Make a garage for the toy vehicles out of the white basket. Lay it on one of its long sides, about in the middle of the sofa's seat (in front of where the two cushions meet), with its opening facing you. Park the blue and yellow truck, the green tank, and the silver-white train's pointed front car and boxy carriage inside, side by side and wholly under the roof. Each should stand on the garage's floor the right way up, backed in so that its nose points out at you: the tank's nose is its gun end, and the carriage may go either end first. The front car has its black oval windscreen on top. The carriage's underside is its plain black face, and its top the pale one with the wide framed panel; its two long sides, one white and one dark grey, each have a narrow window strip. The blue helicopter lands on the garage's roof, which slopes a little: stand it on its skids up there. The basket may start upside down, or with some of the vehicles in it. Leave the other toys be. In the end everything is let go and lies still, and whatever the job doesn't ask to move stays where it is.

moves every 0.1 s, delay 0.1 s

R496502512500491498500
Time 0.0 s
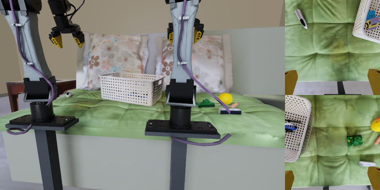C511 R549473419506587549599499490093 L411476433504589544599501489093

R492504524501482495500
R484512540499472494500
R476516552500465493500
R468521558500460493500
R464521561502458494500
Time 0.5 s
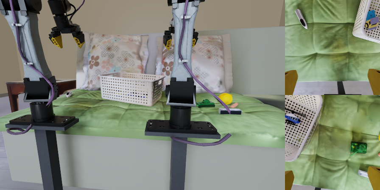C511 R544481429498591542599495515093 L411476433504589544599501489093

R458523560503457494500
R454526558504456495500
R446535553503454496500
R441542549502453497500
R442544541500455497495
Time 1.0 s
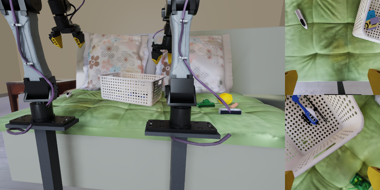C511 R528497448484594531577493564093 L411476433504589544599501489093

R445544535498459498495
R454537528498465499500
R460532522498470499500
R466527517498475500500
R469525514498478500500
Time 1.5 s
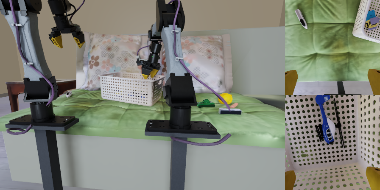C511 R509517460477596515540496591089 L411476433504589544599501489093

R474520509498483501500
R479516505498488502500
R485509503498493502500
R488504503499496503500
R490501502499497503500
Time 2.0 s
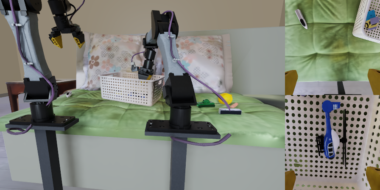C511 R503525464477597509526497597089 L411476433504589544599501489093

R491501500498497503500
R491501500498497503500
R491501500498497503500
R491501499498498503500
R492501499498498503500
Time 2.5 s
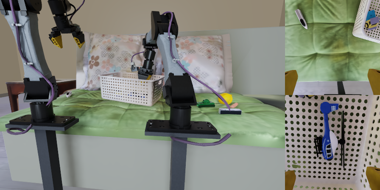C511 R502525465477597510525496597089 L411476433504589544599501489093

R493501497498498502500
R496501497
R498500496
R500500496
R501500496
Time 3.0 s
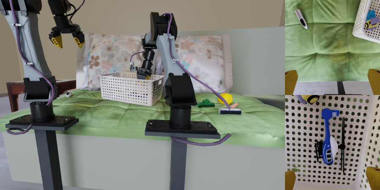C511 R500525465474596509524497597089 L411476433504589544599501489093

R501500497
hold
hold
hold
hold
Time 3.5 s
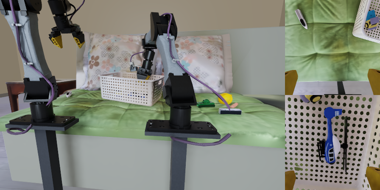C511 R500525464474596508524498597089 L411476433504589544599501489093

hold
R500505507503500498500
R501510514506501497500
R498518516507501496500
R498526517506501496500
R498533513504501496500
R499536511503502497500
R499536509503502497500
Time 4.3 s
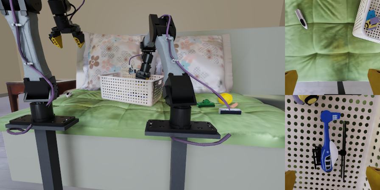C511 R498530466475596510522496598089 L411476433504589544599501489093

R499534509503503497500
R499531509503503497500
R500529507502503497500
R502525504501503497500
R503521502500503497500
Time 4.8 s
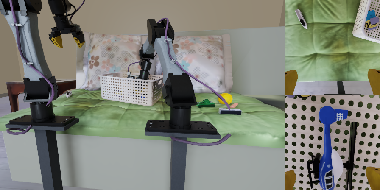C511 R496540467475596509521497598089 L411476433504589544599501489093

R504516501500502497500
R505513501500502497500
R505512501501502497495
R505511501501502497495
R505511501501502497490
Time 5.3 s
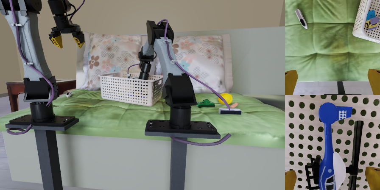C511 R496542466475597508521498598086 L411476433504589544599501489093

R504510501501502497490
R504510502501502497490
R504510501501502497490
R504508501501502497490
R503505501501502498490
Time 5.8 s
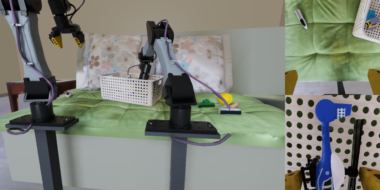C511 R496544466476597508521497598069 L411476433504589544599501489093

R502505501501502498495
R502505501500502498495
R502505501500502498495
R502505501500502498505
R502505501
R502504501
R504501493497502498500
R505497484493501497500
R505476482492502497500
R504454481491503497500
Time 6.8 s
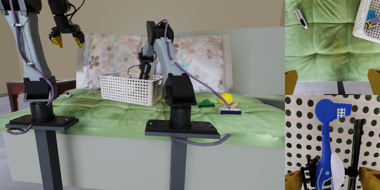C511 R496544466476597507522498598069 L411476433504589544599501489093

R497434480495504499500
R489421483501505502500
R481418469502506504500
R475408461505506505500
R472401457507506506500
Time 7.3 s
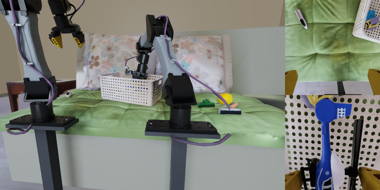C511 R493527461478597505526501597069 L411476433504589544599501489093

R473402453507506506500
R474414453506506506500
R476424455506507505500
R474439455505507505500
R472449456506508505500
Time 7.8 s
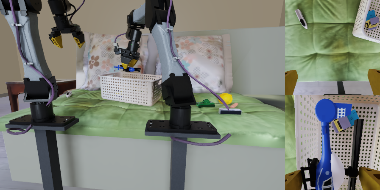C511 R479500446472595514529495596069 L411476433504589544599501489093

R471467450503509505500
R471484445500509504500
R470503441497509503500
R467513443496509503500
R465519446496507504500
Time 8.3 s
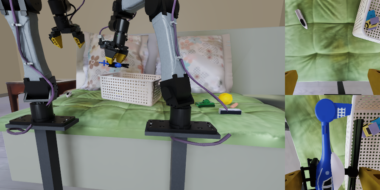C511 R465498422473596508531501595069 L411476433504589544599501489093

R463521450496506506500
R464523466498504507500
R465525479500502508500
R469529502502500508500
R472537516502498507500
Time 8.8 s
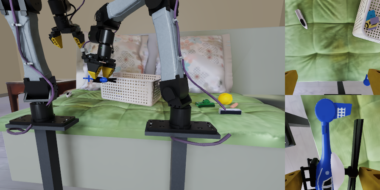C511 R453514402477597499531509595069 L411476433504589544599501489093

R477545530501499505500
R482548536500499504500
R487540537500500504500
R491531534500500504500
R492518525500500505500
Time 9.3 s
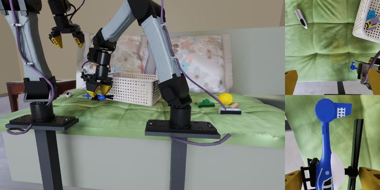C511 R449536411480598496533511594069 L411476433504589544599501489093

R491509519500500505500
R491499515500500505500
R492494512500500505500
R492490511501499505500
R492488509501499506500
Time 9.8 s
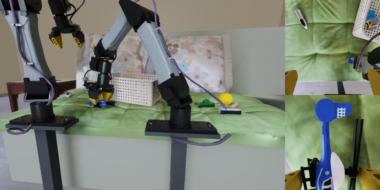C511 R449544414482598494535512593069 L411476433504589544599501489093

R492488509501499506500
R493489508501499505500
R493489509501499505500
R494490507501499505500
R496494504500500503500
R498497500
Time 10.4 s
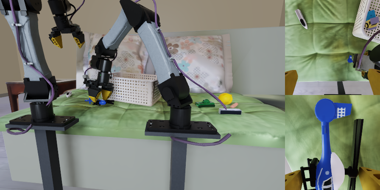C511 R448541416478597494534513593069 L411476433504589544599501489093

R498497500
R499498500
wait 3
R500502500
R500505500
R500507500
R500510500
R501513499
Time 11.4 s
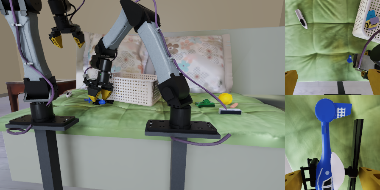C511 R447541417477597495534513593069 L411476433504589544599501489093

R502515498
R503518497
R505522496
R505522495
R505522495
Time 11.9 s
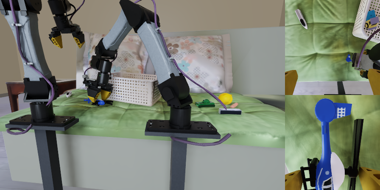C511 R446542417475597496533512593069 L411476433504589544599501489093

R505521495
R505520495
R505521495
R505521495
R506521495
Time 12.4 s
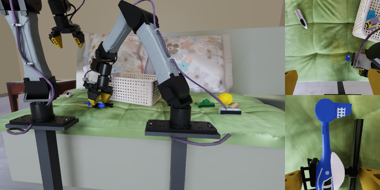C511 R446546418475597496533512593069 L411476433504589544599501489093

R506521495
R506522495
R500500500500500500500
hold
hold
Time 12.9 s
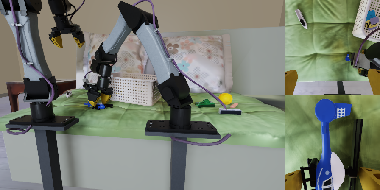C511 R446547418475597496533513593069 L411476433504589544599501489093

hold
R500501500500500500509
hold
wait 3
R504501496498500498515
R507502493497499497515
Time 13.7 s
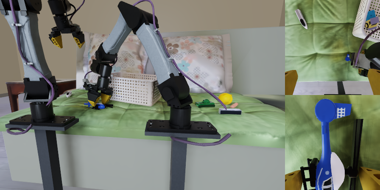C511 R446547418475597496533513593072 L411476433504589544599501489093

R512490490496500495514
R517478488494500494505
R519459486494503494500
R519443486495506496500
R517429474497509498500
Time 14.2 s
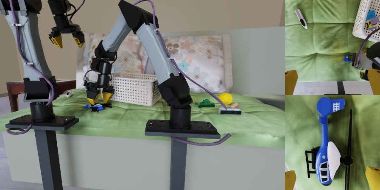C511 R447542416479597492534515593088 L411476433504589544599501489093

R515422462497512499500
R518422447497513499500 L500500500500499499500
R519425436496512499500 L500500501500497498500
R527430432495512498500 L504471503511495497495
R533435433495512498500 L508442506522493496495
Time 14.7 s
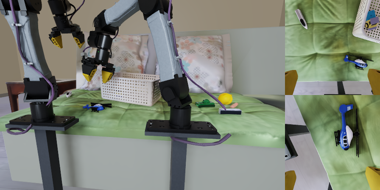C511 R450514403474596495542516589088 L411476434504589545599500490093

R539441441497512499500 L509415507532491497492
R542445447498511500500 L510401506537491497495
R540451466501511502500 L509399502538490497492
R537455483504511503500 L507400501538488497494
R531459509508511504500 L510421501529488495491
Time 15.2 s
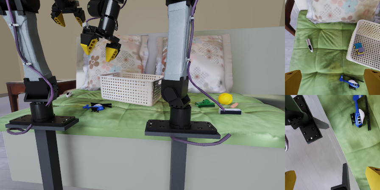C511 R460490384467594497549520585088 L416445436503567574600500496081

R528462528511511504500 L512439503521488494494
R528464552515514504500 L518472510508489491500
R530465566517515503500 L523497514497491489500
R536468572518516501500 L531525521487493487500
R540472573517517498500 L536537524483495485500
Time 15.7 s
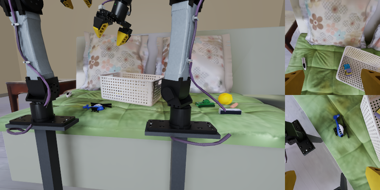C511 R468473400457589516562516577088 L428428439505551586600491499074

R548477569516517496500 L538547528485496488500
R554476567516518496500 L538551533488496490500
R560486559514518495500 L539559536493497495500
R561493554511517494500 L539556541500497497500
R561510545507516493500 L538558539504498500500
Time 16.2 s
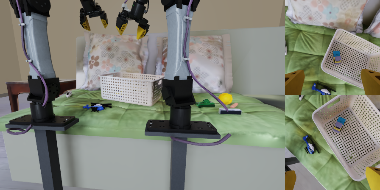C511 R488464427464584541580505560088 L444454449510571569599484502074

R560521541503516493500 L536553536508498501500
R558535529499515493500 L535558533507499501500
R555544519495514494500 L536565531504499502500
R547543509494511495500 L532577524495497503500
R541534503496510496500 L529588518486496504500
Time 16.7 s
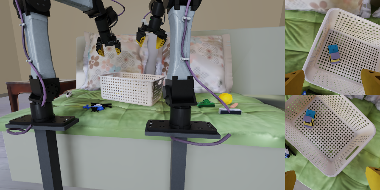C511 R512477437479589541591503540088 L458486457508578563600491499074

R531522499499508496500 L516581508479493504500
R523515496500506497500 L506569500476491503500
R515506496502504497500 L501553498476490501500
R512502496503503497500 L500541498476490500500
R508499497503502497500 L497528502482491500500
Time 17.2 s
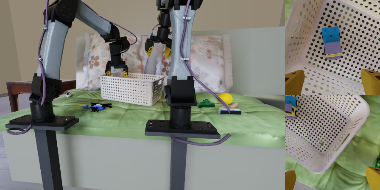C511 R522487437483592535595505532088 L465517461498592539600499506074

R507499497503502497500 L495522502486493500500
R506498498503501497500 L495514500491495501500
R506498498503501497500 L496508502494497501500
R506498497503501497500 L497505500496498501500
R506498498503502497500 L496504498496498501500
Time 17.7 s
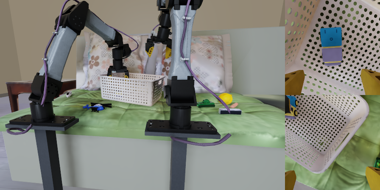C511 R522488437484592535595505531088 L465523465496595531599500512074

R505498498503501497500 L495504496496498501500
R504498500502501498500 L496504496496498501500
R503500501 L496504496495498501500
R502501501 L496504496495498501500
L496504496496498501500
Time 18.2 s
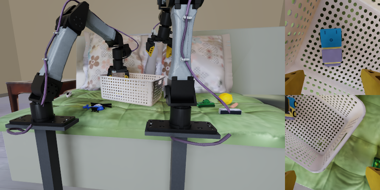C511 R523487436485591538595503531088 L465523465496595530599500512074

L497504495497499501500
L498502496
L499501498
hold
hold
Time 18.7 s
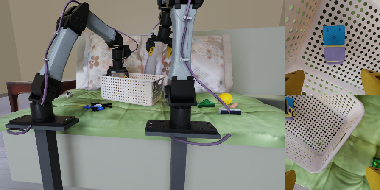C511 R523487436486591538595502531088 L464524464495596527599501514074

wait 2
L505507507504499498505
L510512514507498497505
L510524514507498497505
L510534514506500497500
L507538511504500498500
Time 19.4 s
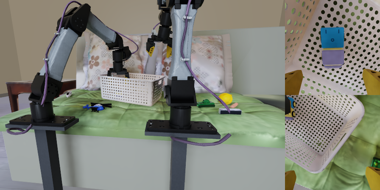C511 R523487436486591538595502531088 L464528465496596528599500515079

L506538509504501499500
L505531508504501499500
L504527506503501499500
L503519506503501499500
L502516504502501500500
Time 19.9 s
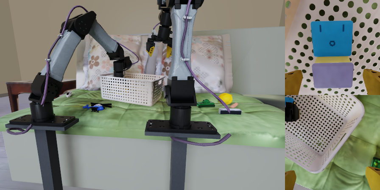C511 R523487436486591538595502531088 L464542465494596526599502515080

L501511502502501500495
L500508502502501500495
L500506502502501500488
L501505502502501500488
L501505503502501500488
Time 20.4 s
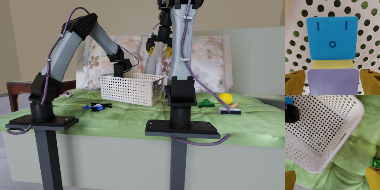C511 R523487436486591538595502531088 L464544464494596526599502515069

L501505503502501500488
L501504503502501500488
L501504503502501500488
L501503502502501500488
L500503502502501500488
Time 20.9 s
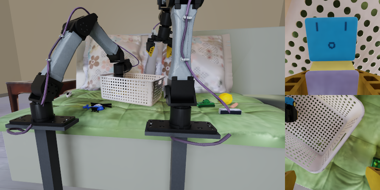C511 R523487436486591538595502531088 L464545465494596526599502515050

L500503502502501500494
L500503502502501500494
L500503502502500500494
L500503502502500500504
L500503502
L500503502
L496500494498501502500
L492496487495501504500
L490476483493500505500
L488455480491500506500
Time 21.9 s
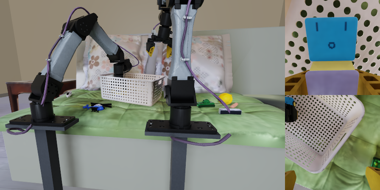C511 R523487436486591538595502531088 L464544464494596526599502515050

L491433483493500505500
L497416490498500503500
L500408492501501501500
L500404489503501500500
L489412487503502499500
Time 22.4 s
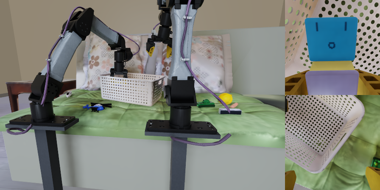C511 R523487436486591538595502531088 L465521466493597524599503515050

L480422485502503499500
L459436485500502499500
L444441489501502498500
L426449489501499498500
L420453489502499498500
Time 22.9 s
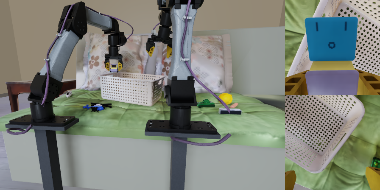C511 R523487436486591538595502531088 L451503468494597525598501518050

L422459484502499498500
L426467479501499499500
L435477478501499499500
L443482480503499499500
L453493485505499499500
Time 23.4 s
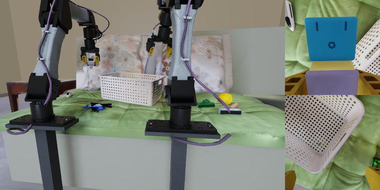C511 R523487436486591538595502531088 L418496465492597524595501530050

L461501492507498499500
L473514502510498499500
L481524511512497499500
L491538510511498498500
L497546510511498498500
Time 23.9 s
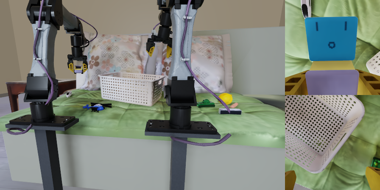C511 R523487436486591538595502531088 L405510460491598520593502537050

L500546501510498498500
L502541496509498499500
L502529493508498499500
L502519492508498499500
L501508494507498499500
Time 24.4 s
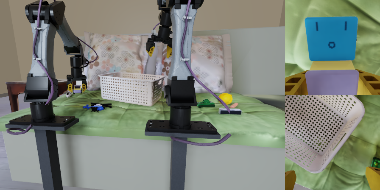C511 R523487436486591538595502531088 L405538452492599512592503538050

L501501495506499499500
L501494498506499499500
L501490497505499499500
L501487500505499499500
L501484503506499499500
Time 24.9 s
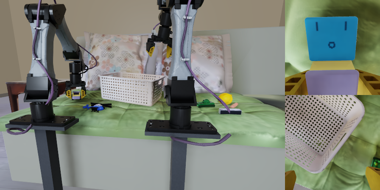C511 R523487436486591538595502531088 L405545447492599510592504538050

L501484504506499499500
L501484504506499499500
L501484504506499499500
L501484504506499499500
L501486504505499499500
L501492502
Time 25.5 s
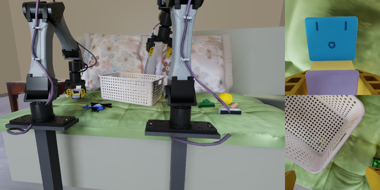C511 R523487436486591538595502531088 L405542447492599513592502539050

L501498501
hold
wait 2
L500504500
L500507500
L500508500
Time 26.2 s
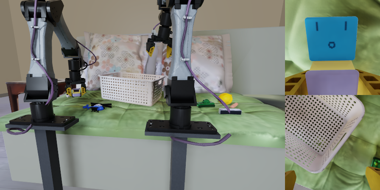C511 R523487436486591538595502531088 L405541448493599515592501540050

L500511499
L500513500
L500514500
L500515500
L500516500
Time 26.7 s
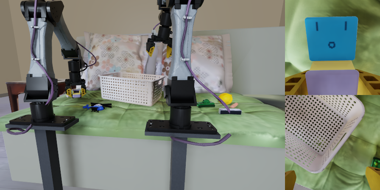C511 R523487436486591538595502531088 L405542448493598516592500540050

L500517500
L500518500
L500520499
L500520498497500500500
L500520498
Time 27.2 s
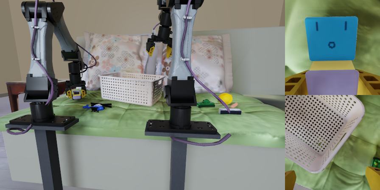C511 R523487436486591538595502531088 L405545448493598517592500540050

L500520499
L500520499
L500520499
L500520498
L500500500500500500500
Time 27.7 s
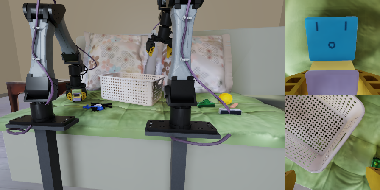C511 R523487436486591538595502531088 L405547448493598518592500540050

L500500500
hold
hold
R500507497495507507495 L500501500500500500514
R499515493489514514495
R503526490481523520490 L500502494497500500512
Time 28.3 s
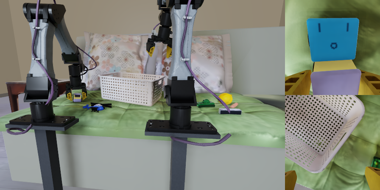C511 R524487436485592537596504528085 L405547449493598518592500540058

R505534488476529524490 L501503489495500500500
R506538487472534527490 L503490483493500499505
R506538485471537528490 L504477479492499498500
R505534484469539528490 L507465480492498496500
R504530483468541528490 L509456486494496494500
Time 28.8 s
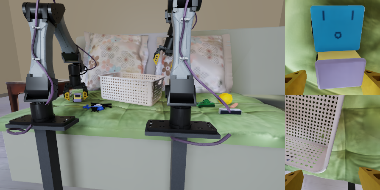C511 R530501433473595517594530485067 L406545446493599514591500540068

R502526486468542528490 L513457491492493490494
R501524488467543528490 L516463490488490486494
R498522493466542528490 L517468493485486482488
R497520496466542528490 L517474495482484479488
R494518501465542528490 L520482500480482477488
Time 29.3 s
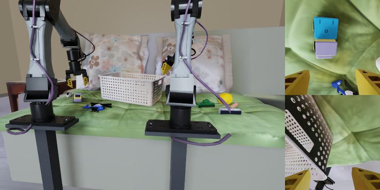C511 R535514431451587502561536430049 L409527449505599513586489550057

R494514506465542527490 L524486504478481476488
R492512511464541526490 L530489513479480474488
R492509516464540526490 L535492521479479473488
R492508521463539525490 L540499529478478472488
R492508523462538524490 L544504534477477471488
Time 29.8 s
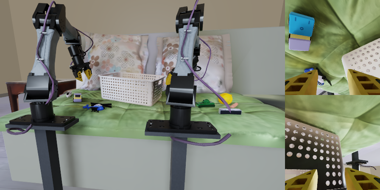C511 R535525435430571498512510401030 L416519462530595505567475570034

R493510522463534523490 L548512535477479472488
R494510520464531522490 L551518533477482473488
R496507515469525519490 L549521524479487478488
R497505512473521516492 L543522517480490481490
R497501507479516513493 L533520506483494486492
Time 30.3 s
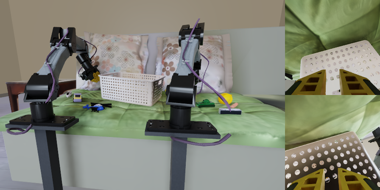C511 R535536444417556501478470407010 L430525482557582501539472587009

R497498504484512511495 L524518502487496490495
R498496501488508509495 L516516496490499494500
R498495500492505507500 L512514495492501496500
R498493499493504507500 L511513494493502497500
R497492498493504507500 L510513492493502497500
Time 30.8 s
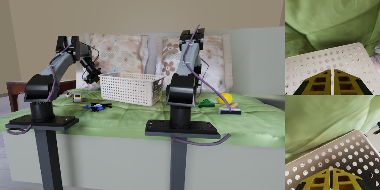C511 R535539445415553502474462411000 L433527486561579502535472590000

R497491498493504507500 L511513490492502497500
R497491497493504507505 L510513490492502497500
R497491497494504507500 L511513490492502497500
R497491498494504507500 L510513490492502497500
R497492497494503506500 L509511491493502498500
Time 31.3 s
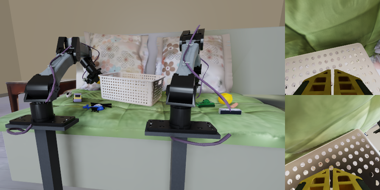C511 R535538445415552502474461412000 L434528486561579500535473590000

R497493497495502504500 L506507493495501498500
R498495497496501503500 L502501496
R499497498497501501500 L500497499
R499498499 L499498499
R499499498 L498498499
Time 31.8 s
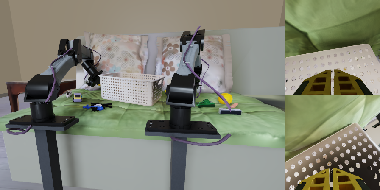C511 R535537445413549503473457414000 L436531484563578495535477591000

L498499499
hold
hold
R494499500 L507499496
R487498502 L514499492
R482497505 L518496493
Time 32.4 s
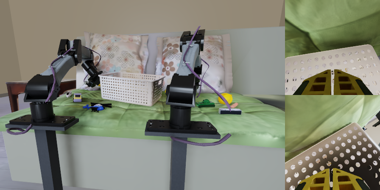C511 R534537445413548503473455415000 L437533482563577492535481592000

R479497507 L523485502508500501500
R481496508504499499500 L521478509512500501500
R485496509506500498500 L517479511512499501500
R491496510508500498500 L510483511511498501500
R494495511509500497500 L506486511509498500500
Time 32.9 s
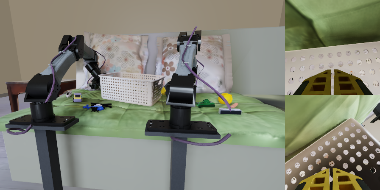C511 R528537445411546499474448419000 L444534477563577487537485592000

R492492512511500498500 L509485509508499499500
R490490513511500499500 L514483506507500497500
R489488513512499500500 L518482503506501495500
R489487513512499500500 L519481501505501495500
R490487513512500500500 L520480501505501494500
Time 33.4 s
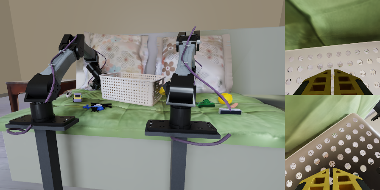C511 R526537445411545499474447419000 L446535476563576487537485592000

R489487513512500501500 L521479500504501494500
R487485513512500501500 L523479498504501493500
R486484514513500502500 L525478497503502492500
R485483514513500503500 L528477496502502492500
R483482515513500503500 L530476494502503491500
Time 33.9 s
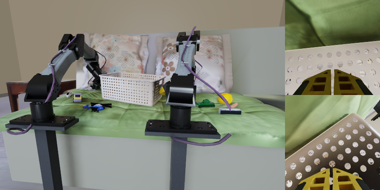C511 R526537445411545499474447419000 L446535476563576488536485592000

R483482515513500503500 L530476494502503491500
R483482515513500503500 L530476494502503491500
R483483515513500503500 L530476494502503491500
R483482515513500503500 L530476494502503491500
R483482515513500503500 L530476494502503491500
R483482515513500503500 L530476494502503491500
R483482515513500503500 L530476494502503491500
R483482515513500503500 L530476494502503491500
R483482515513500503500 L530476494502503491500
R479472517514500506500 L538467490500503488500
R474462518514501508500 L545457486498504485500
R475449519518501507500 L547445486502504483500
R477437519522501506500 L548434485506504481500
R481431519527500503500 L551431482512504479500
R485431519530499502500 L555429481517505476500
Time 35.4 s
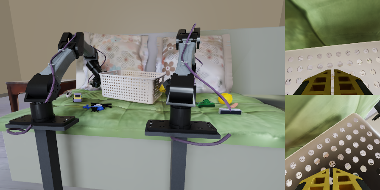C511 R527532446411546502473452417000 L446530477564576492536480591000

R490439519534498501500 L561436482521506473500
R492446519536497500500 L565443487525507471500
R495452518538496498500 L570451489528509470500
R498455519541495496500 L574452492533511470500
R500460520544494495500 L577449493537513470500
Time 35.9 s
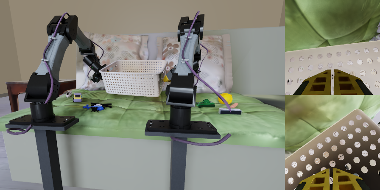C511 R533519448415551515469476408000 L451522473571570510529458586000

R501464519545493494500 L578444493540515469500
R501469519545492494500 L579441494543517469500
R501472519546492494500 L579438493546518470500
R500472520546492494500 L578436491548519471500
R499471520547492494500 L577433489550520472500
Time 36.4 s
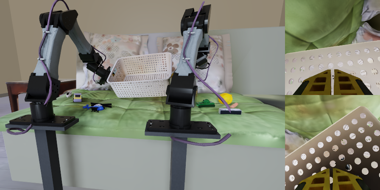C511 R545514450422553533468512406000 L462525474577555531521431569000

R498470521547491494500 L575431487552520473500
R497471521548490494500 L573430485553520474500
R494475521546490494500 L571436483553520476500
R492478519545490494500 L569446480553519478500
R487483518543490495500 L565464478550518480500
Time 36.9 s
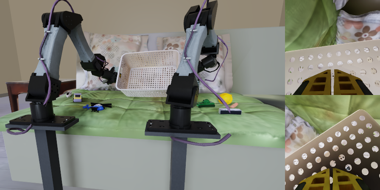C511 R555516453428548550472547416000 L473520477584530546510409540000

R484486517542489495500 L562478473547518482500
R480487517537489497500 L556482470541518485500
R476488517531489499500 L552480467536518487500
R487490517526491495500 L532479479528510490500
R498495516522494491500 L515484492520501493500
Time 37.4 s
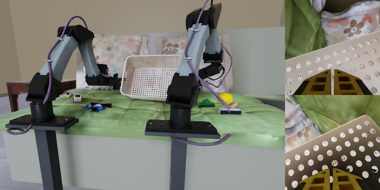C511 R561522454432541561477566429000 L479524481585507552502401510000

R501495515519496491500 L508484496515499495500
R505496514517497490500 L502483501512496496500
R509495512515498491500 L497483502511495496500
R513495511514498491500 L493483505511495496500
R517495510514498491500 L488483506511495496500
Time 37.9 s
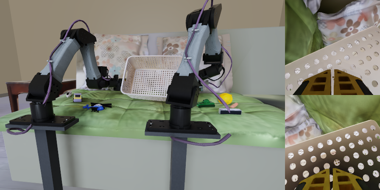C511 R562523455433540562480571433000 L479524481585503553500400504000

R521495509514498491500 L484482507511495496500
R519493509513498491500 L486482506511495496500
R514492509512498492500 L489481505511496496500
R508492509511497492500 L493481503511497496500
R506493510511497493500 L495481502511498497500
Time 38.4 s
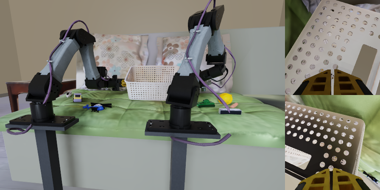C511 R565523455433539564481573435000 L477525482583503555500400504000

R506494510511498493500 L495481502511498497500
R506494511511498493500 L495482502511497497500
R507494510510498493500 L496482502511497497500
R506495510509499493500 L496483501510498497500
R506496509508499494500 L497485501508498497500
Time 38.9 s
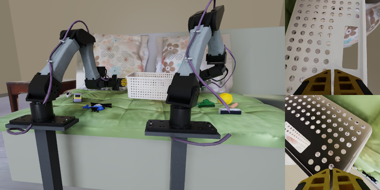C511 R566522455433538564483576437000 L476523482583500555499400502000

R504498506505500496500 L497488501507498498500
R502499504503500497500 L498491501505498498500
R501500502 L499495501503499499500
L499498501
hold
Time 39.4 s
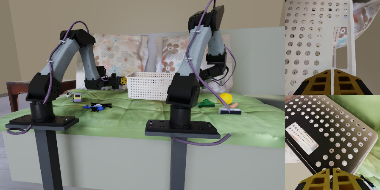C511 R567522457434537566487580442000 L476520482583495555497400495000

hold
hold
hold
hold
hold
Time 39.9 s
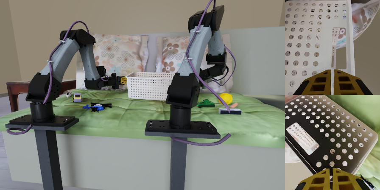C511 R567522457435537566487580442000 L476520482583494556497400494000

hold
hold
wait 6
R505504510494502501500 L501524502481505503500
R510510520489504502500 L502547503462510506500
R517515538487505501500 L497549506449513505500
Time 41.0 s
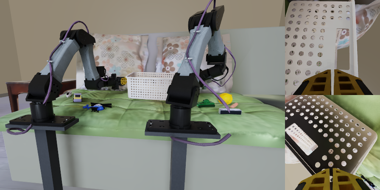C511 R568522458435538566485579440000 L475523483583500556498400502000

R518522550486504501500 L494538506444515503500
R514528554486504501500 L493523511443515501500
R511531552487504501500 L494513513443515500500
R508530543489503501500 L500511514444514499500
R507527537491503501500 L504519508442514500500
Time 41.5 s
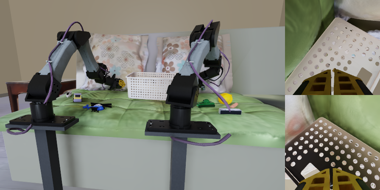C511 R574528478438544564484573434000 L470531496586530541504416554000

R505526529492502500500 L506519501450513499500
R503525524494502500500 L506511497459511498500
R500522518495501500500 L505500492471509497500
R499520514496501500500 L503493488481507496500
R499515510497500499500 L504490489489506496500
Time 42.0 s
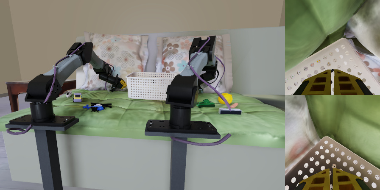C511 R576534489439547564483571432000 L471535507587545520510443582000

R499512507498500499500 L505489494496505495500
R499511505 L505491493498505495500
R499511503 L505493492498505495500
R499511503 L505493492498505495500
R499511503 L505493492498505495500
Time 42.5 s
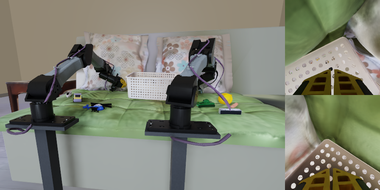C511 R576535490439547563483571431000 L471534507587546518511446584000

R499511503 L505493492498505495500
R499510502 L505492492498505495500
R499507501 L504493492498505495500
R500502500 L503495494499503496500
L502498495499502498500
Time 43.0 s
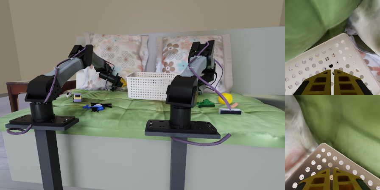C511 R576538491439549562484570430000 L472532506589543515512447584000

L501499498
hold
hold
hold
hold
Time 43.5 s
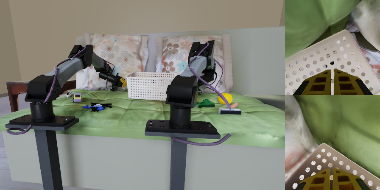C511 R576538491439549562484569430000 L472532505590542513512447584000

R493498500 L507505501
R487496500 L515509502
R481496500 L521509501
R477493501 L525509501
R479492503 L525509500
R484491504 L521506502
R491489504503500498500 L513504504501497501500
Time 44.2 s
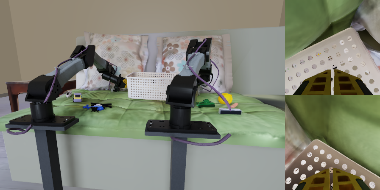C511 R569539491437549560483567428000 L478534504591541511513448584000

R496488503504501497500 L508503506502497502500
R491485502504499499500 L511501502501498501500
R485484501504497501500 L516500498500500501500
R479482501504496502500 L521499494500502500500
R477481501504495503500 L522498492500503499500
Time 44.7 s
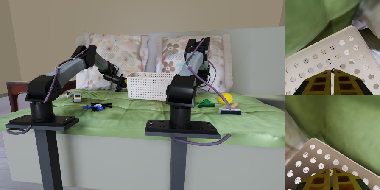C511 R566540491437549560483567427000 L481534504591540511513447584000

R475479500504494504500 L523498491500503499500
R473479500504493505500 L524498491500504499500
R470478500504493506500 L526497489500504498500
R468477500504492506500 L528496488500505498500
R465476500505491507500 L530496486500506498500
R462476500505491508500 L532495484500506497500
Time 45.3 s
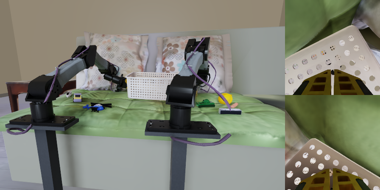C511 R566540491437549560483567428000 L481534504591540511513447584000

R460475500505490508500 L534495483499507497500
R460475500504490508500 L534495483499507497500
R460475500504490508500 L533495483499507497500
R461475500505490508500 L533495483499507497500
R461475500505490508500 L533495483499507497500
R461475500505490508500 L533495483499507497500
R461475500504490508500 L533495483499507497500
R461475500505490508500 L533495483499507497500
R461475500504490508500 L533495483499507497500
R467480498503491506500 L528497483499507498500
R474486497501493504500 L522499484499506499500
R483490496500494503500 L514500487498505499500
R492495495499496502500 L506501490498504500500
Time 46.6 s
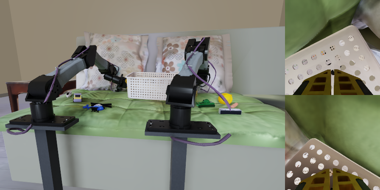C511 R566540491437549560483567427000 L481534504591539511513446583000

R499500494497497502500 L498503495500503501500
R507507492496499502500 L490505501502501503500
R514506478489503505500 L487505509509500507500
R518503464483506508500 L486503516515499510500
R525497458483508508500 L488500520519498512500
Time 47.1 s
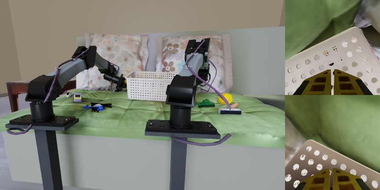C511 R566540489436552556483562423000 L480534503591541509517444581000

R528492457483509507500 L491498521521497512500
R527492462486508506500 L495498517516497510500
R523493470489507504500 L497496514514497508500
R516492481494505502500 L499492512511498506500
R510490491498503500500 L501490510508498504500
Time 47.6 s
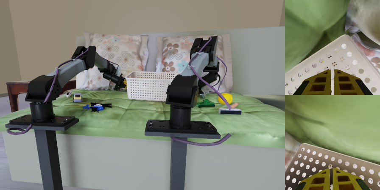C511 R575540478436555554472548417000 L478535507587546515522435573000

R506489495 L501489509507498503500
R504488496 L500489509507498503500
R504488496 L500491508506498503500
R504488496 L500491508506498503500
R504488496 L501491508506498503500
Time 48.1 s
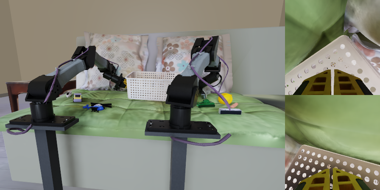C511 R576540478437555554471547417000 L478534507587547516522434572000

R504488496 L500491508506498502500
R504489496 L500491506505498501500
R503489497 L501491505505499501500
R501489499 L501491503503499500500
R499492500 L501492501
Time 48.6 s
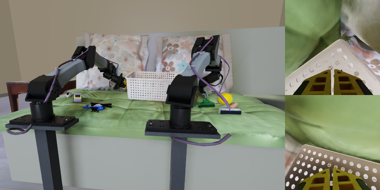C511 R577539477437556555470547417000 L477534509585548520522432570000

R498498499 L502492499
R498503499 L502492499
R497505499 L501493498
R498504499 L501494499
R498503500 L501497499
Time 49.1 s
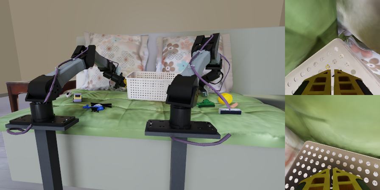C511 R577537477438556555470548418000 L477533510585548521522431568000

R499502501
L500502499
L500502499
L500502499
L500502499
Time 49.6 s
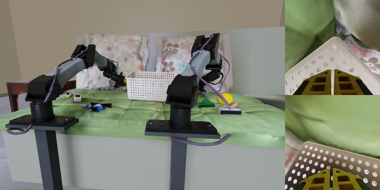C511 R577537476438556555470548417000 L477532509585548521522431569000

L500502499
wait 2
R499496513509495496500 L498497492491498495500
R497490525518491493500 L497492485482495490500
R496489534522489491500 L494489479477494489500
R493495538523487491500 L491482479478494488500
R491507532517489494500 L491482484485496490500
R493515524512492496500 L489486488489496493500
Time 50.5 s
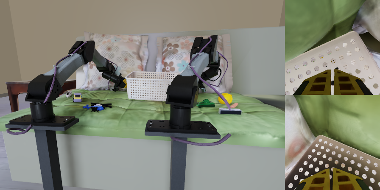C511 R577531485438552559482563425000 L477533501587547515513448584000

R496514514507495499500 L490491494494498495500
R499511511506497500500 L492495497497499497500
R500507510506497500500 L495495499
R499507508505497500500 L495495499
R498507507505497500500 L496494500
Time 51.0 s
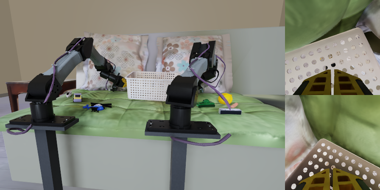C511 R577534488438551559486567427000 L475532499588546515510454588000

R497508505503497501500 L496493500
R497509504503498502500 L496493500
R497509504503498502500 L496493500
R496509502502498502500 L496494500
R497510502 L497495500
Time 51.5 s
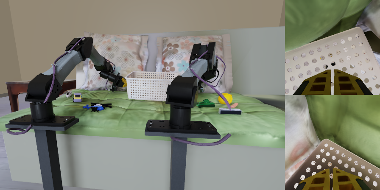C511 R577533489437549560487569429000 L474531499588545515509453588000

R498509502 L499498500
R498505501
R499499501
R500496501
R501493501
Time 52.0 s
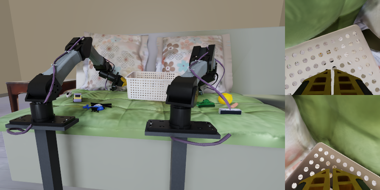C511 R576538489435548559486569429000 L474530499589544515509453588000

R502492501
R501492501
R501492501
R501492501
R501493501
R501493501
R501493501
R501493500
R501495500
R501495500
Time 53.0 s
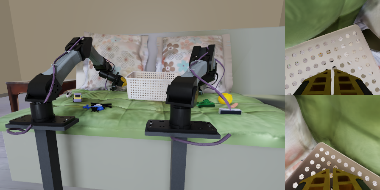C511 R576537490436548559487569429000 L474530499589544515508453588000

R501495500
R500496499
hold
hold
hold
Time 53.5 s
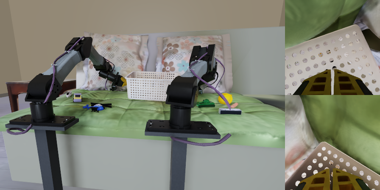C511 R576536490436548560487570430000 L474530499589544515508453588000

hold
R499503498
R499504498
R500505499
R500503500
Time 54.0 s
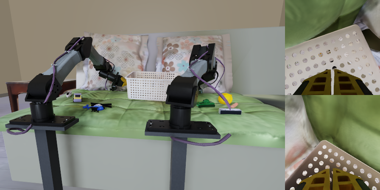C511 R576535490436548560487570430000 L474530499589544515508453588000

R500502500
R501502500
R492506488488501501500 L489506495495499503500
R484509476476503502500 L477512490489499506500
R474506468468503503500 L474509487487499511500
R466500464464502504500 L473505488487499515500
R459498467464501504500 L462508492503506509500
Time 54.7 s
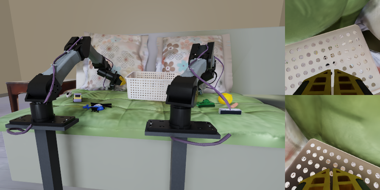C511 R570536484435557550484554417000 L469526499586548514509457590000

R456500469463501504500 L451513494517513502500
R461500476469501502500 L449523491515511496500
R465500481474501501500 L455522489510507492500
R472504485481500501500 L474519480502505491500
R479502490486500501500 L489516474497504492500
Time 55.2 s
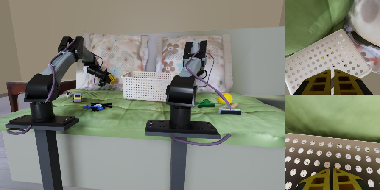C511 R557535478433567531485529405000 L451527500587546518513443581000

R488500494492500500500 L500507477496503494500
R494500497495500499500 L499497483497502496500
R496502496496500499500 L500487491502501498500
R497502496496500499500 L500484494503501498500
R497502496496500499500 L500485495503501498500
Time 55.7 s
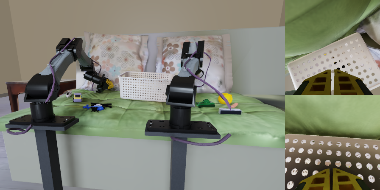C511 R554535478432568528485525404000 L449534493589544513512450586000

R497502496496500499500 L500488497503501498500
R497502496496500499500 L500491496502501498500
R497502496496500499500 L500491496
R497502496496500500500 L500492497
R497501496496500500500 L500493498
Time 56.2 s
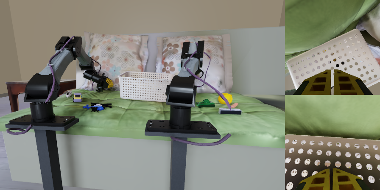C511 R553535478432568528485524404000 L450531493589543513512448585000

R498501497497500500500 L499497498
R499501498 L499500499
R499502499 L499502499
R500502500 L499502499
R500502500 L500502499
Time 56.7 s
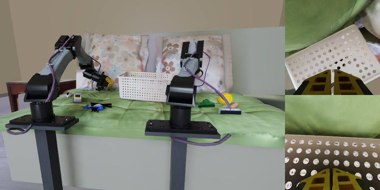C511 R553535477433569526486522403000 L450530492590541514512446584000

R500502501
R500505500
R500505500
R500505500
R500505500
R500505500
R500505500
R500505500
R500505500
R500505500
R500504501
R500503501
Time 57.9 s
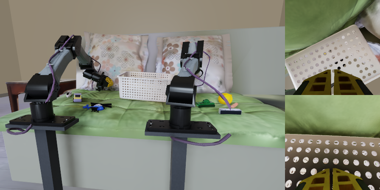C511 R553534477433569525486521403000 L450530492590542513512447584000

R501503501
R500502501
R500502501
R500501502
R501500502
R501499502
R501497502
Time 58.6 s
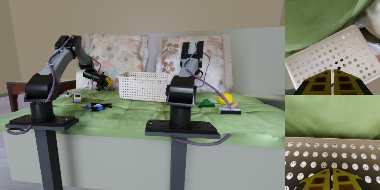C511 R552536476432569524485520403000 L450530492590541513512447584000

R501495502
R501495502
R506497505504500499500 L503501501
R512499509506501498500 L505501503
R513502514509502497500 L516503508
R512507516510503497500 L526505513500500501500
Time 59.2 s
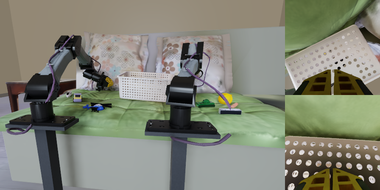C511 R553535479433570527486524404000 L450530492590541514512447584000

R509509518511503497500 L536507518
R509499523515504495500 L542509522501500503500
R507484526517504494500 L538512523501500504500
R506474526518504494500 L531519523499498504500
R501474521515503495500 L520523517498497504500
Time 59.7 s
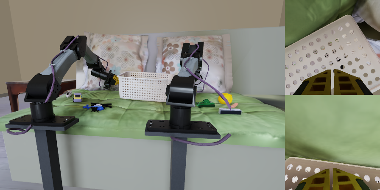C511 R556545484437569536483533407000 L464526497591541512514444582000

R496475514510502497500 L513524512497496504500
R494475511508501498500 L509521509498497504500
R495475508507500498500 L507520508499497503500
R490474505506499501500 L511519503498500502500
R485472503506498503500 L516519499498501501500
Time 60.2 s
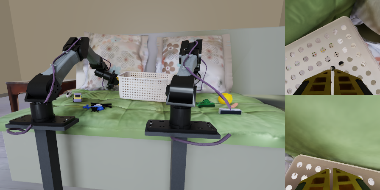C511 R554545486438568539483537409000 L467528499590541513513445583000

R480470503505497504500 L519517496498503500500
R478470502505496505500 L520516495497503500500
R476469503505496506500 L520515494497504499500
R474469503506495506500 L521515493497504499500
R472468503506495507500 L523514492497505499500
R469467502506494508500 L525514491497505499500
R466466502506494509500 L527513490497506498500
R464465502506493509500 L529513489497507498500
R461464502506493510500 L531513487497507497500
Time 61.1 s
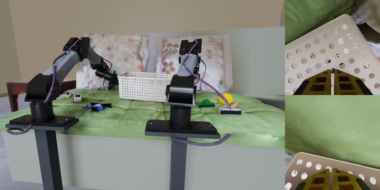C511 R553544487438568539483537409000 L469528498590541512513446583000

R462464502506493510500 L531513488497507497500
R462464502506493510500 L530513488496507497500
R462464502506493510500 L530513487497507498500
R462464502506493510500 L530513487497507498500
R462464502506493510500 L530513487497507497500
R462464502506493510500 L530513487496507497500
R462464502505493510500 L530513487497507498500
R462464502506493510500 L530513487497507498500
R454456501509491512500 L536508482499509496500
R446448500511489515500 L543504477501511494500
R446448500511490515500 L542503476500511494500
R447449501510490514500 L542500477499511495500
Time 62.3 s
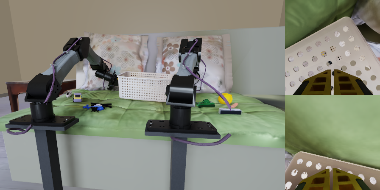C511 R552544486438567540483539409000 L468529498591540513513444582000

R448449502510490514500 L542498478499511495500
R448449502509489514500 L542498478498511495500
R448449502509489514500 L542498478498511495500
R448449502509489515500 L542498478498511495500
R448449502509489515500 L542498478498511495500
R448449502509489514500 L542498478498511495500
R448449502509489514500 L542498478498511495500
R448449502509489515500 L542498478498511495500
R448449502509489515500 L542498478498511495500
R448449502509489514500 L542498478498511495500
R448449502509489514500 L542497478498511495500
R500500500500500500500 L500500500500500500505
L500500500500500500505
R497498501 L503500499500501500505
R496497501 L504500498500501500505
R499496498499499501500 L502501497499501500500
R502495495 L499503496498501501500
R503490496 L498505497497500502500
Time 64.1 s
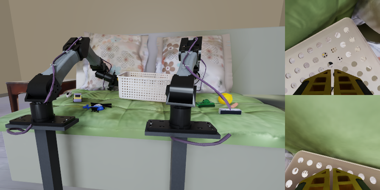C511 R552543486438567541483540410000 L468530498591540513513444582000

R504489496498500500500 L497506498496500503500
R504485497 L499507500496499504500
R504485496499500500500 L499507503496499505500
R504489497500500500500 L500507506498499504500
R504491497500500500500 L501507508500499504500
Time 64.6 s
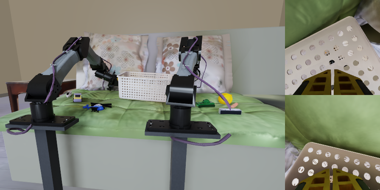C511 R553539487438567542484541410000 L468528497590541512513446583000

R503492498 L501514505499500504500
R503492498 L500518504498499504500
R503495497 L500519504498499504500
R502497496 L500521503498499504500
R502497496 L500521502497499504500
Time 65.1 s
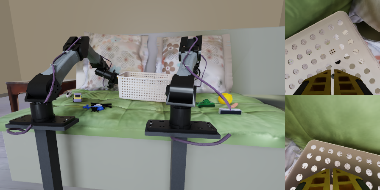C511 R553537488439567542484542411000 L468526498590541513513445582000

R502497496 L500521502497499504500
R502497496 L499519502497499503500
R502497497 L499514502
R502497498 L500505502
R503497499 L500498501
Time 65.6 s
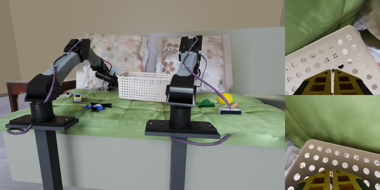C511 R553537487438567541484540410000 L467532499589544513514448584000

R503497500 L501495501
R502497501 L501497500
R501497501 L501497500
R500497501 L501497500
R499498501 L501498500
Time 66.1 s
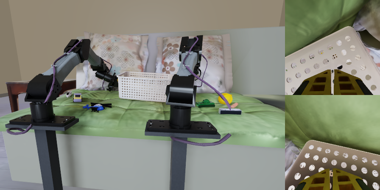C511 R554537486438567541484540410000 L467532499589544513514448584000

R499498501 L501498499
R499498501 L501498500
R499498501 L501498499
R499498501 L500498499
R500498501 L500498499
R500498501 L500498499
R500498501 L500498499
R500498501 L500498499
R500498501
R500498501
R498498501501501499500 L502498499
R496498502501502498500 L504499499501500500500
R488496501501500500500 L509498496501502499500
R484493502501499502500 L514498493500503498500
R477490503502497504500 L519495490500505497500
R469488501502495507500 L523494488499506496500
R463486501502494509500 L528494485499507495500
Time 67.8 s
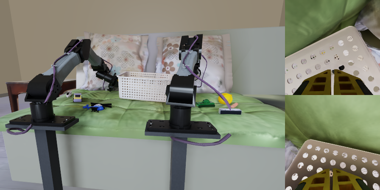C511 R553538486438567541483540410000 L468532499589545512515448584000

R456484501501492511500 L532493482499509494500
R455479499504492511500 L534488480501510493500
R454473498507492511500 L535484478504511492500
R453465496511492511500 L538476475509512490500
R453456496515491511500 L540468473514513488500
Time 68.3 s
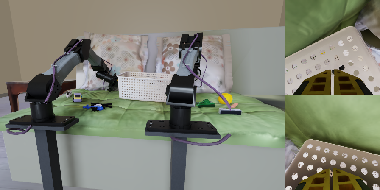C511 R553537485439567543483542411000 L468532498589544513515447584000

R457452497518491510500 L543461474519514487500
R459450498520491510500 L546454477523515486500
R463452498522491510500 L550450479526516485500
R467454499522491509500 L553448479527517485500
R465462501518490510500 L552453479522517486500
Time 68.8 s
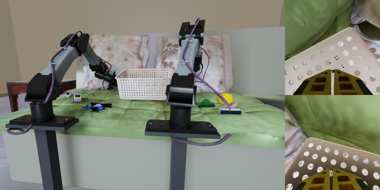C511 R554528482442562554484556418000 L469529496590540518514434574000

R466463502518490509500 L552452478522518486500
R466464499518489509500 L552451476523518485500
R467464496519489509500 L553449474525519485500
R465467498516489509500 L551452474521518486500
R466466498518488508500 L552450474523519486500
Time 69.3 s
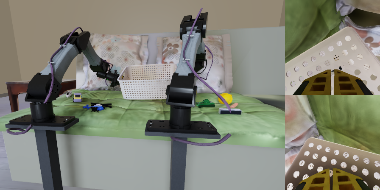C511 R558522481446554564484568429000 L474525497592533523514421559000

R466467497519488508500 L551450472524519486500
R463471496516487509500 L548452471520518488500
R465470496517487508500 L549450469522519488500
R462472498514486507500 L546453470519518489500
R462472494516486507500 L546452468522519488500
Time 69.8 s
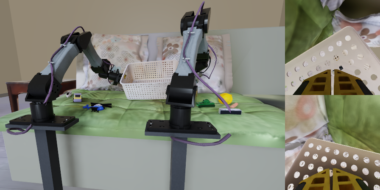C511 R562518480449546572484578439000 L478522497593526525512412546000

R464470492518487506500 L547451466525519488500
R462473493516486506500 L545454466522519489500
R463471492518486505500 L545453464524519489500
R464470491520485504500 L545453462526519489500
R461473490517485505500 L542456462523519490500
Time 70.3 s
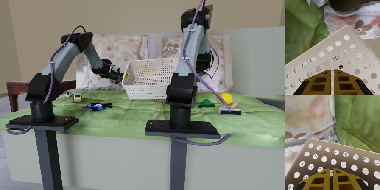C511 R564515477452539579485585449000 L481519496595518526509406532000

R461473488518485503500 L541457460525519491500
R461472486520485502500 L539457457527519490500
R459475478522485501500 L536459452529519490500
R459475476524485500500 L533460449531519490500
R461478474525486498500 L529464449532518491500
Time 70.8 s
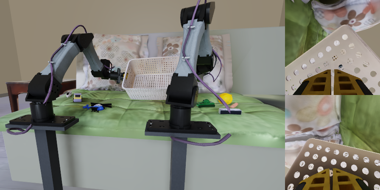C511 R565514471455529585486591461000 L482516493596509525505401514000

R463479475524487496500 L525468450531517491500
R464478482521486496500 L525470455526516493500
R466481484518487496500 L523475458523515494500
R467486485516487497500 L522480460520515495500
R467489484514488497500 L521483462519514495500
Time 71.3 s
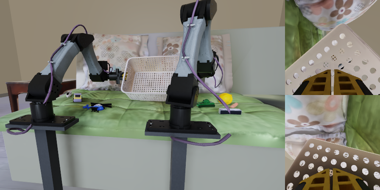C511 R565514464459515590489597478000 L482513486598498522500401490000

R468491485513488498500 L520486465516513496500
R468490489510487498500 L520488468513512497500
R469492490509487499500 L520493469511512497500
R470495490509488499500 L519495470511511498500
R470498488509488499500 L518498470511511498500
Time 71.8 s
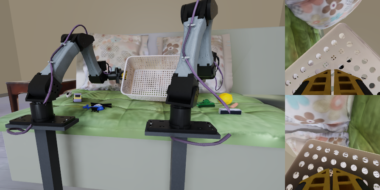C511 R564513461460510591491598485000 L481511483598493520497402480000

R470501488508488499500 L517502471510511498500
R471501490507488499500 L517501473508511498500
R471501492505488499500 L517503475506510499500
R471501494504488499500 L518504476504510499500
R471501495504487499500 L518504478504509499500
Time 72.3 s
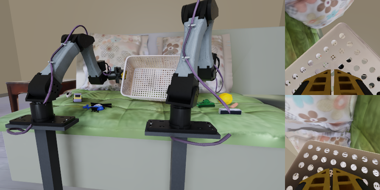C511 R564513459461506592492599490000 L481510481598491518496404473000

R471501495504487500500 L518504478503509499500
R471501495503487500500 L518505479503509500500
R471502495503487500500 L518505479502509500500
R471502495503487500500 L518505479502509500500
R471502495503487500500 L518505479502509500500
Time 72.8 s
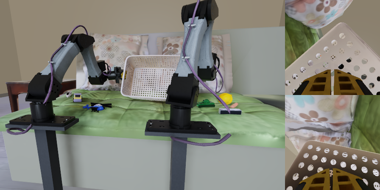C511 R564512459461506592492599491000 L481510481598490517495404472000

R469496498503487500500 L518499482502509500500
R468489502503486500500 L519493485502510500500
R467485512504486500500 L520488494502510501500
R465482523504485500500 L520484504503510501500
R463483533504485499500 L520486512502509501500
R462492538503485500500 L520496515501508501500
R462510534500486502500 L521515511498509502500
R462523530498487503500 L523528507496510503500
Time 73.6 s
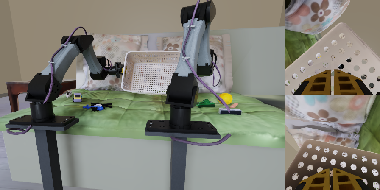C511 R563506470458502591494600495000 L480502492598489518495405468000

R462526516498488503500 L522531493497510503500
R462521505500488502500 L521528482499511502500
R462512494502489501500 L520518471503511501500
R461511488503489500500 L519517466504511501500
R462512482503489500500 L516517463505510501500
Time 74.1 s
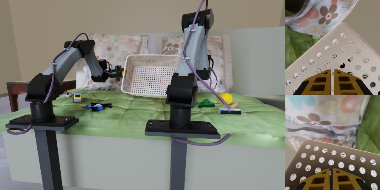C511 R563512472458503591492599493000 L480507494598490518496405470000

R464512480502490501500 L514514463505509501500
R465509484502489501500 L515508467505509500500
R468506485502490501500 L515501469506508500500
R470505486502490500500 L514496472507508499500
R471505485502491500500 L513496472507507499500
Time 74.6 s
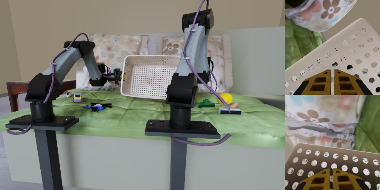C511 R561514468459501591493600496000 L478513489598490517496405469000

R473504486502491500500 L513494474506507499500
R474503486502492500500 L511494475506506500500
R476502486502492500500 L510493476505506500500
R477502486502493500500 L509492477506505499500
R478500489502493500500 L510491480506506499500
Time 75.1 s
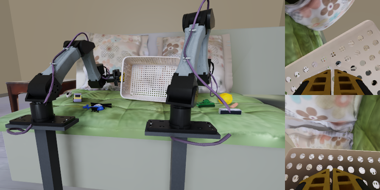C511 R561516465459500591493600496000 L478514486598490517496406467000

R478499491502493500500 L511490482506506499500
R479498493502493500500 L511489484505505499500
R479498494502493500500 L512489484505505499500
R479498494502493500500 L511489484505505499500
R479498494502493499500 L511489485504505499500
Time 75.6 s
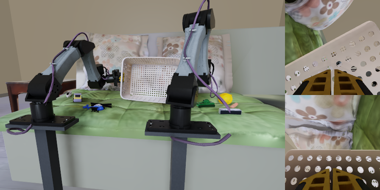C511 R560516464460500591492600496000 L477515485598489517495406466000

R479497494502493499500 L512489485504505499500
R479497494502493499500 L512489485504505499500
R483500496501495500500 L509491488503504500500
R488501497500497500500 L507494492501503500500
R492502498 L503496494500503500500
R496502499499499500500 L500497496
R500502498499498500500 L492497500498502499500
R503502497499497500500 L484497506497500499500
R510497493500497500500 L472485521497490498507
R516493490 L461474535499480497507
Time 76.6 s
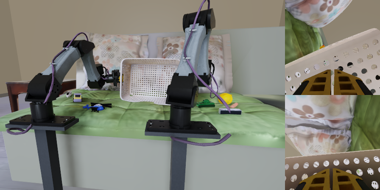C511 R560517463457502590491599494000 L476515484598490514495405468001

R521489488 L459470542499467499513
R521486488502502498500 L462463544501457502511
R516484492504502497500 L465467532502454508515
R512483496505503496500 L464476525502454513510
R509487499504503497500 L459495514499456520516
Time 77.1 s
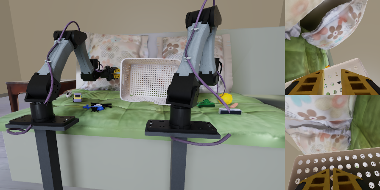C511 R566516459456502590490599493000 L463507494587494548509404473021

R507488501504503497500 L455508507496458524511
R506488501504503497500 L450518495493460529515
R506488501504503497500 L446522486493462533510
R506488501504503497500 L441527473491466538516
R506489501504503497500 L438529464490469541511
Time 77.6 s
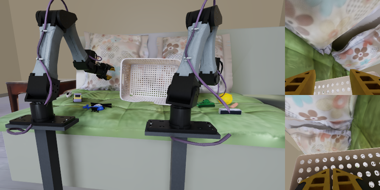C511 R567515458456502590490599493000 L448510491556523580546412493045

R506490501504503497500 L435533453487472544515
R505492502503503498500 L433535444485475547510
R504494502502502498500 L432536435483479548515
R503496501502502499500 L431534428481482549511
R502498501 L436529429482485546514
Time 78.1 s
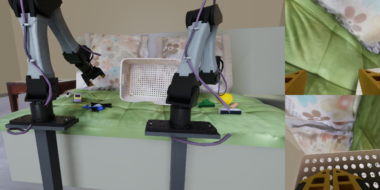C511 R567513458457500590492600496000 L428522470513556582582447523070

R502500501 L441524432483488542508
R502502501 L452517444486491535509
R501503500 L460512453489492528506
R500503500 L471505467493494521506
R500503500 L478501476497495515500
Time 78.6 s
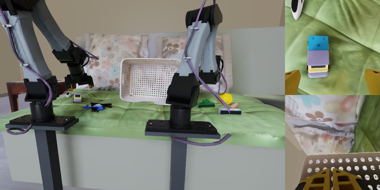C511 R568512459458499591493600498000 L412531446481570569593490536086

R500503500 L485498488501496509500
R499503500 L490496494503496505500
R499503499 L492495499504496503500
R499503499 L492494500504496503500
R499503499 L492494500504496503500
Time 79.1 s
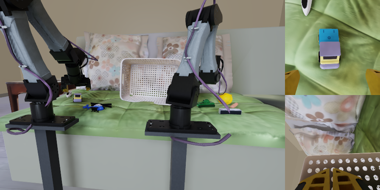C511 R568512459458499591493600498000 L410532442476571567593497536088

R499503499 L492494500504496503500
R499503499 L492495500504496503500
R499503499 L492495500504496503500
R499503499 L493495501504496503500
R499503499 L495494503504497502500
R499503500 L497494504504498501500
R499503500 L499495504503499500500
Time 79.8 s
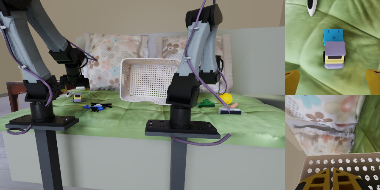C511 R568512459458499591493600498000 L408531441472569566592500539088

R499503499 L500496503
R499503500 L501498502
R499502500 L501499502
hold
hold
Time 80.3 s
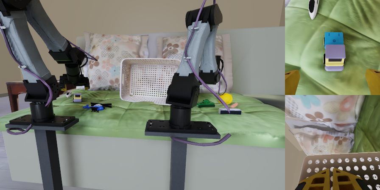C511 R568512459458499591493600497000 L408530442472568568592499539088

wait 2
L501499510503499503500
L500498520506499508500
L501510525506500507500
L500520526504502505500
L497526521502502503500
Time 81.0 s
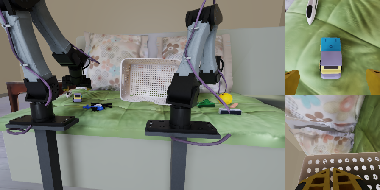C511 R568512459458499591493600497000 L409532447469564570592502539088

L495529515500502503500
L493527511499501502500
L491524508498501501500
L493520504497501501500
L495517502496501500500
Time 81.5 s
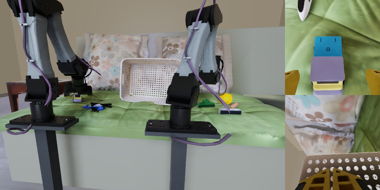C511 R568512459458499591493600497000 L406542451466564569592505540088

L499515499496501500494
L499513497495501499494
L499510498496502499488
L499510498496502499488
L500510498496502499488
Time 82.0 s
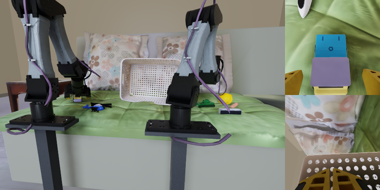C511 R568512459458499591493600497000 L405544452465565568591506541076

L502510498496502499488
L502510498496502499488
L502510498496502499488
L502508499497502499488
L501505500498502499488
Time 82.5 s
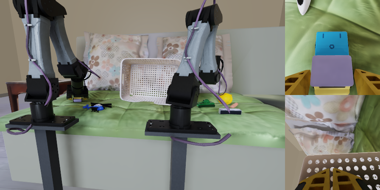C511 R568512459458499591493600497000 L405546451466566567591507540053

L501502500499501500488
L500502500499501500488
L500502499499500500494
L500501499499500500494
L499504490494499500494
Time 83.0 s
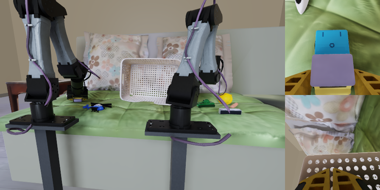C511 R568512459458499591493600497000 L405546451466567567592507539050

L498507481488499500504
L498492475486496500500
L499477470485493499500
L520470466488492498500
L540464470493492498500
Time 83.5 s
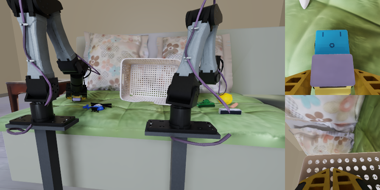C511 R568512459458499591492600497000 L406543447466573560591510540050

L555467464495495500500
L552469457496495502500
L541466449498495505500
L533460448501496507500
L526454448505498507500
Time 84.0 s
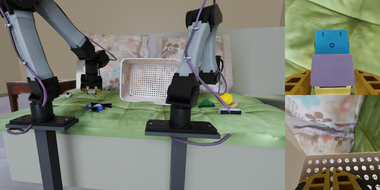C511 R568512459458499591492600497000 L434532437475577558595508530050

L521449448508500507500
L520451454511503505500
L521453461512506503500
L530465476511509499500
L541474488510513496500
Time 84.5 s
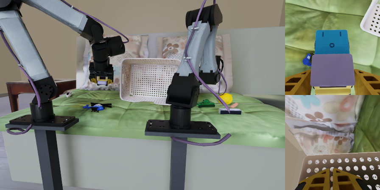C511 R568512459458499591492600497000 L454518419486574566599506514050

L552487506510515494500
L563498518509518493500
L567509535510519493500
L569514544510520493500
L556518548510517494500
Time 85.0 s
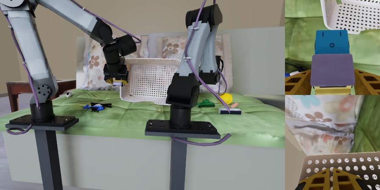C511 R568512459458499591492600497000 L475521421504571570600501492050

L544520546509515496500
L530517537509512498500
L520515530508509499500
L511512520506506500500
L504509515504503501500
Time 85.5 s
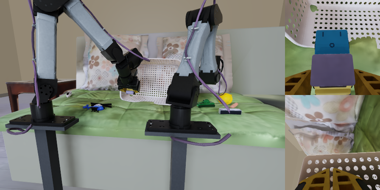C511 R568512459458499591492600497000 L487533436514568572598503478050

L498506508503500501500
L495505504502498501500
L495502502
L496501501
L496500501
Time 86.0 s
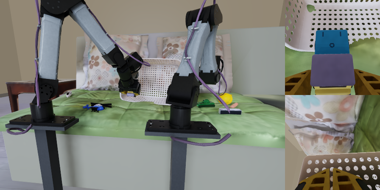C511 R568512459458499591492600497000 L487536439514568572597504477050

L496500501
L496499501
L496499501
L496499501
L497498502
L498497502
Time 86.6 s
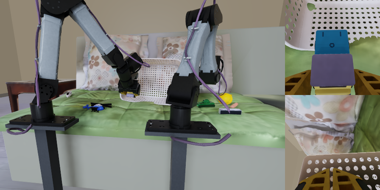C511 R568512459458499591492600497000 L487537438514568572597505477050

L498497502
L498497502
L498498501
L499498500
hold
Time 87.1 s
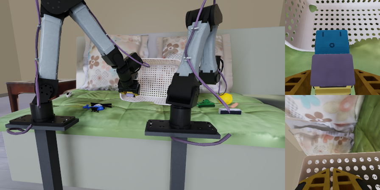C511 R568512459458499591492600497000 L486536439513567573597505478050

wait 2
L506499507500504499500
L512499515500507498500
L514502528500509498500
L518506537499510498500
L521508545499510498500
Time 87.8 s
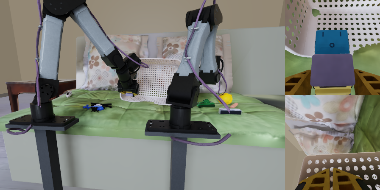C511 R568512459458499591492600497000 L485537444513566574597506478050

L522506549499509497500
L520505543499508497500
L518505536499506498500
L518504528499506498500
L519503525499505497500
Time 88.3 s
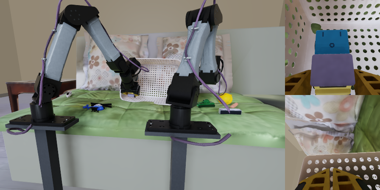C511 R568512459458499591492600497000 L486541461513567573597506477050

L517503520500505497500
L516504517500504496500
L514506511499504497500
L514506508499505497500
L513503505499505497500
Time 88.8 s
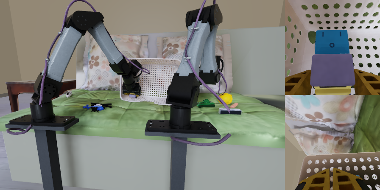C511 R568512459458499591492600497000 L488543467512567573597506478050

L512502504499505497500
L512501504499505497514
L512501504499505497511
L512501503499505497507
L512501503499505498500
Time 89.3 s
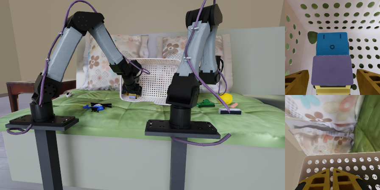C511 R568512459458499591492600497000 L488544467512567573597506479062

L512502503499505498500
L511502502499504498500
L507502501499503499500
L504501500
L502500500
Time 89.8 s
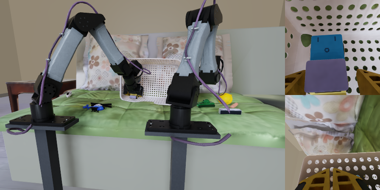C511 R568512459458499591492600497000 L490544468516567573597504475061

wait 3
L495498495
L492496490499498501500
L490492486
L489489482
L487483477499497501500
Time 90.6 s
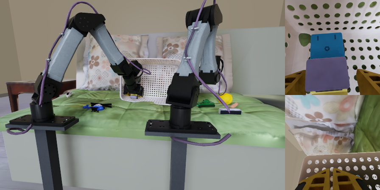C511 R568512459458499591492600497000 L490545467516568572597504474061

L487476476500496500500
L484475467500495500500
L480479459499493502500
L473481443498493504500
L469479432498493505500
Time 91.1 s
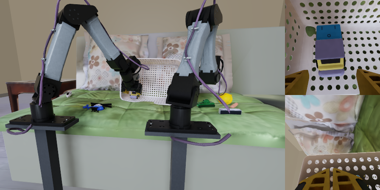C511 R568512459458499591492600497000 L488539458517568571597503474061

L457476436498494504500
L448473448498495503500
L431476467498492502500
L419481478498490502500
L420489490498489501500
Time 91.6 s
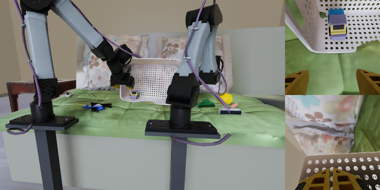C511 R568512459458499591492600497000 L475527440517568572597501476061

L429494494497491501500
L443498506497493500500
L450500515498494499500
L453502527498495499500
L457501536498495498500
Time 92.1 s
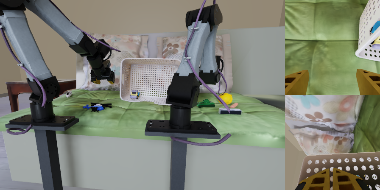C511 R568512459458499591492600497000 L448522446506567574600498494061

L457501544500496498500
L457496550502496497500
L450493549504496497500
L445493548505496497500
L437495543506496498500
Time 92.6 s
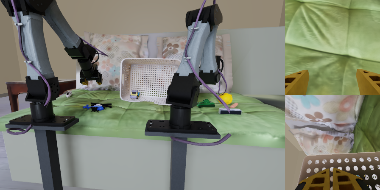C511 R568512459458499591492600497000 L424525464496570571600496509061

L432498538506496498500
L432499530505496499500
L434499525505496499500
L444499517505497500500
L452500511504497500500
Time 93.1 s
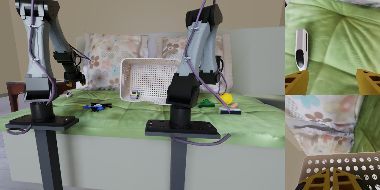C511 R568512459458499591492600497000 L392528476487569571597494523061

L466500506503498500500
L476499505503498499500
L486497503503499499500
L491497502502499499500
L497496502
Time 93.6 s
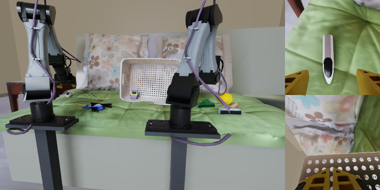C511 R568512459458499591492600497000 L378531477483568571595493530061

L500496503
L501496502
L501496502
L502496502
L502496502
L501496502
L501496502
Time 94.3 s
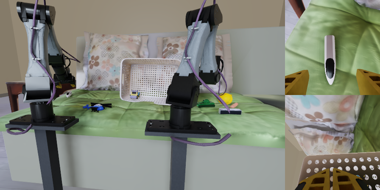C511 R568512459458499591492600497000 L377531477483568571595493530061

L500496502
L500497501
L500498501
hold
hold
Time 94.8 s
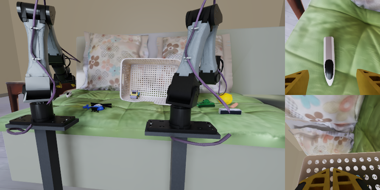C511 R568512459458499591492600497000 L377530478483568572595492529061

hold
L494502508504499502500
L488504516509498504500
L488520519507498503500
L491535518503498501500
L494539514498498500500
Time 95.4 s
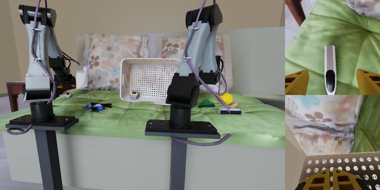C511 R568512459458499591492600497000 L375532482482563576595493529061

L496532512497498500500
L497519511
L497512508499498500500
L497510503499498500495
L498510500498498500495
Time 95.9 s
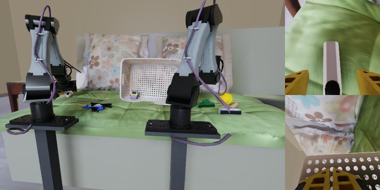C511 R568512459458499591492600497000 L373543486482564574595493529059

L499509499498498500490
L500509499498498500490
L500509499498498500490
L499509499498498500490
L499507498498498500490
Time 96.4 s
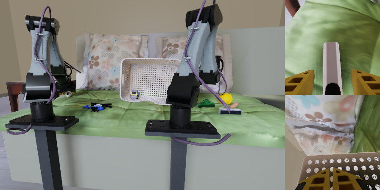C511 R568512459458499591492600497000 L373544486482565574595493529044

L500504499499499500490
L500501500499499500490
L500501500499499500490
L500501500499499500490
L500502498499499500490
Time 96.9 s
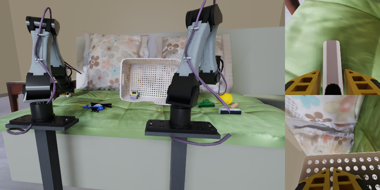C511 R568512459458499591492600497000 L373544486482565574595493530026

L500503498499500500490
L501503498499500500495
L501502498499500500495
L501503498499500500495
L500503498499500499505
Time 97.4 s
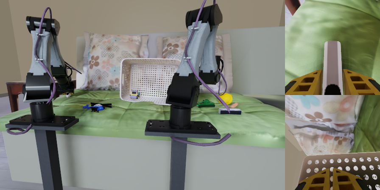C511 R568512459458499591492600497000 L373544486481565573595493530024

L500502498
L501502498
L501502498
L501502498
L501502498
L501502498
L501502498
L501502498
L500502498
L500502498
L500502498
L500502498
L500502498
L500502498
L501502498
L501502498
R510518499490504501514 L502503493495500499500
R520536498480508502509 L504504488492499498500
R529542488471511500517 L506486485491497497500
R535536479468513497511 L509468482491496497500
R528522462467510494525 L533456477492496499500
R519514451465507494518 L555446478497498501500
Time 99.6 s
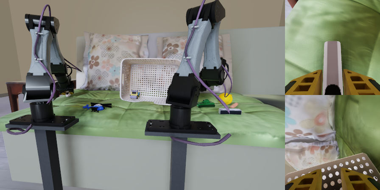C511 R576525455468523592489595472025 L375543482482572567594492533024

R509513439462505496526 L571444475502501503500
R503514431459504499518 L575451467503502503500
R506516427457506499517 L564463457502501504500
R510516427456508498508 L557469453502501504500
R516517427455510496500 L548473449502501504500
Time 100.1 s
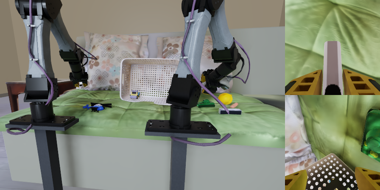C511 R586528436480562576490576435061 L406529470487574566597495525024

R520516426454511495500 L543474447504500504500
R523514423453511495500 L535478445505500504500
R524513421452511495500 L530483444505501504500
R519511424455509498500 L521488445506501504500
R513511426457508501500 L515491446506501504500
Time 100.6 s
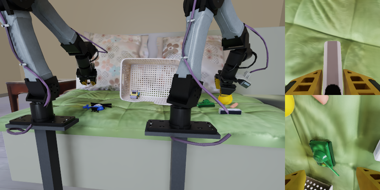C511 R598532414497592538483537409063 L427524447491574567599498515024

R507506437465505502500 L509494449507501504500
R504500447471504502500 L506496451508501504500
R501497460479502503500 L504498459509502503500
R500497470484502503500 L503498466510502501500
R498498479490502503500 L509492482511502499500
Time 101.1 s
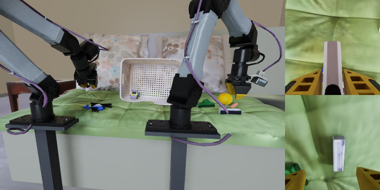C511 R604533398501600507478507403063 L436526425497571571600501503024

R497499485493501503500 L518485493512503497500
R496499489495501503500 L531478507512504497500
R496499491496501503500 L540473516511505496500
R495499491496501504500 L554468531511504495500
R495499491496501504500 L567460542512504492500
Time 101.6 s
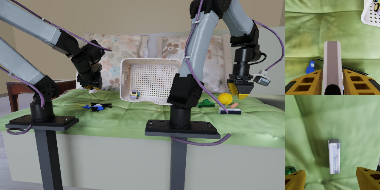C511 R605533396502600504477504403063 L445527420504569572600504492024

R495499491496501504500 L577462547513504490500
R494499490496501504500 L581467546513504490500
R493499490496501504500 L583479543513504490500
R494500491496501503500 L584488540512504491500
R495500494497500502500 L579498535511503492500
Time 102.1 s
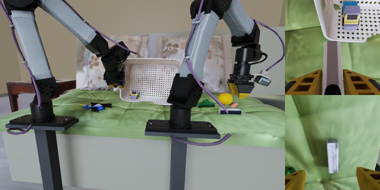C511 R605533395500600503476503403063 L473527433509569572598505482024

R497500496 L574501531510503493500
R499500498 L563501525510502493500
L553501521509501493500
L540497517508500494500
L531494515508499494500
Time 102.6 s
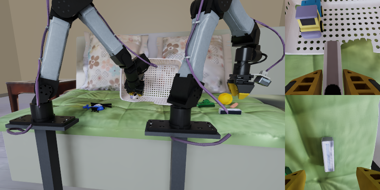C511 R604533394499600500476500403063 L496539439513569571597507475024

L522488512508499494500
L517486511508498495500
L515483511507498494500
L514481511508498494500
L512481510507498494500
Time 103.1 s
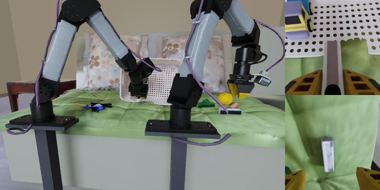C511 R604533394499600500476500403063 L500542440513570570596508474024

L512481510507498494500
L512481510507498494500
L512481510507498494500
L510483509507498495500
L507488506505499497500
L503494503503499498500
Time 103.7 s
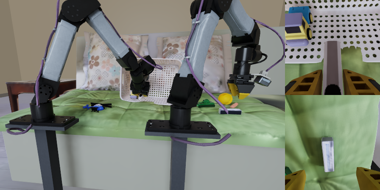C511 R604533394499600500476500403063 L502538442515566574597505476024

L501497502
hold
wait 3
L503504504498503501500
L506508510496505502500
L510512521494506503500
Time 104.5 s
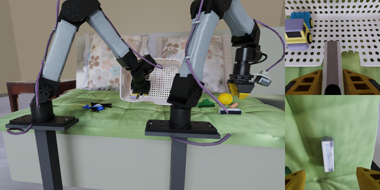C511 R604533394499600500476500403063 L503537443515564575597504477024

L511517529492506504500
L510519537492505504500
L509521539491505505500
L507520533492505505500
L504518526493505505500
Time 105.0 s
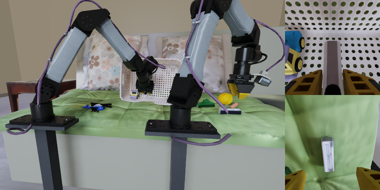C511 R604533394499600500476500403063 L509539459516564575597502477024

L502517518494505505500
L502517515495505504500
L502517512495504503500
L500518509495503503500
L499519504495503503500
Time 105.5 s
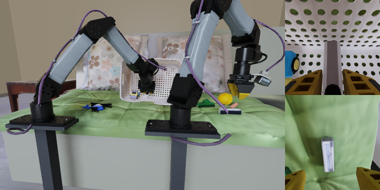C511 R604533394499600500476500403063 L511541469516564575598502478024

L497519499494504504500
L496517497494504504500
L497514497495504503500
L497513498495504503500
L497513498495504503500
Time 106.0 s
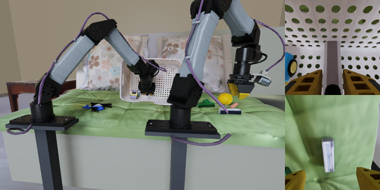C511 R604533394499600500476500403063 L512542470515565575598502479024

L497513497495504503500
L497513497495504503500
L497512497495503503500
L497509497496503503500
L498506497497502502500
L500502498
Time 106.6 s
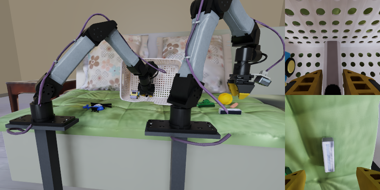C511 R604533394499600500476500403063 L511545469516568572597503476024

hold
hold
hold
R506507507505499499500 L500500499500500500514
R512515514509498497500
R511526513509499497500 L500500500500500500515
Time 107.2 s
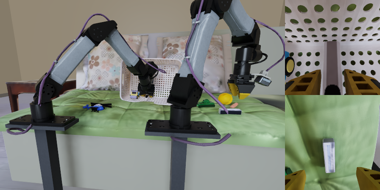C511 R605533395501600502476502403063 L511546469516569571597503475032

R506538510506499500500 L500500500500500500507
R500541506503500502500 L499500500
R499539504502500503500
R497532503502500502500 L498499498500499500500
R495527502501500503500 L497498497
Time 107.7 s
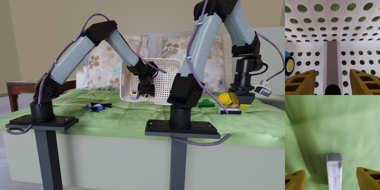C511 R607544396502600505477505403063 L511546469516569571597503475043

R493521501501500504500 L496494492
R491518501501500504500 L494491488500498501500
R490514500501500504495 L493487485
R490511500500500505495 L492481484
R491509501500500504490 L493473481502497498500
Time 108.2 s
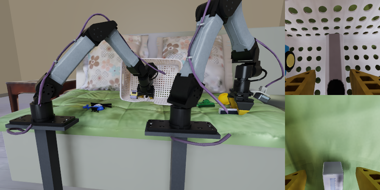C511 R607550395501600504476504403060 L509548467514571569597506475043

R492508501501500504490 L493468480503496497500
R492507501501500504490 L490467474504494497500
R492507501501500504490 L487468469504493497500
R492507501501500504490 L482469460504494498500
R492507501501500504490 L480468454504494498500
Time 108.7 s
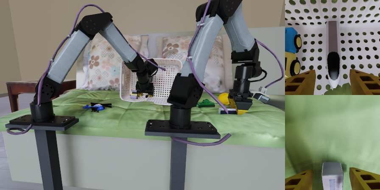C511 R606550395500600504476504403042 L508543458515571569597505474043

R494505501500500503490 L482468458504495498500
R497502501500500502490 L485469464504495498500
R498500500500500501490 L488474475504496498500
R499499500500500500490 L488480481504496498500
R499499500500500500490 L490484487504497499500
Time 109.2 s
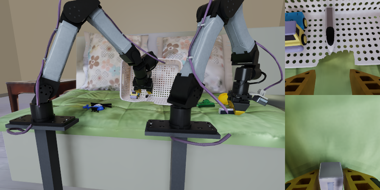C511 R605552395497600505476504403025 L505535443516571569596504473043

R499499500500500500490 L492485491504497499500
R499499500500500500495 L493485495504497498500
R499499500500500500495 L492485497504496498500
R499499500500500500495 L491486498504496498500
R500499499500500500505 L492486498504496498500
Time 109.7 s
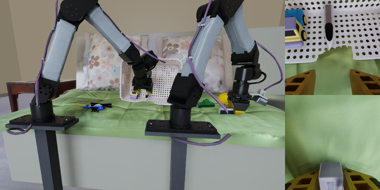C511 R605552395497600505476504403024 L505535440517571568596504472043

L492486498504496498500
L494486499504497498500
L496491500502498499500
L497498500
L499503500
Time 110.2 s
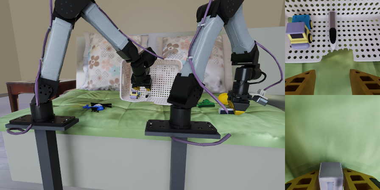C511 R605552395497600505476504403024 L503530440516568572597503475043

L499503500
L500503500
L500503500
L500503500
L500502500
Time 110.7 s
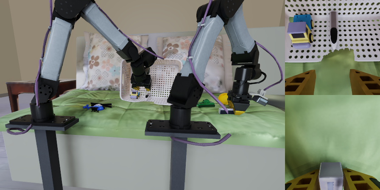C511 R605552395497600505476504403024 L503531440516568571597503475043

L500502500
L500502500
L501502500
L501502500
L501502500
L501502500
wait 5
R492494497498499504500 L506502485489508494500
R484488494497499507500 L512501469479517488500
R478469499501497508500 L513488453469525479507
R478450508505496507500 L510470444464529472507
R462445523514490506500 L507449444463530465508
R447449534521486506500 L506440442463531462505
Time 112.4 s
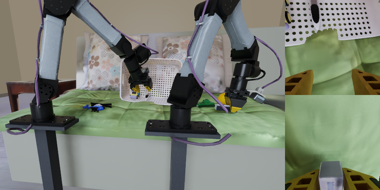C511 R598545394489599505477502403024 L505529429539580545590478461050

R425460538523483510500 L503445446466529465507
R412470535521482514500 L500451451470527468505
R412474534520483515500 L499460460477522474505
R415474535521484514500 L498465468482519478500
R416472535521485513500 L499471476488514482500
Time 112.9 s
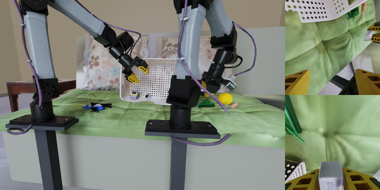C511 R570531406476594525497525403024 L504513418573568506564435460059

R417471536521485513500 L499475482492511486500
R424473535520486512500 L499479487497508489500
R432475534519487511500 L499482490499506492500
R445479529517489509500 L498484492501504493500
R453481526515491507500 L498485494501503494500
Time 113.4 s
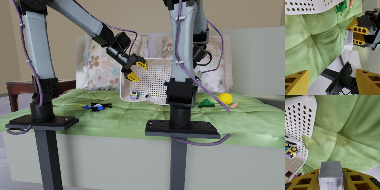C511 R538524414456583534514543411024 L504510416579562496556426463060

R467485521512493505500 L498485494501503494500
R475488518510494503500 L499486494501503494500
R485491514508496502500 L499486494501503494500
R490493511507497501500 L499486494501504494500
R494492510507498500500 L500487495501503495500
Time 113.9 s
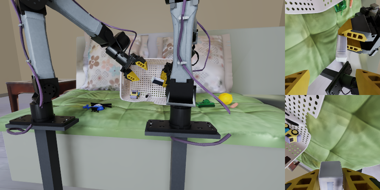C511 R526522416449579534521549415024 L503509415579561496555425463060

R496492511507499500500 L501491497501503496500
R497492511507499500500 L501496498501502498500
R498493512506499501500
R498493512506499501500
R498493512506499500500
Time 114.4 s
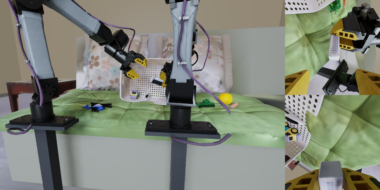C511 R525522416449579534521550416024 L503506414581558494552423462060

R498493511505499500500
R498494508504499501500
R500495506503500501500
R501496505
R501497503
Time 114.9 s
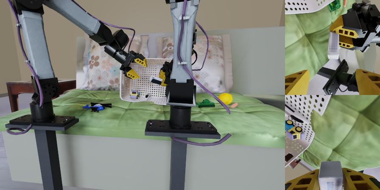C511 R524521418448577537522553418024 L503506414581558494551424461060

R501497502
R501498502
R501498502
R501498501
hold
hold
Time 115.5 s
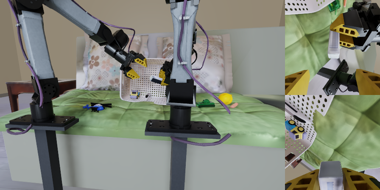C511 R525520419448577538521554419024 L503506414582558494551423461060

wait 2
L512497507504498493500
L525495513508497486500
L533504510506497489500
L539514507503497493500
L537523501499498499500
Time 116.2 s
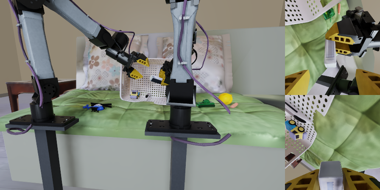C511 R525520419448577538521554419024 L508506416587550498544422456060

L530528499497498502500
L520522500497498503500
L514517500498499503500
L510513501498499503495
L509511500498499503495
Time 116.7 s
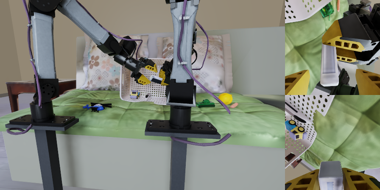C511 R525520419448577538521554419024 L516512414586550496543421456059

L508509501498498502490
L508508501498498502490
L507507502498498502490
L507508502498498502490
L506508502498498502490
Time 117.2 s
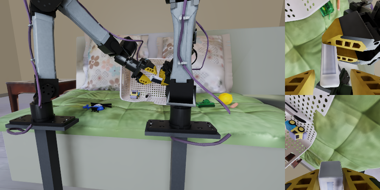C511 R525520419448577538521554419024 L516513414586550495543421456043

L506508502498498502490
L505507502498498502490
L504502503499499501490
L504497503500499500490
L502498503500499500490
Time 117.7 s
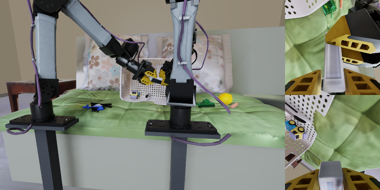C511 R525520419449577538521554419024 L518515414585552495545421458025

L500500502500499500490
L500500501501500500495
L500500501501500500495
R500501500500500500514 L500500501501500500495
L500500501500500500505
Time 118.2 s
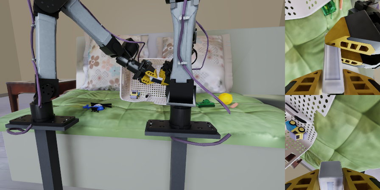C511 R525520419449577538521555419026 L518515414585552496545421458023

R500501500500500500496
R500501499500500500490 L500498499
R500501499500500500495 L500497499
L500498499
L500498499
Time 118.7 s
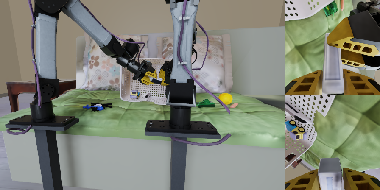C511 R525520419449577538521555419026 L518516415585552496546422459023

L500498499
R498502495498498500519 L500498499
R496503491497497501519 L500498499
R498496485496496502511 L500498498
R500490478495495502500 L500498498
R509482473495494499500 L500499498
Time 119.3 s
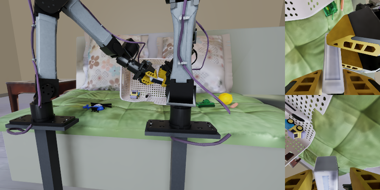C511 R524520418447577536522553418045 L518516415585552496546422459023

R518475470496493495500
R537468470499489483500
R552466469500486472500
R567461474503484461500
R575460476503484456500
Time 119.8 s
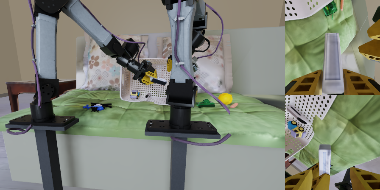C511 R538507413457583536535552422045 L518515414585552496546421459023

R573461480503486457500 L500499500
R570463484503488459500 L499499501501499500500
R558470486502491466500 L498502511505494503500
R549474489501494472500 L497504521509489505500
R536482491500496480500 L499513535522475513500
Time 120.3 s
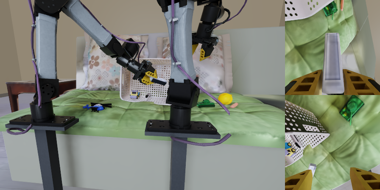C511 R563490410494589544563538432045 L518516415585553497547422458023

R528486493500498485500 L501519545534464521500
R520492494499500490500 L505522541539461524500
R515495496499501493500 L506523539540461525500
R512496497499502494500 L503527538539461526500
R510497498498502495500 L500528535538462527500
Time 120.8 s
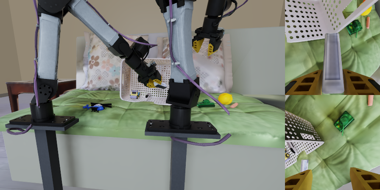C511 R569486408502588547568533435045 L523523421566564540575452454023

R510497498498502495500 L501525530536466525500
R510497498498502495500 L501522525533470523500
R510498498498502495500 L499520520527475519500
R508499498498501496500 L497519516522479517500
R506500499 L493517512516483514500
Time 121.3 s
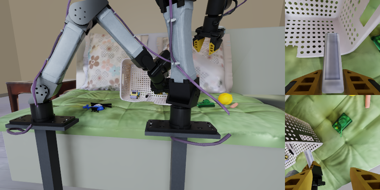C511 R570485408505589546568531434045 L533533426536555575593487465023

R505500500 L492516509513487512500
R503501500 L491515505508490510500
L491514503506493508500
L490513502504494508500
L487512502504494507500
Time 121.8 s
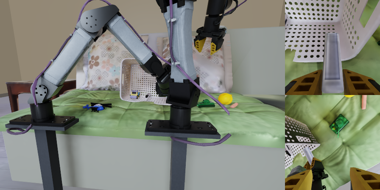C511 R572485407507589545569528433045 L536536428529550582595494471023

L487511502504494507500
L485512502504494508500
L486511502504494507500
L486511502504494507500
L487510502504495507500
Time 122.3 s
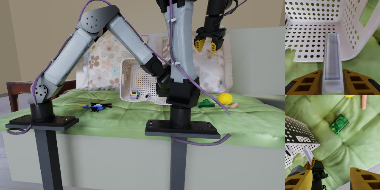C511 R572485407507589545569528433045 L536537428527550582596495471023

L489506502503496505500
L492502502502497503500
L495499501
L497500501
hold
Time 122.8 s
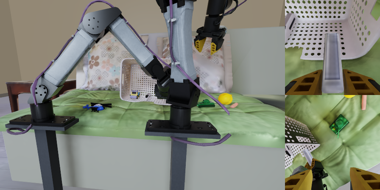C511 R572485407507589545569528433045 L533539428521548585597501475023

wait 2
L506503507499503500500
L512505514499505500500
L517510528498506501500
L522512541498506500500
L522512550498505499500
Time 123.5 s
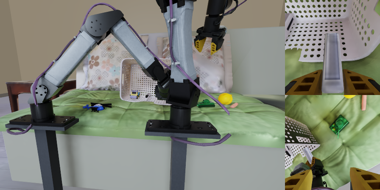C511 R572485407507589545569528433045 L534541432520549585597504475023

L521511552498505498500
L520507542499505497500
L519504533499505496500
L518502523500504495500
L518501519501504494500
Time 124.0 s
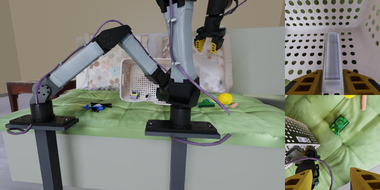C511 R572485407507589545569528433045 L537547450517551584597505477023

L514502513500504495500
L511503510500503495500
L509501507500504496500
L509502506500504496500
L508502506499504497514
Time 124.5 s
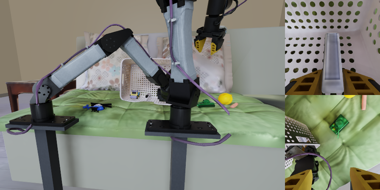C511 R572485407507589545569528433045 L538548452518550585597504478023

L508502506499504497511
L508502505499504497507
L508501505499504497500
L509501505499504497500
L508501504500503497500
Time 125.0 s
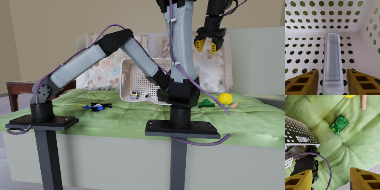C511 R572485407507589545569528433045 L538548453518550585597503477034

L507501502500503498500
L505501500
L504501498
L502501498
L501502498
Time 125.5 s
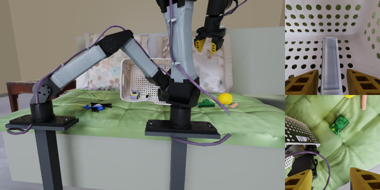C511 R572485407507589545569528433045 L540548454521549584597501475034

L501502498
L500502498
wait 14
R498490499500504498500 L497498498
R496480498499508497500 L496495496499499501500
R491458502502509492510 L495492493499498500500
R485438506506509489510 L493489489
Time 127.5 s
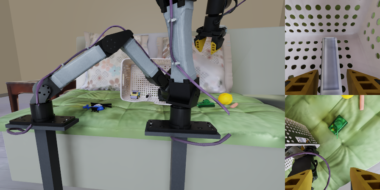C511 R572483408511589545567527431048 L540548454522549584597501475034

R477425505511508487513 L491486485
R472421501514508488508 L490483480500498500500
R472424495517506489512 L490477474500497500500
R475427492520505489509 L489475472501497500500
R484443490517504488510 L484471464501496501500
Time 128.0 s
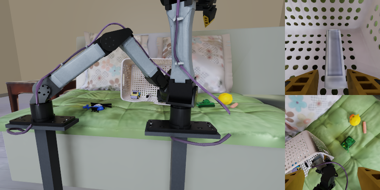C511 R563452413528573562571528435068 L538549450521551584597501475034

R492455492515503487506 L479467457501495501500
R506478496509503487500 L475459448501496502500
R517491501507502486500 L473450445501497503500
R529517503501503485500 L464438466499498505500
R538534503497504484500 L457430487497499506500
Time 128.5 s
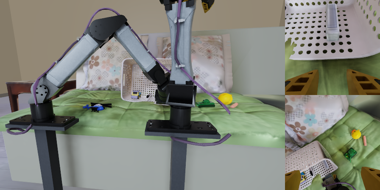C511 R560444409537561570574527438075 L533546429521557580595506471034

R543545500495506484500 L440426511495498507500
R546547498496508484500 L428430524492497508500
R547544504499509484500 L417436524491497509500
R548542510501510483500 L414443518490498509500
R547538525505510483500 L412451505490499509500
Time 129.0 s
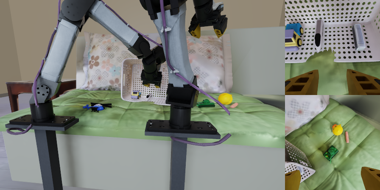C511 R574472405550566557568511428075 L513523435515564575596508474034

R547535534508511484500 L412455497489500508500
R541532546511510484500 L412461490489501508500
R536532555513509484500 L413466487488502507500
R521538555513507486500 L418471491488503508500
R512540549513507487500 L423474496487503509500
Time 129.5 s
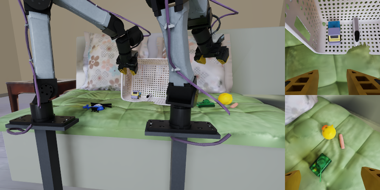C511 R586498416561561550563502422075 L482508438509574566597509476034

R503539536512507489500 L430476508487503509500
R497537528511506491500 L436473517487503508500
R494531517509505492500 L443465527490502505500
R492527512507503494500 L448467531492502504500
R494519507505502495500 L454477526492501504500
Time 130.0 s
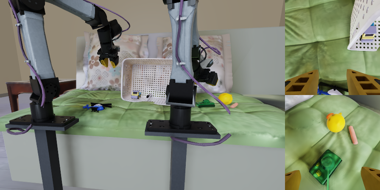C511 R582523425565557550562498421075 L456499449501583556597512480034

R495514505503502497500 L458483519493501503500
R496508505502501498500 L467483510496500501500
R497507504501501499500 L474482506499499501500
R498505503 L482483502501499500500
R499505502500501499500 L487484501502498500500
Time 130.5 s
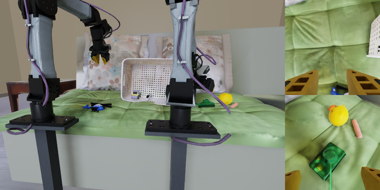C511 R579529425565557550563497422075 L441494461498586551598512484034

R499503502 L491487498
R499502503 L494487496
R500501503 L495488495
R500501503 L495487495
R500501503 L495488495
R500501503 L495487495
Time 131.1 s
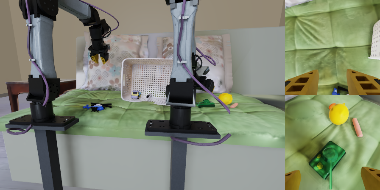C511 R579530425565557550563497422075 L440494462497586551598512485034

R500500502 L495489495
L496490495
L497492496
L498491497
L498491498
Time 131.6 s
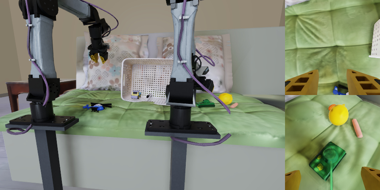C511 R579530425566556550562496421075 L439493461497586550598513485034

L499493499
L499496500
hold
hold
hold
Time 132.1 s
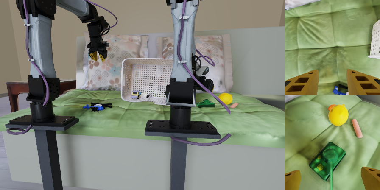C511 R579530425567556550562497421075 L439491460497585552598512485034

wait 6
R503502510502498501500
R507503520505496501500
R514510525506496500500
R520510529507496499500
R524509528507497499500
R523507526506497498500
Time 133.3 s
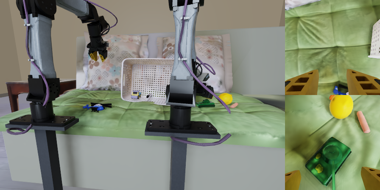C511 R583540429565559548562496422075 L439491460497585552598512485034

R519505523505497498500
R516505519504498499500
R513502515503498499500
R512500512503498500500
R509497510502498500494
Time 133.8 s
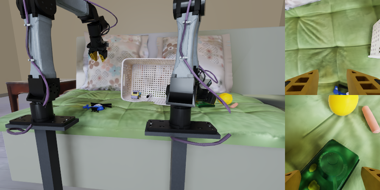C511 R587546432565559548561496421075 L439491460497585552598512485034

R507498508501498500494
R505498507501498500488
R505498506501498500488
R504498505501498500488
R504498505500498500493
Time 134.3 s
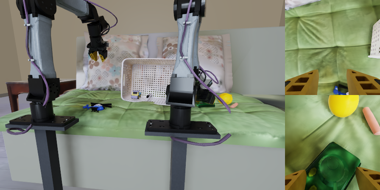C511 R588546433565559548561497421059 L439491460497585552598512485034

R504498505
R504498505
R503499505
R501499503
hold
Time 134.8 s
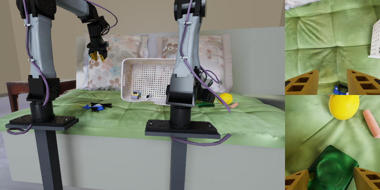C511 R589546434565558549562497421054 L439491460497585552598512485034

hold
hold
R500501500500500501494
R500501500500500501494
R499501499500500501488
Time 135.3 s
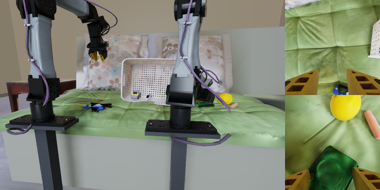C511 R589546434564558550562497422050 L439491460497585552598512485034

R499501499500500500488
R499501498500500500488
R500501498499501500488
R499501498499501500494
R500501498499501500494
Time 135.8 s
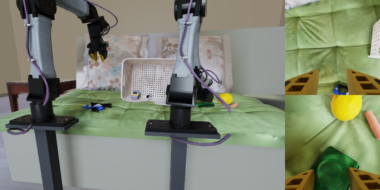C511 R589546435564558550563498422040 L439491460497585552598512485034

R500501498499501500494
R500501498499501500504
R500501498
R500501498
R500501498
R500501498
R500501498
R501501498
R501501497
R501501498
R500501498
R500501498
R500501498
R500501498
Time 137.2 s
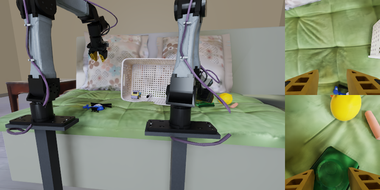C511 R589546434564558550562498422040 L439491460497585552598512485034

R500501498
R500501498
R500501498
R500501499
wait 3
R496505492495499503500
R493508486490499505500
R491491483488499506500
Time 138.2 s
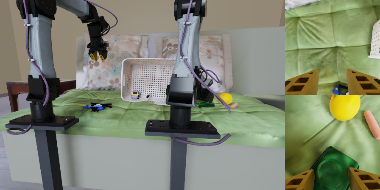C511 R589545434564559549562497421040 L439491460497585552598512485034

R490474483487499507500
R492454488491499505500
R497435500
R501425507503499499500
R502424508504499499500
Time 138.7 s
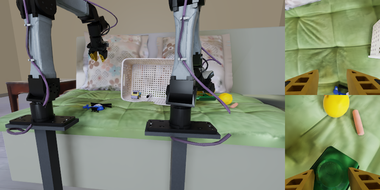C511 R587533428561569539562490422040 L439491460497585552598512485034

R500425508505497499500
R499423511506496499500
R495428504508493498500
R492434497510490498500
R484456477510486499500
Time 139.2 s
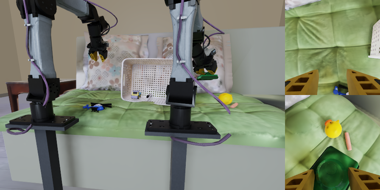C511 R587507429561567541562490422040 L439491460497585552598512485034

R480471465510483499500
R465489466510477500500
R452504474508470501500
R435512493509460500500
R424512505511454499500
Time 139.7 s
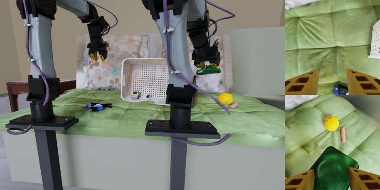C511 R577502410554565554574494433040 L439491460497585552598512485034

R418508519515450497500
R415502530518449496500
R419498542521452495500
R425491551525456494500
R434487561529462495500
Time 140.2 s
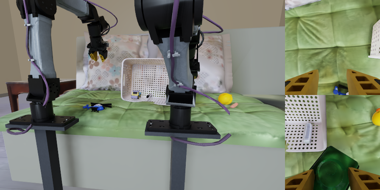C511 R548514412518563576598497479040 L439491460497585552598512485034

R439485567530467497500
R447492567527472499500
R451494565525475500500
R459494556522479501500
R463494549519481502500
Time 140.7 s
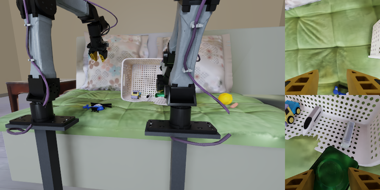C511 R529531428491562578599498513040 L439491460497585552598512485034

R470488539517485503500
R474486532515487503500
R479479527515489504500
R482476525514491504500
R484472524515491504500
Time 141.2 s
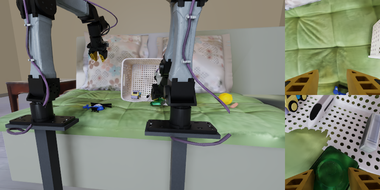C511 R523542433485566573598499522040 L439491460497585552598512485034

R484471523515492504500
R484471522515492504500
R485471521515492504500
R485471521515492504500
R485471521515492504500
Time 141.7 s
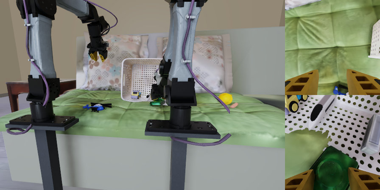C511 R523542433484566574597499522040 L439491460497585552598512485034

R487472520514493504500
R490474517513494503500
R494480513511496502500
R497486509508498501500
R499491506505500500500
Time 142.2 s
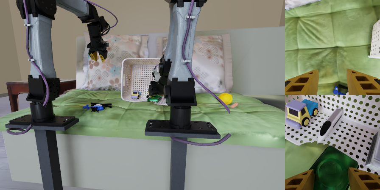C511 R519537437477558578596500528040 L439491460497585552598512485034

R500495503
R501498501
hold
R502500500
R502500500
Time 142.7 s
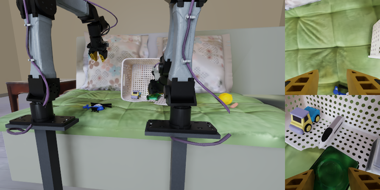C511 R519535439476555580596499529040 L439491460497585552598512485034

R502500500
R502500500
hold
R501502507499499501500
R502504515498498502500
R506511527495499503500
R509517534493499504500
R513517541493500504500
R514517543493500504500
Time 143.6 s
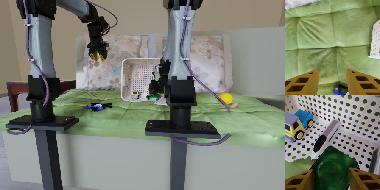C511 R521537451476557578596502528040 L439491460497585552598512485034

R512514536495500503500
R510514526496499501500
R508517515496499501500
R507519511496499501500
R505519505495499501500
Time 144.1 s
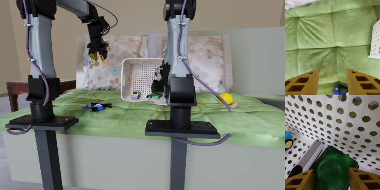C511 R525538465477556579597502526040 L439491460497585552598512485034

R503517500496499501500
R502514497496498501500
R502513495496498502500
R502512496496498502514
R502510496497499502511
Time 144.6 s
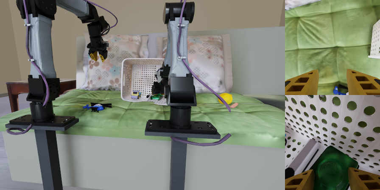C511 R526541466477558578597503526042 L439491460497585552598512485034

R502510496497499501507
R501511495496499501500
R502511495496499501500
R501511495497499501500
R501509495497499501500
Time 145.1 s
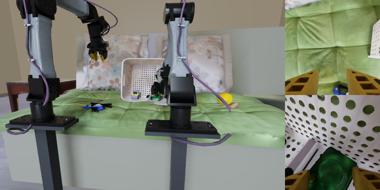C511 R526542466477558578597504526051 L439491460497585552598512485034

R499506496
R499503497
R499503497
R499504497
R499503497
R499503497
R500503497
R500503497
R500503497
R499503497
R499503497
R499503497
R500503497
R500503498
R500503498
R500503498
R500503498
R500503498
R500503498
R500503498
R499502498
R500502498
R499503498
R500502498
R500500495498499500500 L491500492498498500500
R499498491 L481501484495497499500
R501495488 L464498474494494498500
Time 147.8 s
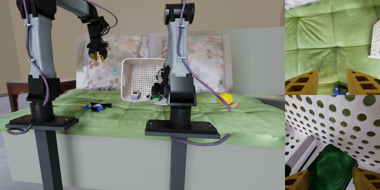C511 R526543466476559577596505527051 L438491460497585552598512486034

R502492485500499500500 L452495464493492498500
R505492483 L444488456493490497500
R507491483501500499500 L442484453494490496500
R506490481500502498500 L441485453494489496500
R505489480500503498500 L442489453493489496500
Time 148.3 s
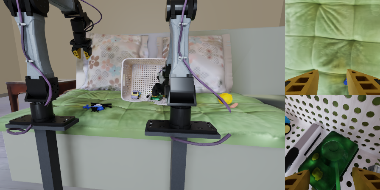C511 R527543459474561574596508528051 L415487453491587548600509504034

R500487472498505498500 L448491457494490496500
R497484467497506498500 L453490462495491496500
R491478456496506496500 L463487468497493497500
R485471450497505495500 L470483474499494497500
R473470454496497490504 L480484480500496498500
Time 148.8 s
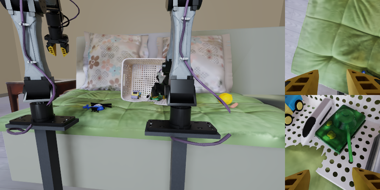C511 R522541439474570567596509527051 L388484441483589542596506526034

R465474460495490485500 L487488484500497498500
R452484470490481482511 L495493488500499498500
R443489476488475479509 L499495491499499498500
R437484485489472479513 L503495492
R433482489489470479509 L504495493
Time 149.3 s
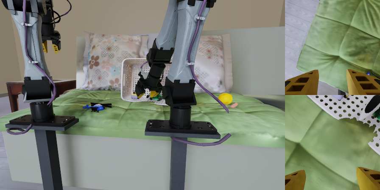C511 R501537423469582548586502551065 L382481438481589542595506531034

R432485487488470480513 L505497493
R431486486487470481509 L505497493
R434486487489472484511 L505498494
R437486490491474486507 L505498494
R445486495494479489509 L505499495
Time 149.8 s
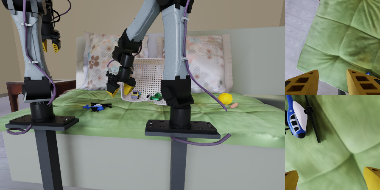C511 R470534415474595515555502583084 L382481438481589542595506531034

R450486499497482492505 L504499496
R462488503500487495505 L502499497
R469488506502491498500 L501499499
R477489509504495500500
R478488512506497503500
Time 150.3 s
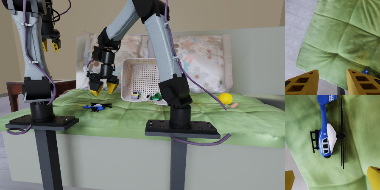C511 R453533414481598503538505592092 L383480437483590541595505530034

R483489512506498503500
R486489511506499503500
R487489510506499503500
R488490510506499503500
R488490510506499503500
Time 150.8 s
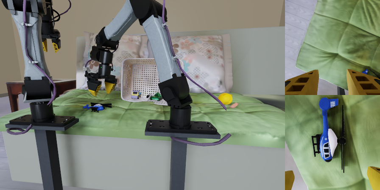C511 R451532415481598503537505593092 L383480437483590541595505530034

R488490510506499503500
R490491509505499502500
R493494507504499502500
R497498505503500501500
R499500504
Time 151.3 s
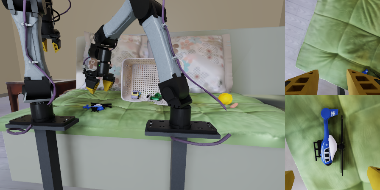C511 R448530416478597505536503593092 L383480437483590541595505530034

R500500503
R499500502
R499500502
R499500502
hold
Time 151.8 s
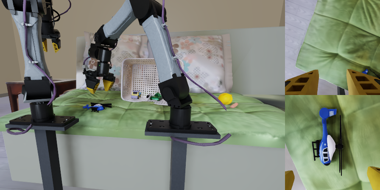C511 R449530416479598506536502593092 L383480437483590541595505530034

hold
hold
hold
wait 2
R501504501504502496500
R501508502508504492500
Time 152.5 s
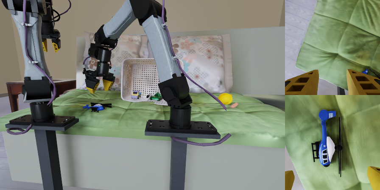C511 R448530417478597507536501593092 L383480437483590541595505530034

R496514499510504490500
R492519495510503490500
R491526498507502493500
R493530502505501496500
R497534506502502497500
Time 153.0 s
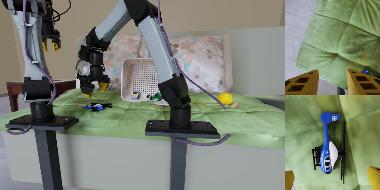C511 R444535415487598517533488594092 L383480437483590541595505530034

R499536507501502498500
R501532505
R503529503499502498500
R504522501
R505517501499502498500
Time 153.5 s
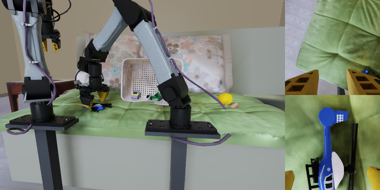C511 R443546416489598518533487594092 L383480437483590541595505530034

R507512499499502497500
R508510499498502497500
R508509499498502497495
R508508499498502497495
R508507498499502498490
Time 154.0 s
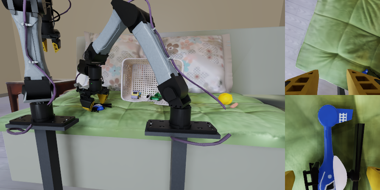C511 R443549416490598517533487594090 L383480437483590541595505530034

R507506498499502498490
R507506498499502498490
R507505499499502498490
R506504499499502498490
R505503499499501498490
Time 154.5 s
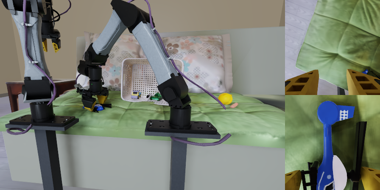C511 R444550415491598517533487594071 L383480437483590541595505530034

R504502499499501499490
R503502500499501499495
R503502500499501499495
R503502499499501499495
R503502499499501499505
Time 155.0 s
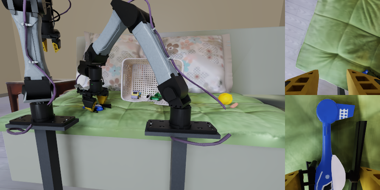C511 R444550415491598517533487593069 L383480437483590541595505530034

R503502499
R503502500
R502502500
R502502500
R502502500
R502502500
R502502500
R502502500
R502502500
R502502500
R502502500
R502501500
R502502500
R506497497499499497500 L520497496503513494500
R511493494497498495500 L540493493505526489500
R503472503503494500500 L561482486511539485500
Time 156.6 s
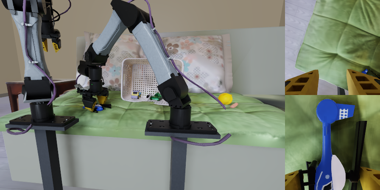C511 R444550415491598517534487593069 L385480437486589543597503526034

R495450512509490505500 L574474480515546482500
R504427523523481515500 L579468471519548482506
R511405533537474527500 L581464466521547483506
R525395531545468535500 L575467470521542485507
R525394531550465539500 L569471477520538486500
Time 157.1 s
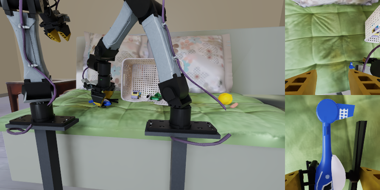C511 R455541418482595526523478595069 L408466429523574563596491475040

R527401526550464538500 L562485490512530487500
R528405518550462537500 L558495500505525487500
R527410516548465534500 L557509514498520489500
R527412513547468531500 L552517525494515490500
R520421511542474525500 L560527527489513492500
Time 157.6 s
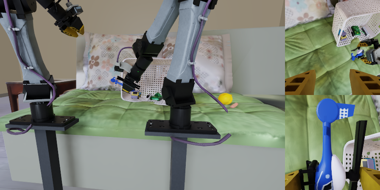C511 R482522426444565551517448584069 L431463426553562558580487441043

R518430509537479520500 L564535527486511494500
R509441506530483515500 L567539518485511496500
R506449505526487511500 L565538510485510498500
R499457503521489507500 L556532502488508500500
R496464502517492505500 L549529497489507501500
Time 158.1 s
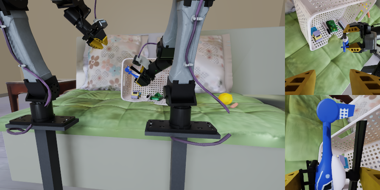C511 R496513432431542559523435573069 L459476428568566532561472426043

R492468501514493503500 L536524496491505501500
R491471500513494502500 L527521496492504501500
R490472500513493502500 L517518497493502502500
R490472500513493502500 L511516497494502502500
R490472500513493502500 L507513500495500502500
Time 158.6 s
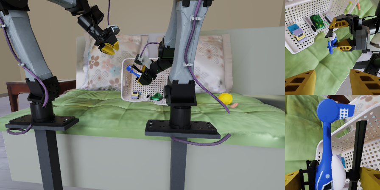C511 R497512432431540560524434572069 L471482424570568520554467422043

R490471500513493502500 L505511502495500502500
R490471500513493502500 L504510502496499502500
R491473500512494502500 L504510502496499502500
R493475500511495501500 L504509502496499502500
R495480501509497501500 L504509502496499502500
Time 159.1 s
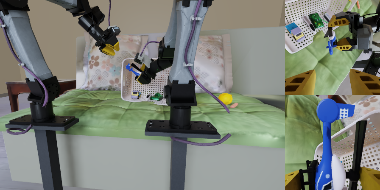C511 R496509432428536559522431569069 L471483424570569519553467422043

R497487502505499500500 L503508502497499501500
R498493502 L501505502
R499496502 L500502501
R500496502
R500498502
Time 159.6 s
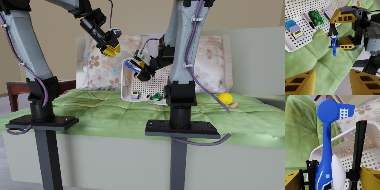C511 R495505432427532560521427565069 L472485425569570517554465424043

hold
R501502500
R502502501
R502502501
R502503501
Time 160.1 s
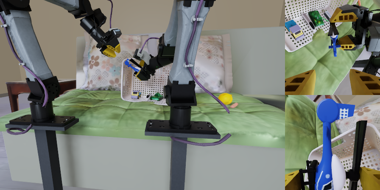C511 R495504432426531560521426564069 L472485425569570517554465424043

R502504500
R502503500
R501503500
R501502500
hold
hold
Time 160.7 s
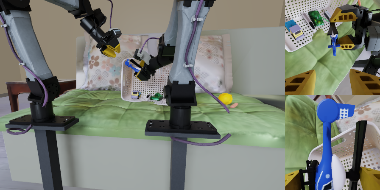C511 R495505433427532560521427565069 L472485425569570517554465424043

hold
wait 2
L507501506498495497500
L514501512496490494500
L521508513496491494500
L526513513498493496500
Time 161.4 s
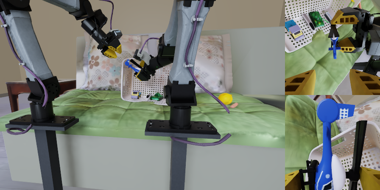C511 R495505433427533560521427565069 L474486426570569518557462427043

L525517510499496498500
L523518509500497499500
L518514507500498499500
L514511505
L510507503501500499500
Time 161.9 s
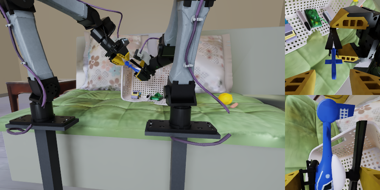C511 R495505433427533560521427565069 L483495427570569517558458430043

L507506501500500500500
L505503500500500500495
L503503499500500501495
L502501499500500501490
L501500500500500500490
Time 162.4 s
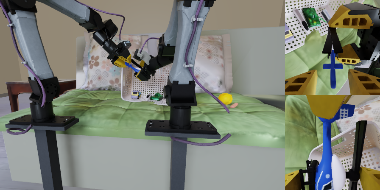C511 R495505433427533560521427565069 L485497427570569516557458429037

L501500500500500500490
L501500500500500500490
L501500500500500500490
L501500500500500500490
L501500500500500500490
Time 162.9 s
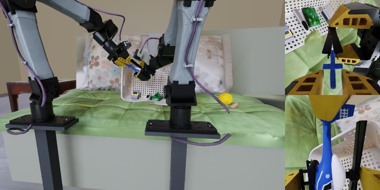C511 R495505433427533560521427565069 L485497427570569516557458429018

L501500500500500500492
L501500500500500500494
L500500501500499500495
L500499500500500500495
L500499500500500500495
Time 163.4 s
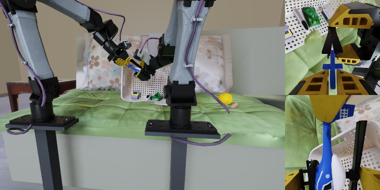C511 R495505433427533560521427565069 L485497427570570515557458430006

R500500500500500500509 L500499500500500500495
L500499500500500500505
hold
hold
hold
R499502498499498500517
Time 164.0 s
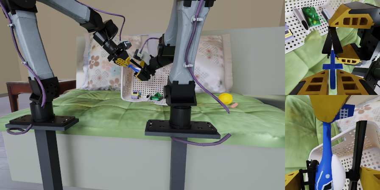C511 R495505433427533560521427565069 L485497427570570515557458430006

R498504496498497500517
R501504489497496500515
R503506482496494500505
R510505475494494501500
R516505471492496502500
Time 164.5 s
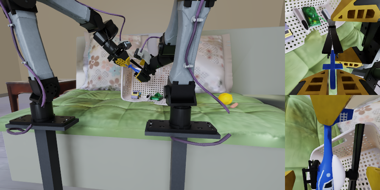C511 R496504431426533559521428566090 L485498427570570515557458430006

R526507472485506504500
R533507474478514506500
R540505479470528509500
R544503484463539512500
R545499485462544513500 L498502499499499502500
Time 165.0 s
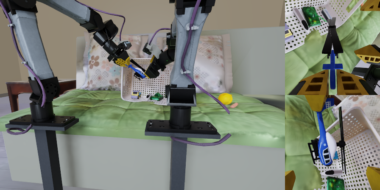C511 R509500424436538567537439570090 L485498427570570515557458430006

R547499485462546512500 L495504498498498503500
R547501482462547512500 L492497495497495507500
R546502480463547512500 L490490492497493510500
R546500478463546511500 L491462489502491510500
R545499477464546511500 L491440487508490509500
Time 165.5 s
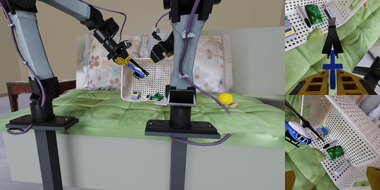C511 R525489421469556576578469555090 L484495426566573518562461431006

R544498478464545511500 L496420499520486504500
R542500477464544511500 L499410511529483499500
R539499480467540510500 L505416527536479495500
R536496482470536509500 L510421539540476491500
R530497486476529507500 L520441547537477489500
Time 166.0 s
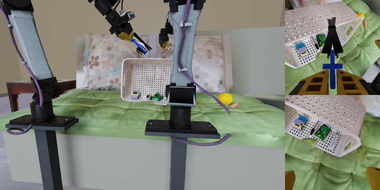C511 R539478418495577563598493516090 L490465427562564546569482430006

R525497489480524506500 L530450552534479486500
R518502492484517504500 L537476554525485488500
R514504496487512503500 L541499553517490491500
R511507498491507502500 L533515546510494494500
R509507500493504501500 L525522539507496497500
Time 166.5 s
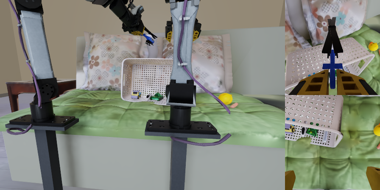C511 R546471419504585553600500493090 L504459442558542570578495438006

R508508500494502500500 L515517530505496498500
R506508501495501499500 L508512525505496498500
R506510500495501499500 L501507519504496499500
R505511500494501499500 L498507515503497500500
R505511500494501499500 L497505513503497500500
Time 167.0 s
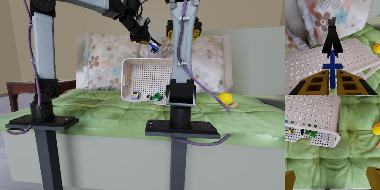C511 R547470419504585553600500492090 L510467449557543570579495439006

R505511500494501499500 L497503512503497500500
R505511500495501500500 L498503510503497500500
R504510499495500500500 L497502510503497500500
R503507498496500500500 L497502510503497500500
R502505498 L497502510503497500500
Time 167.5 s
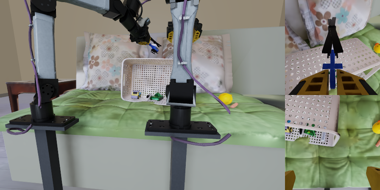C511 R548472419505586550600500491090 L510468450556543571579495439006

R501503499 L497502509503498500500
L498501507
L499499503
L500498501
hold
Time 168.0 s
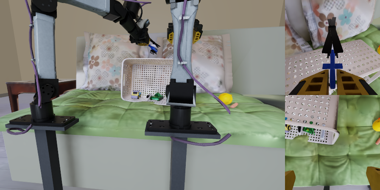C511 R548473419505588548600500491090 L509468452555541573581497441006

hold
hold
hold
L503502501505500497500
L506504504510500494500
L505513504508500495500
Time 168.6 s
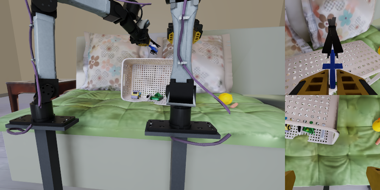C511 R548473419505588548600499491090 L510471453555540574581498441006

L505510502505500496500
L504502500504500496500
L503502499502500497500
L501505498
L500506497500501499500
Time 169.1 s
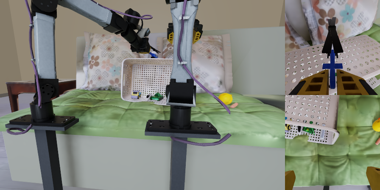C511 R548473419505588548600499491090 L510480454555537575581499441006

L500502496500501500500
L501499496
L501497496500501500514
L501497496500501500511
L500497497500501500507
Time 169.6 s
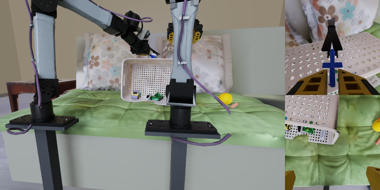C511 R548473419505588548600499491090 L510481454555538575581499441014

L501497497
L501497496
L501497497
L500497498
L500497498
L500497498
L500497498
L500497498
L500497498
L500497498
L500497498
L500497498
L500498498
L500497498
L500498498
L500498499
hold
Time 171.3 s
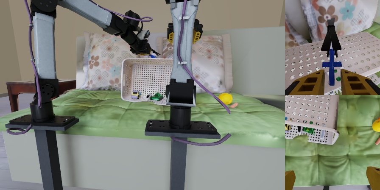C511 R548473419505588548600499491090 L510481453555538575581499441018

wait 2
L497499498499499500500
L494500495
L491498491499499501500
L489497488
L487501486498498502500
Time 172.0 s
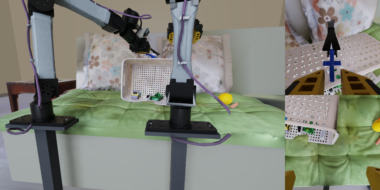C511 R548473419505588548600499491090 L508478452555537575581499441018

L485506486496498504500
L483509485495497505500
L482510486495497506500
L481504484496496505500
L480499483497496504500
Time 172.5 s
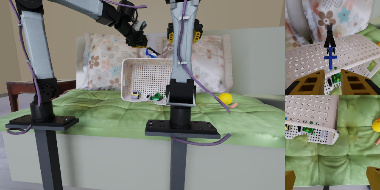C511 R548473419505588548600499491090 L504472445556537574580499439018

L484497486497497502500
L487497491498497501500
L493500497498497500500
L497501500499497499500
L498502501499497499500
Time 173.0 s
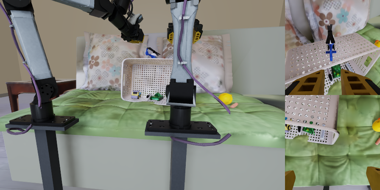C511 R548473419505588548600499491090 L500467440557538573579500439018

L498501502499497499500
L498501503499497499500
L498502503499496499500
L498502503499496499500
L498502503499496499500
L498502503499497499500
L499502503
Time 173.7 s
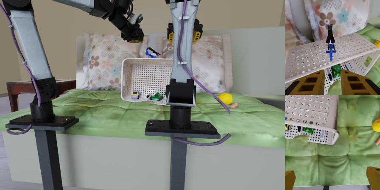C511 R548473419505588548600499491090 L500467440556537574580500440018

L500502502
L500502501
L500502501
L500502501
L501502501
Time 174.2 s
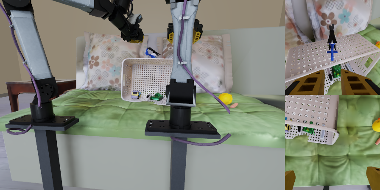C511 R548473419505588548600499491090 L500467440555537575581499441018

L501502501
L501502501
hold
hold
hold
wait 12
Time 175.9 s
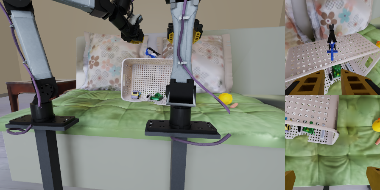C511 R548473419505588548600499491090 L500467440555538575581499441018

hold
hold
hold
hold
hold
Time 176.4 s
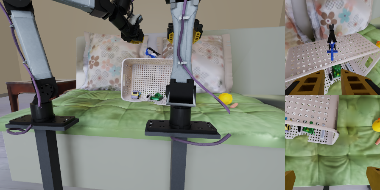C511 R548473419505588548600499491090 L500467440555538575581499441018

hold
hold
hold
hold
hold
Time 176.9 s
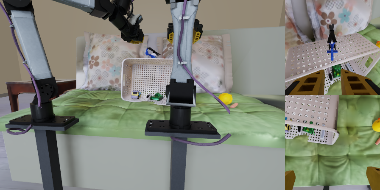C511 R548473419505588548600499491090 L500467440555538575581499441018

done
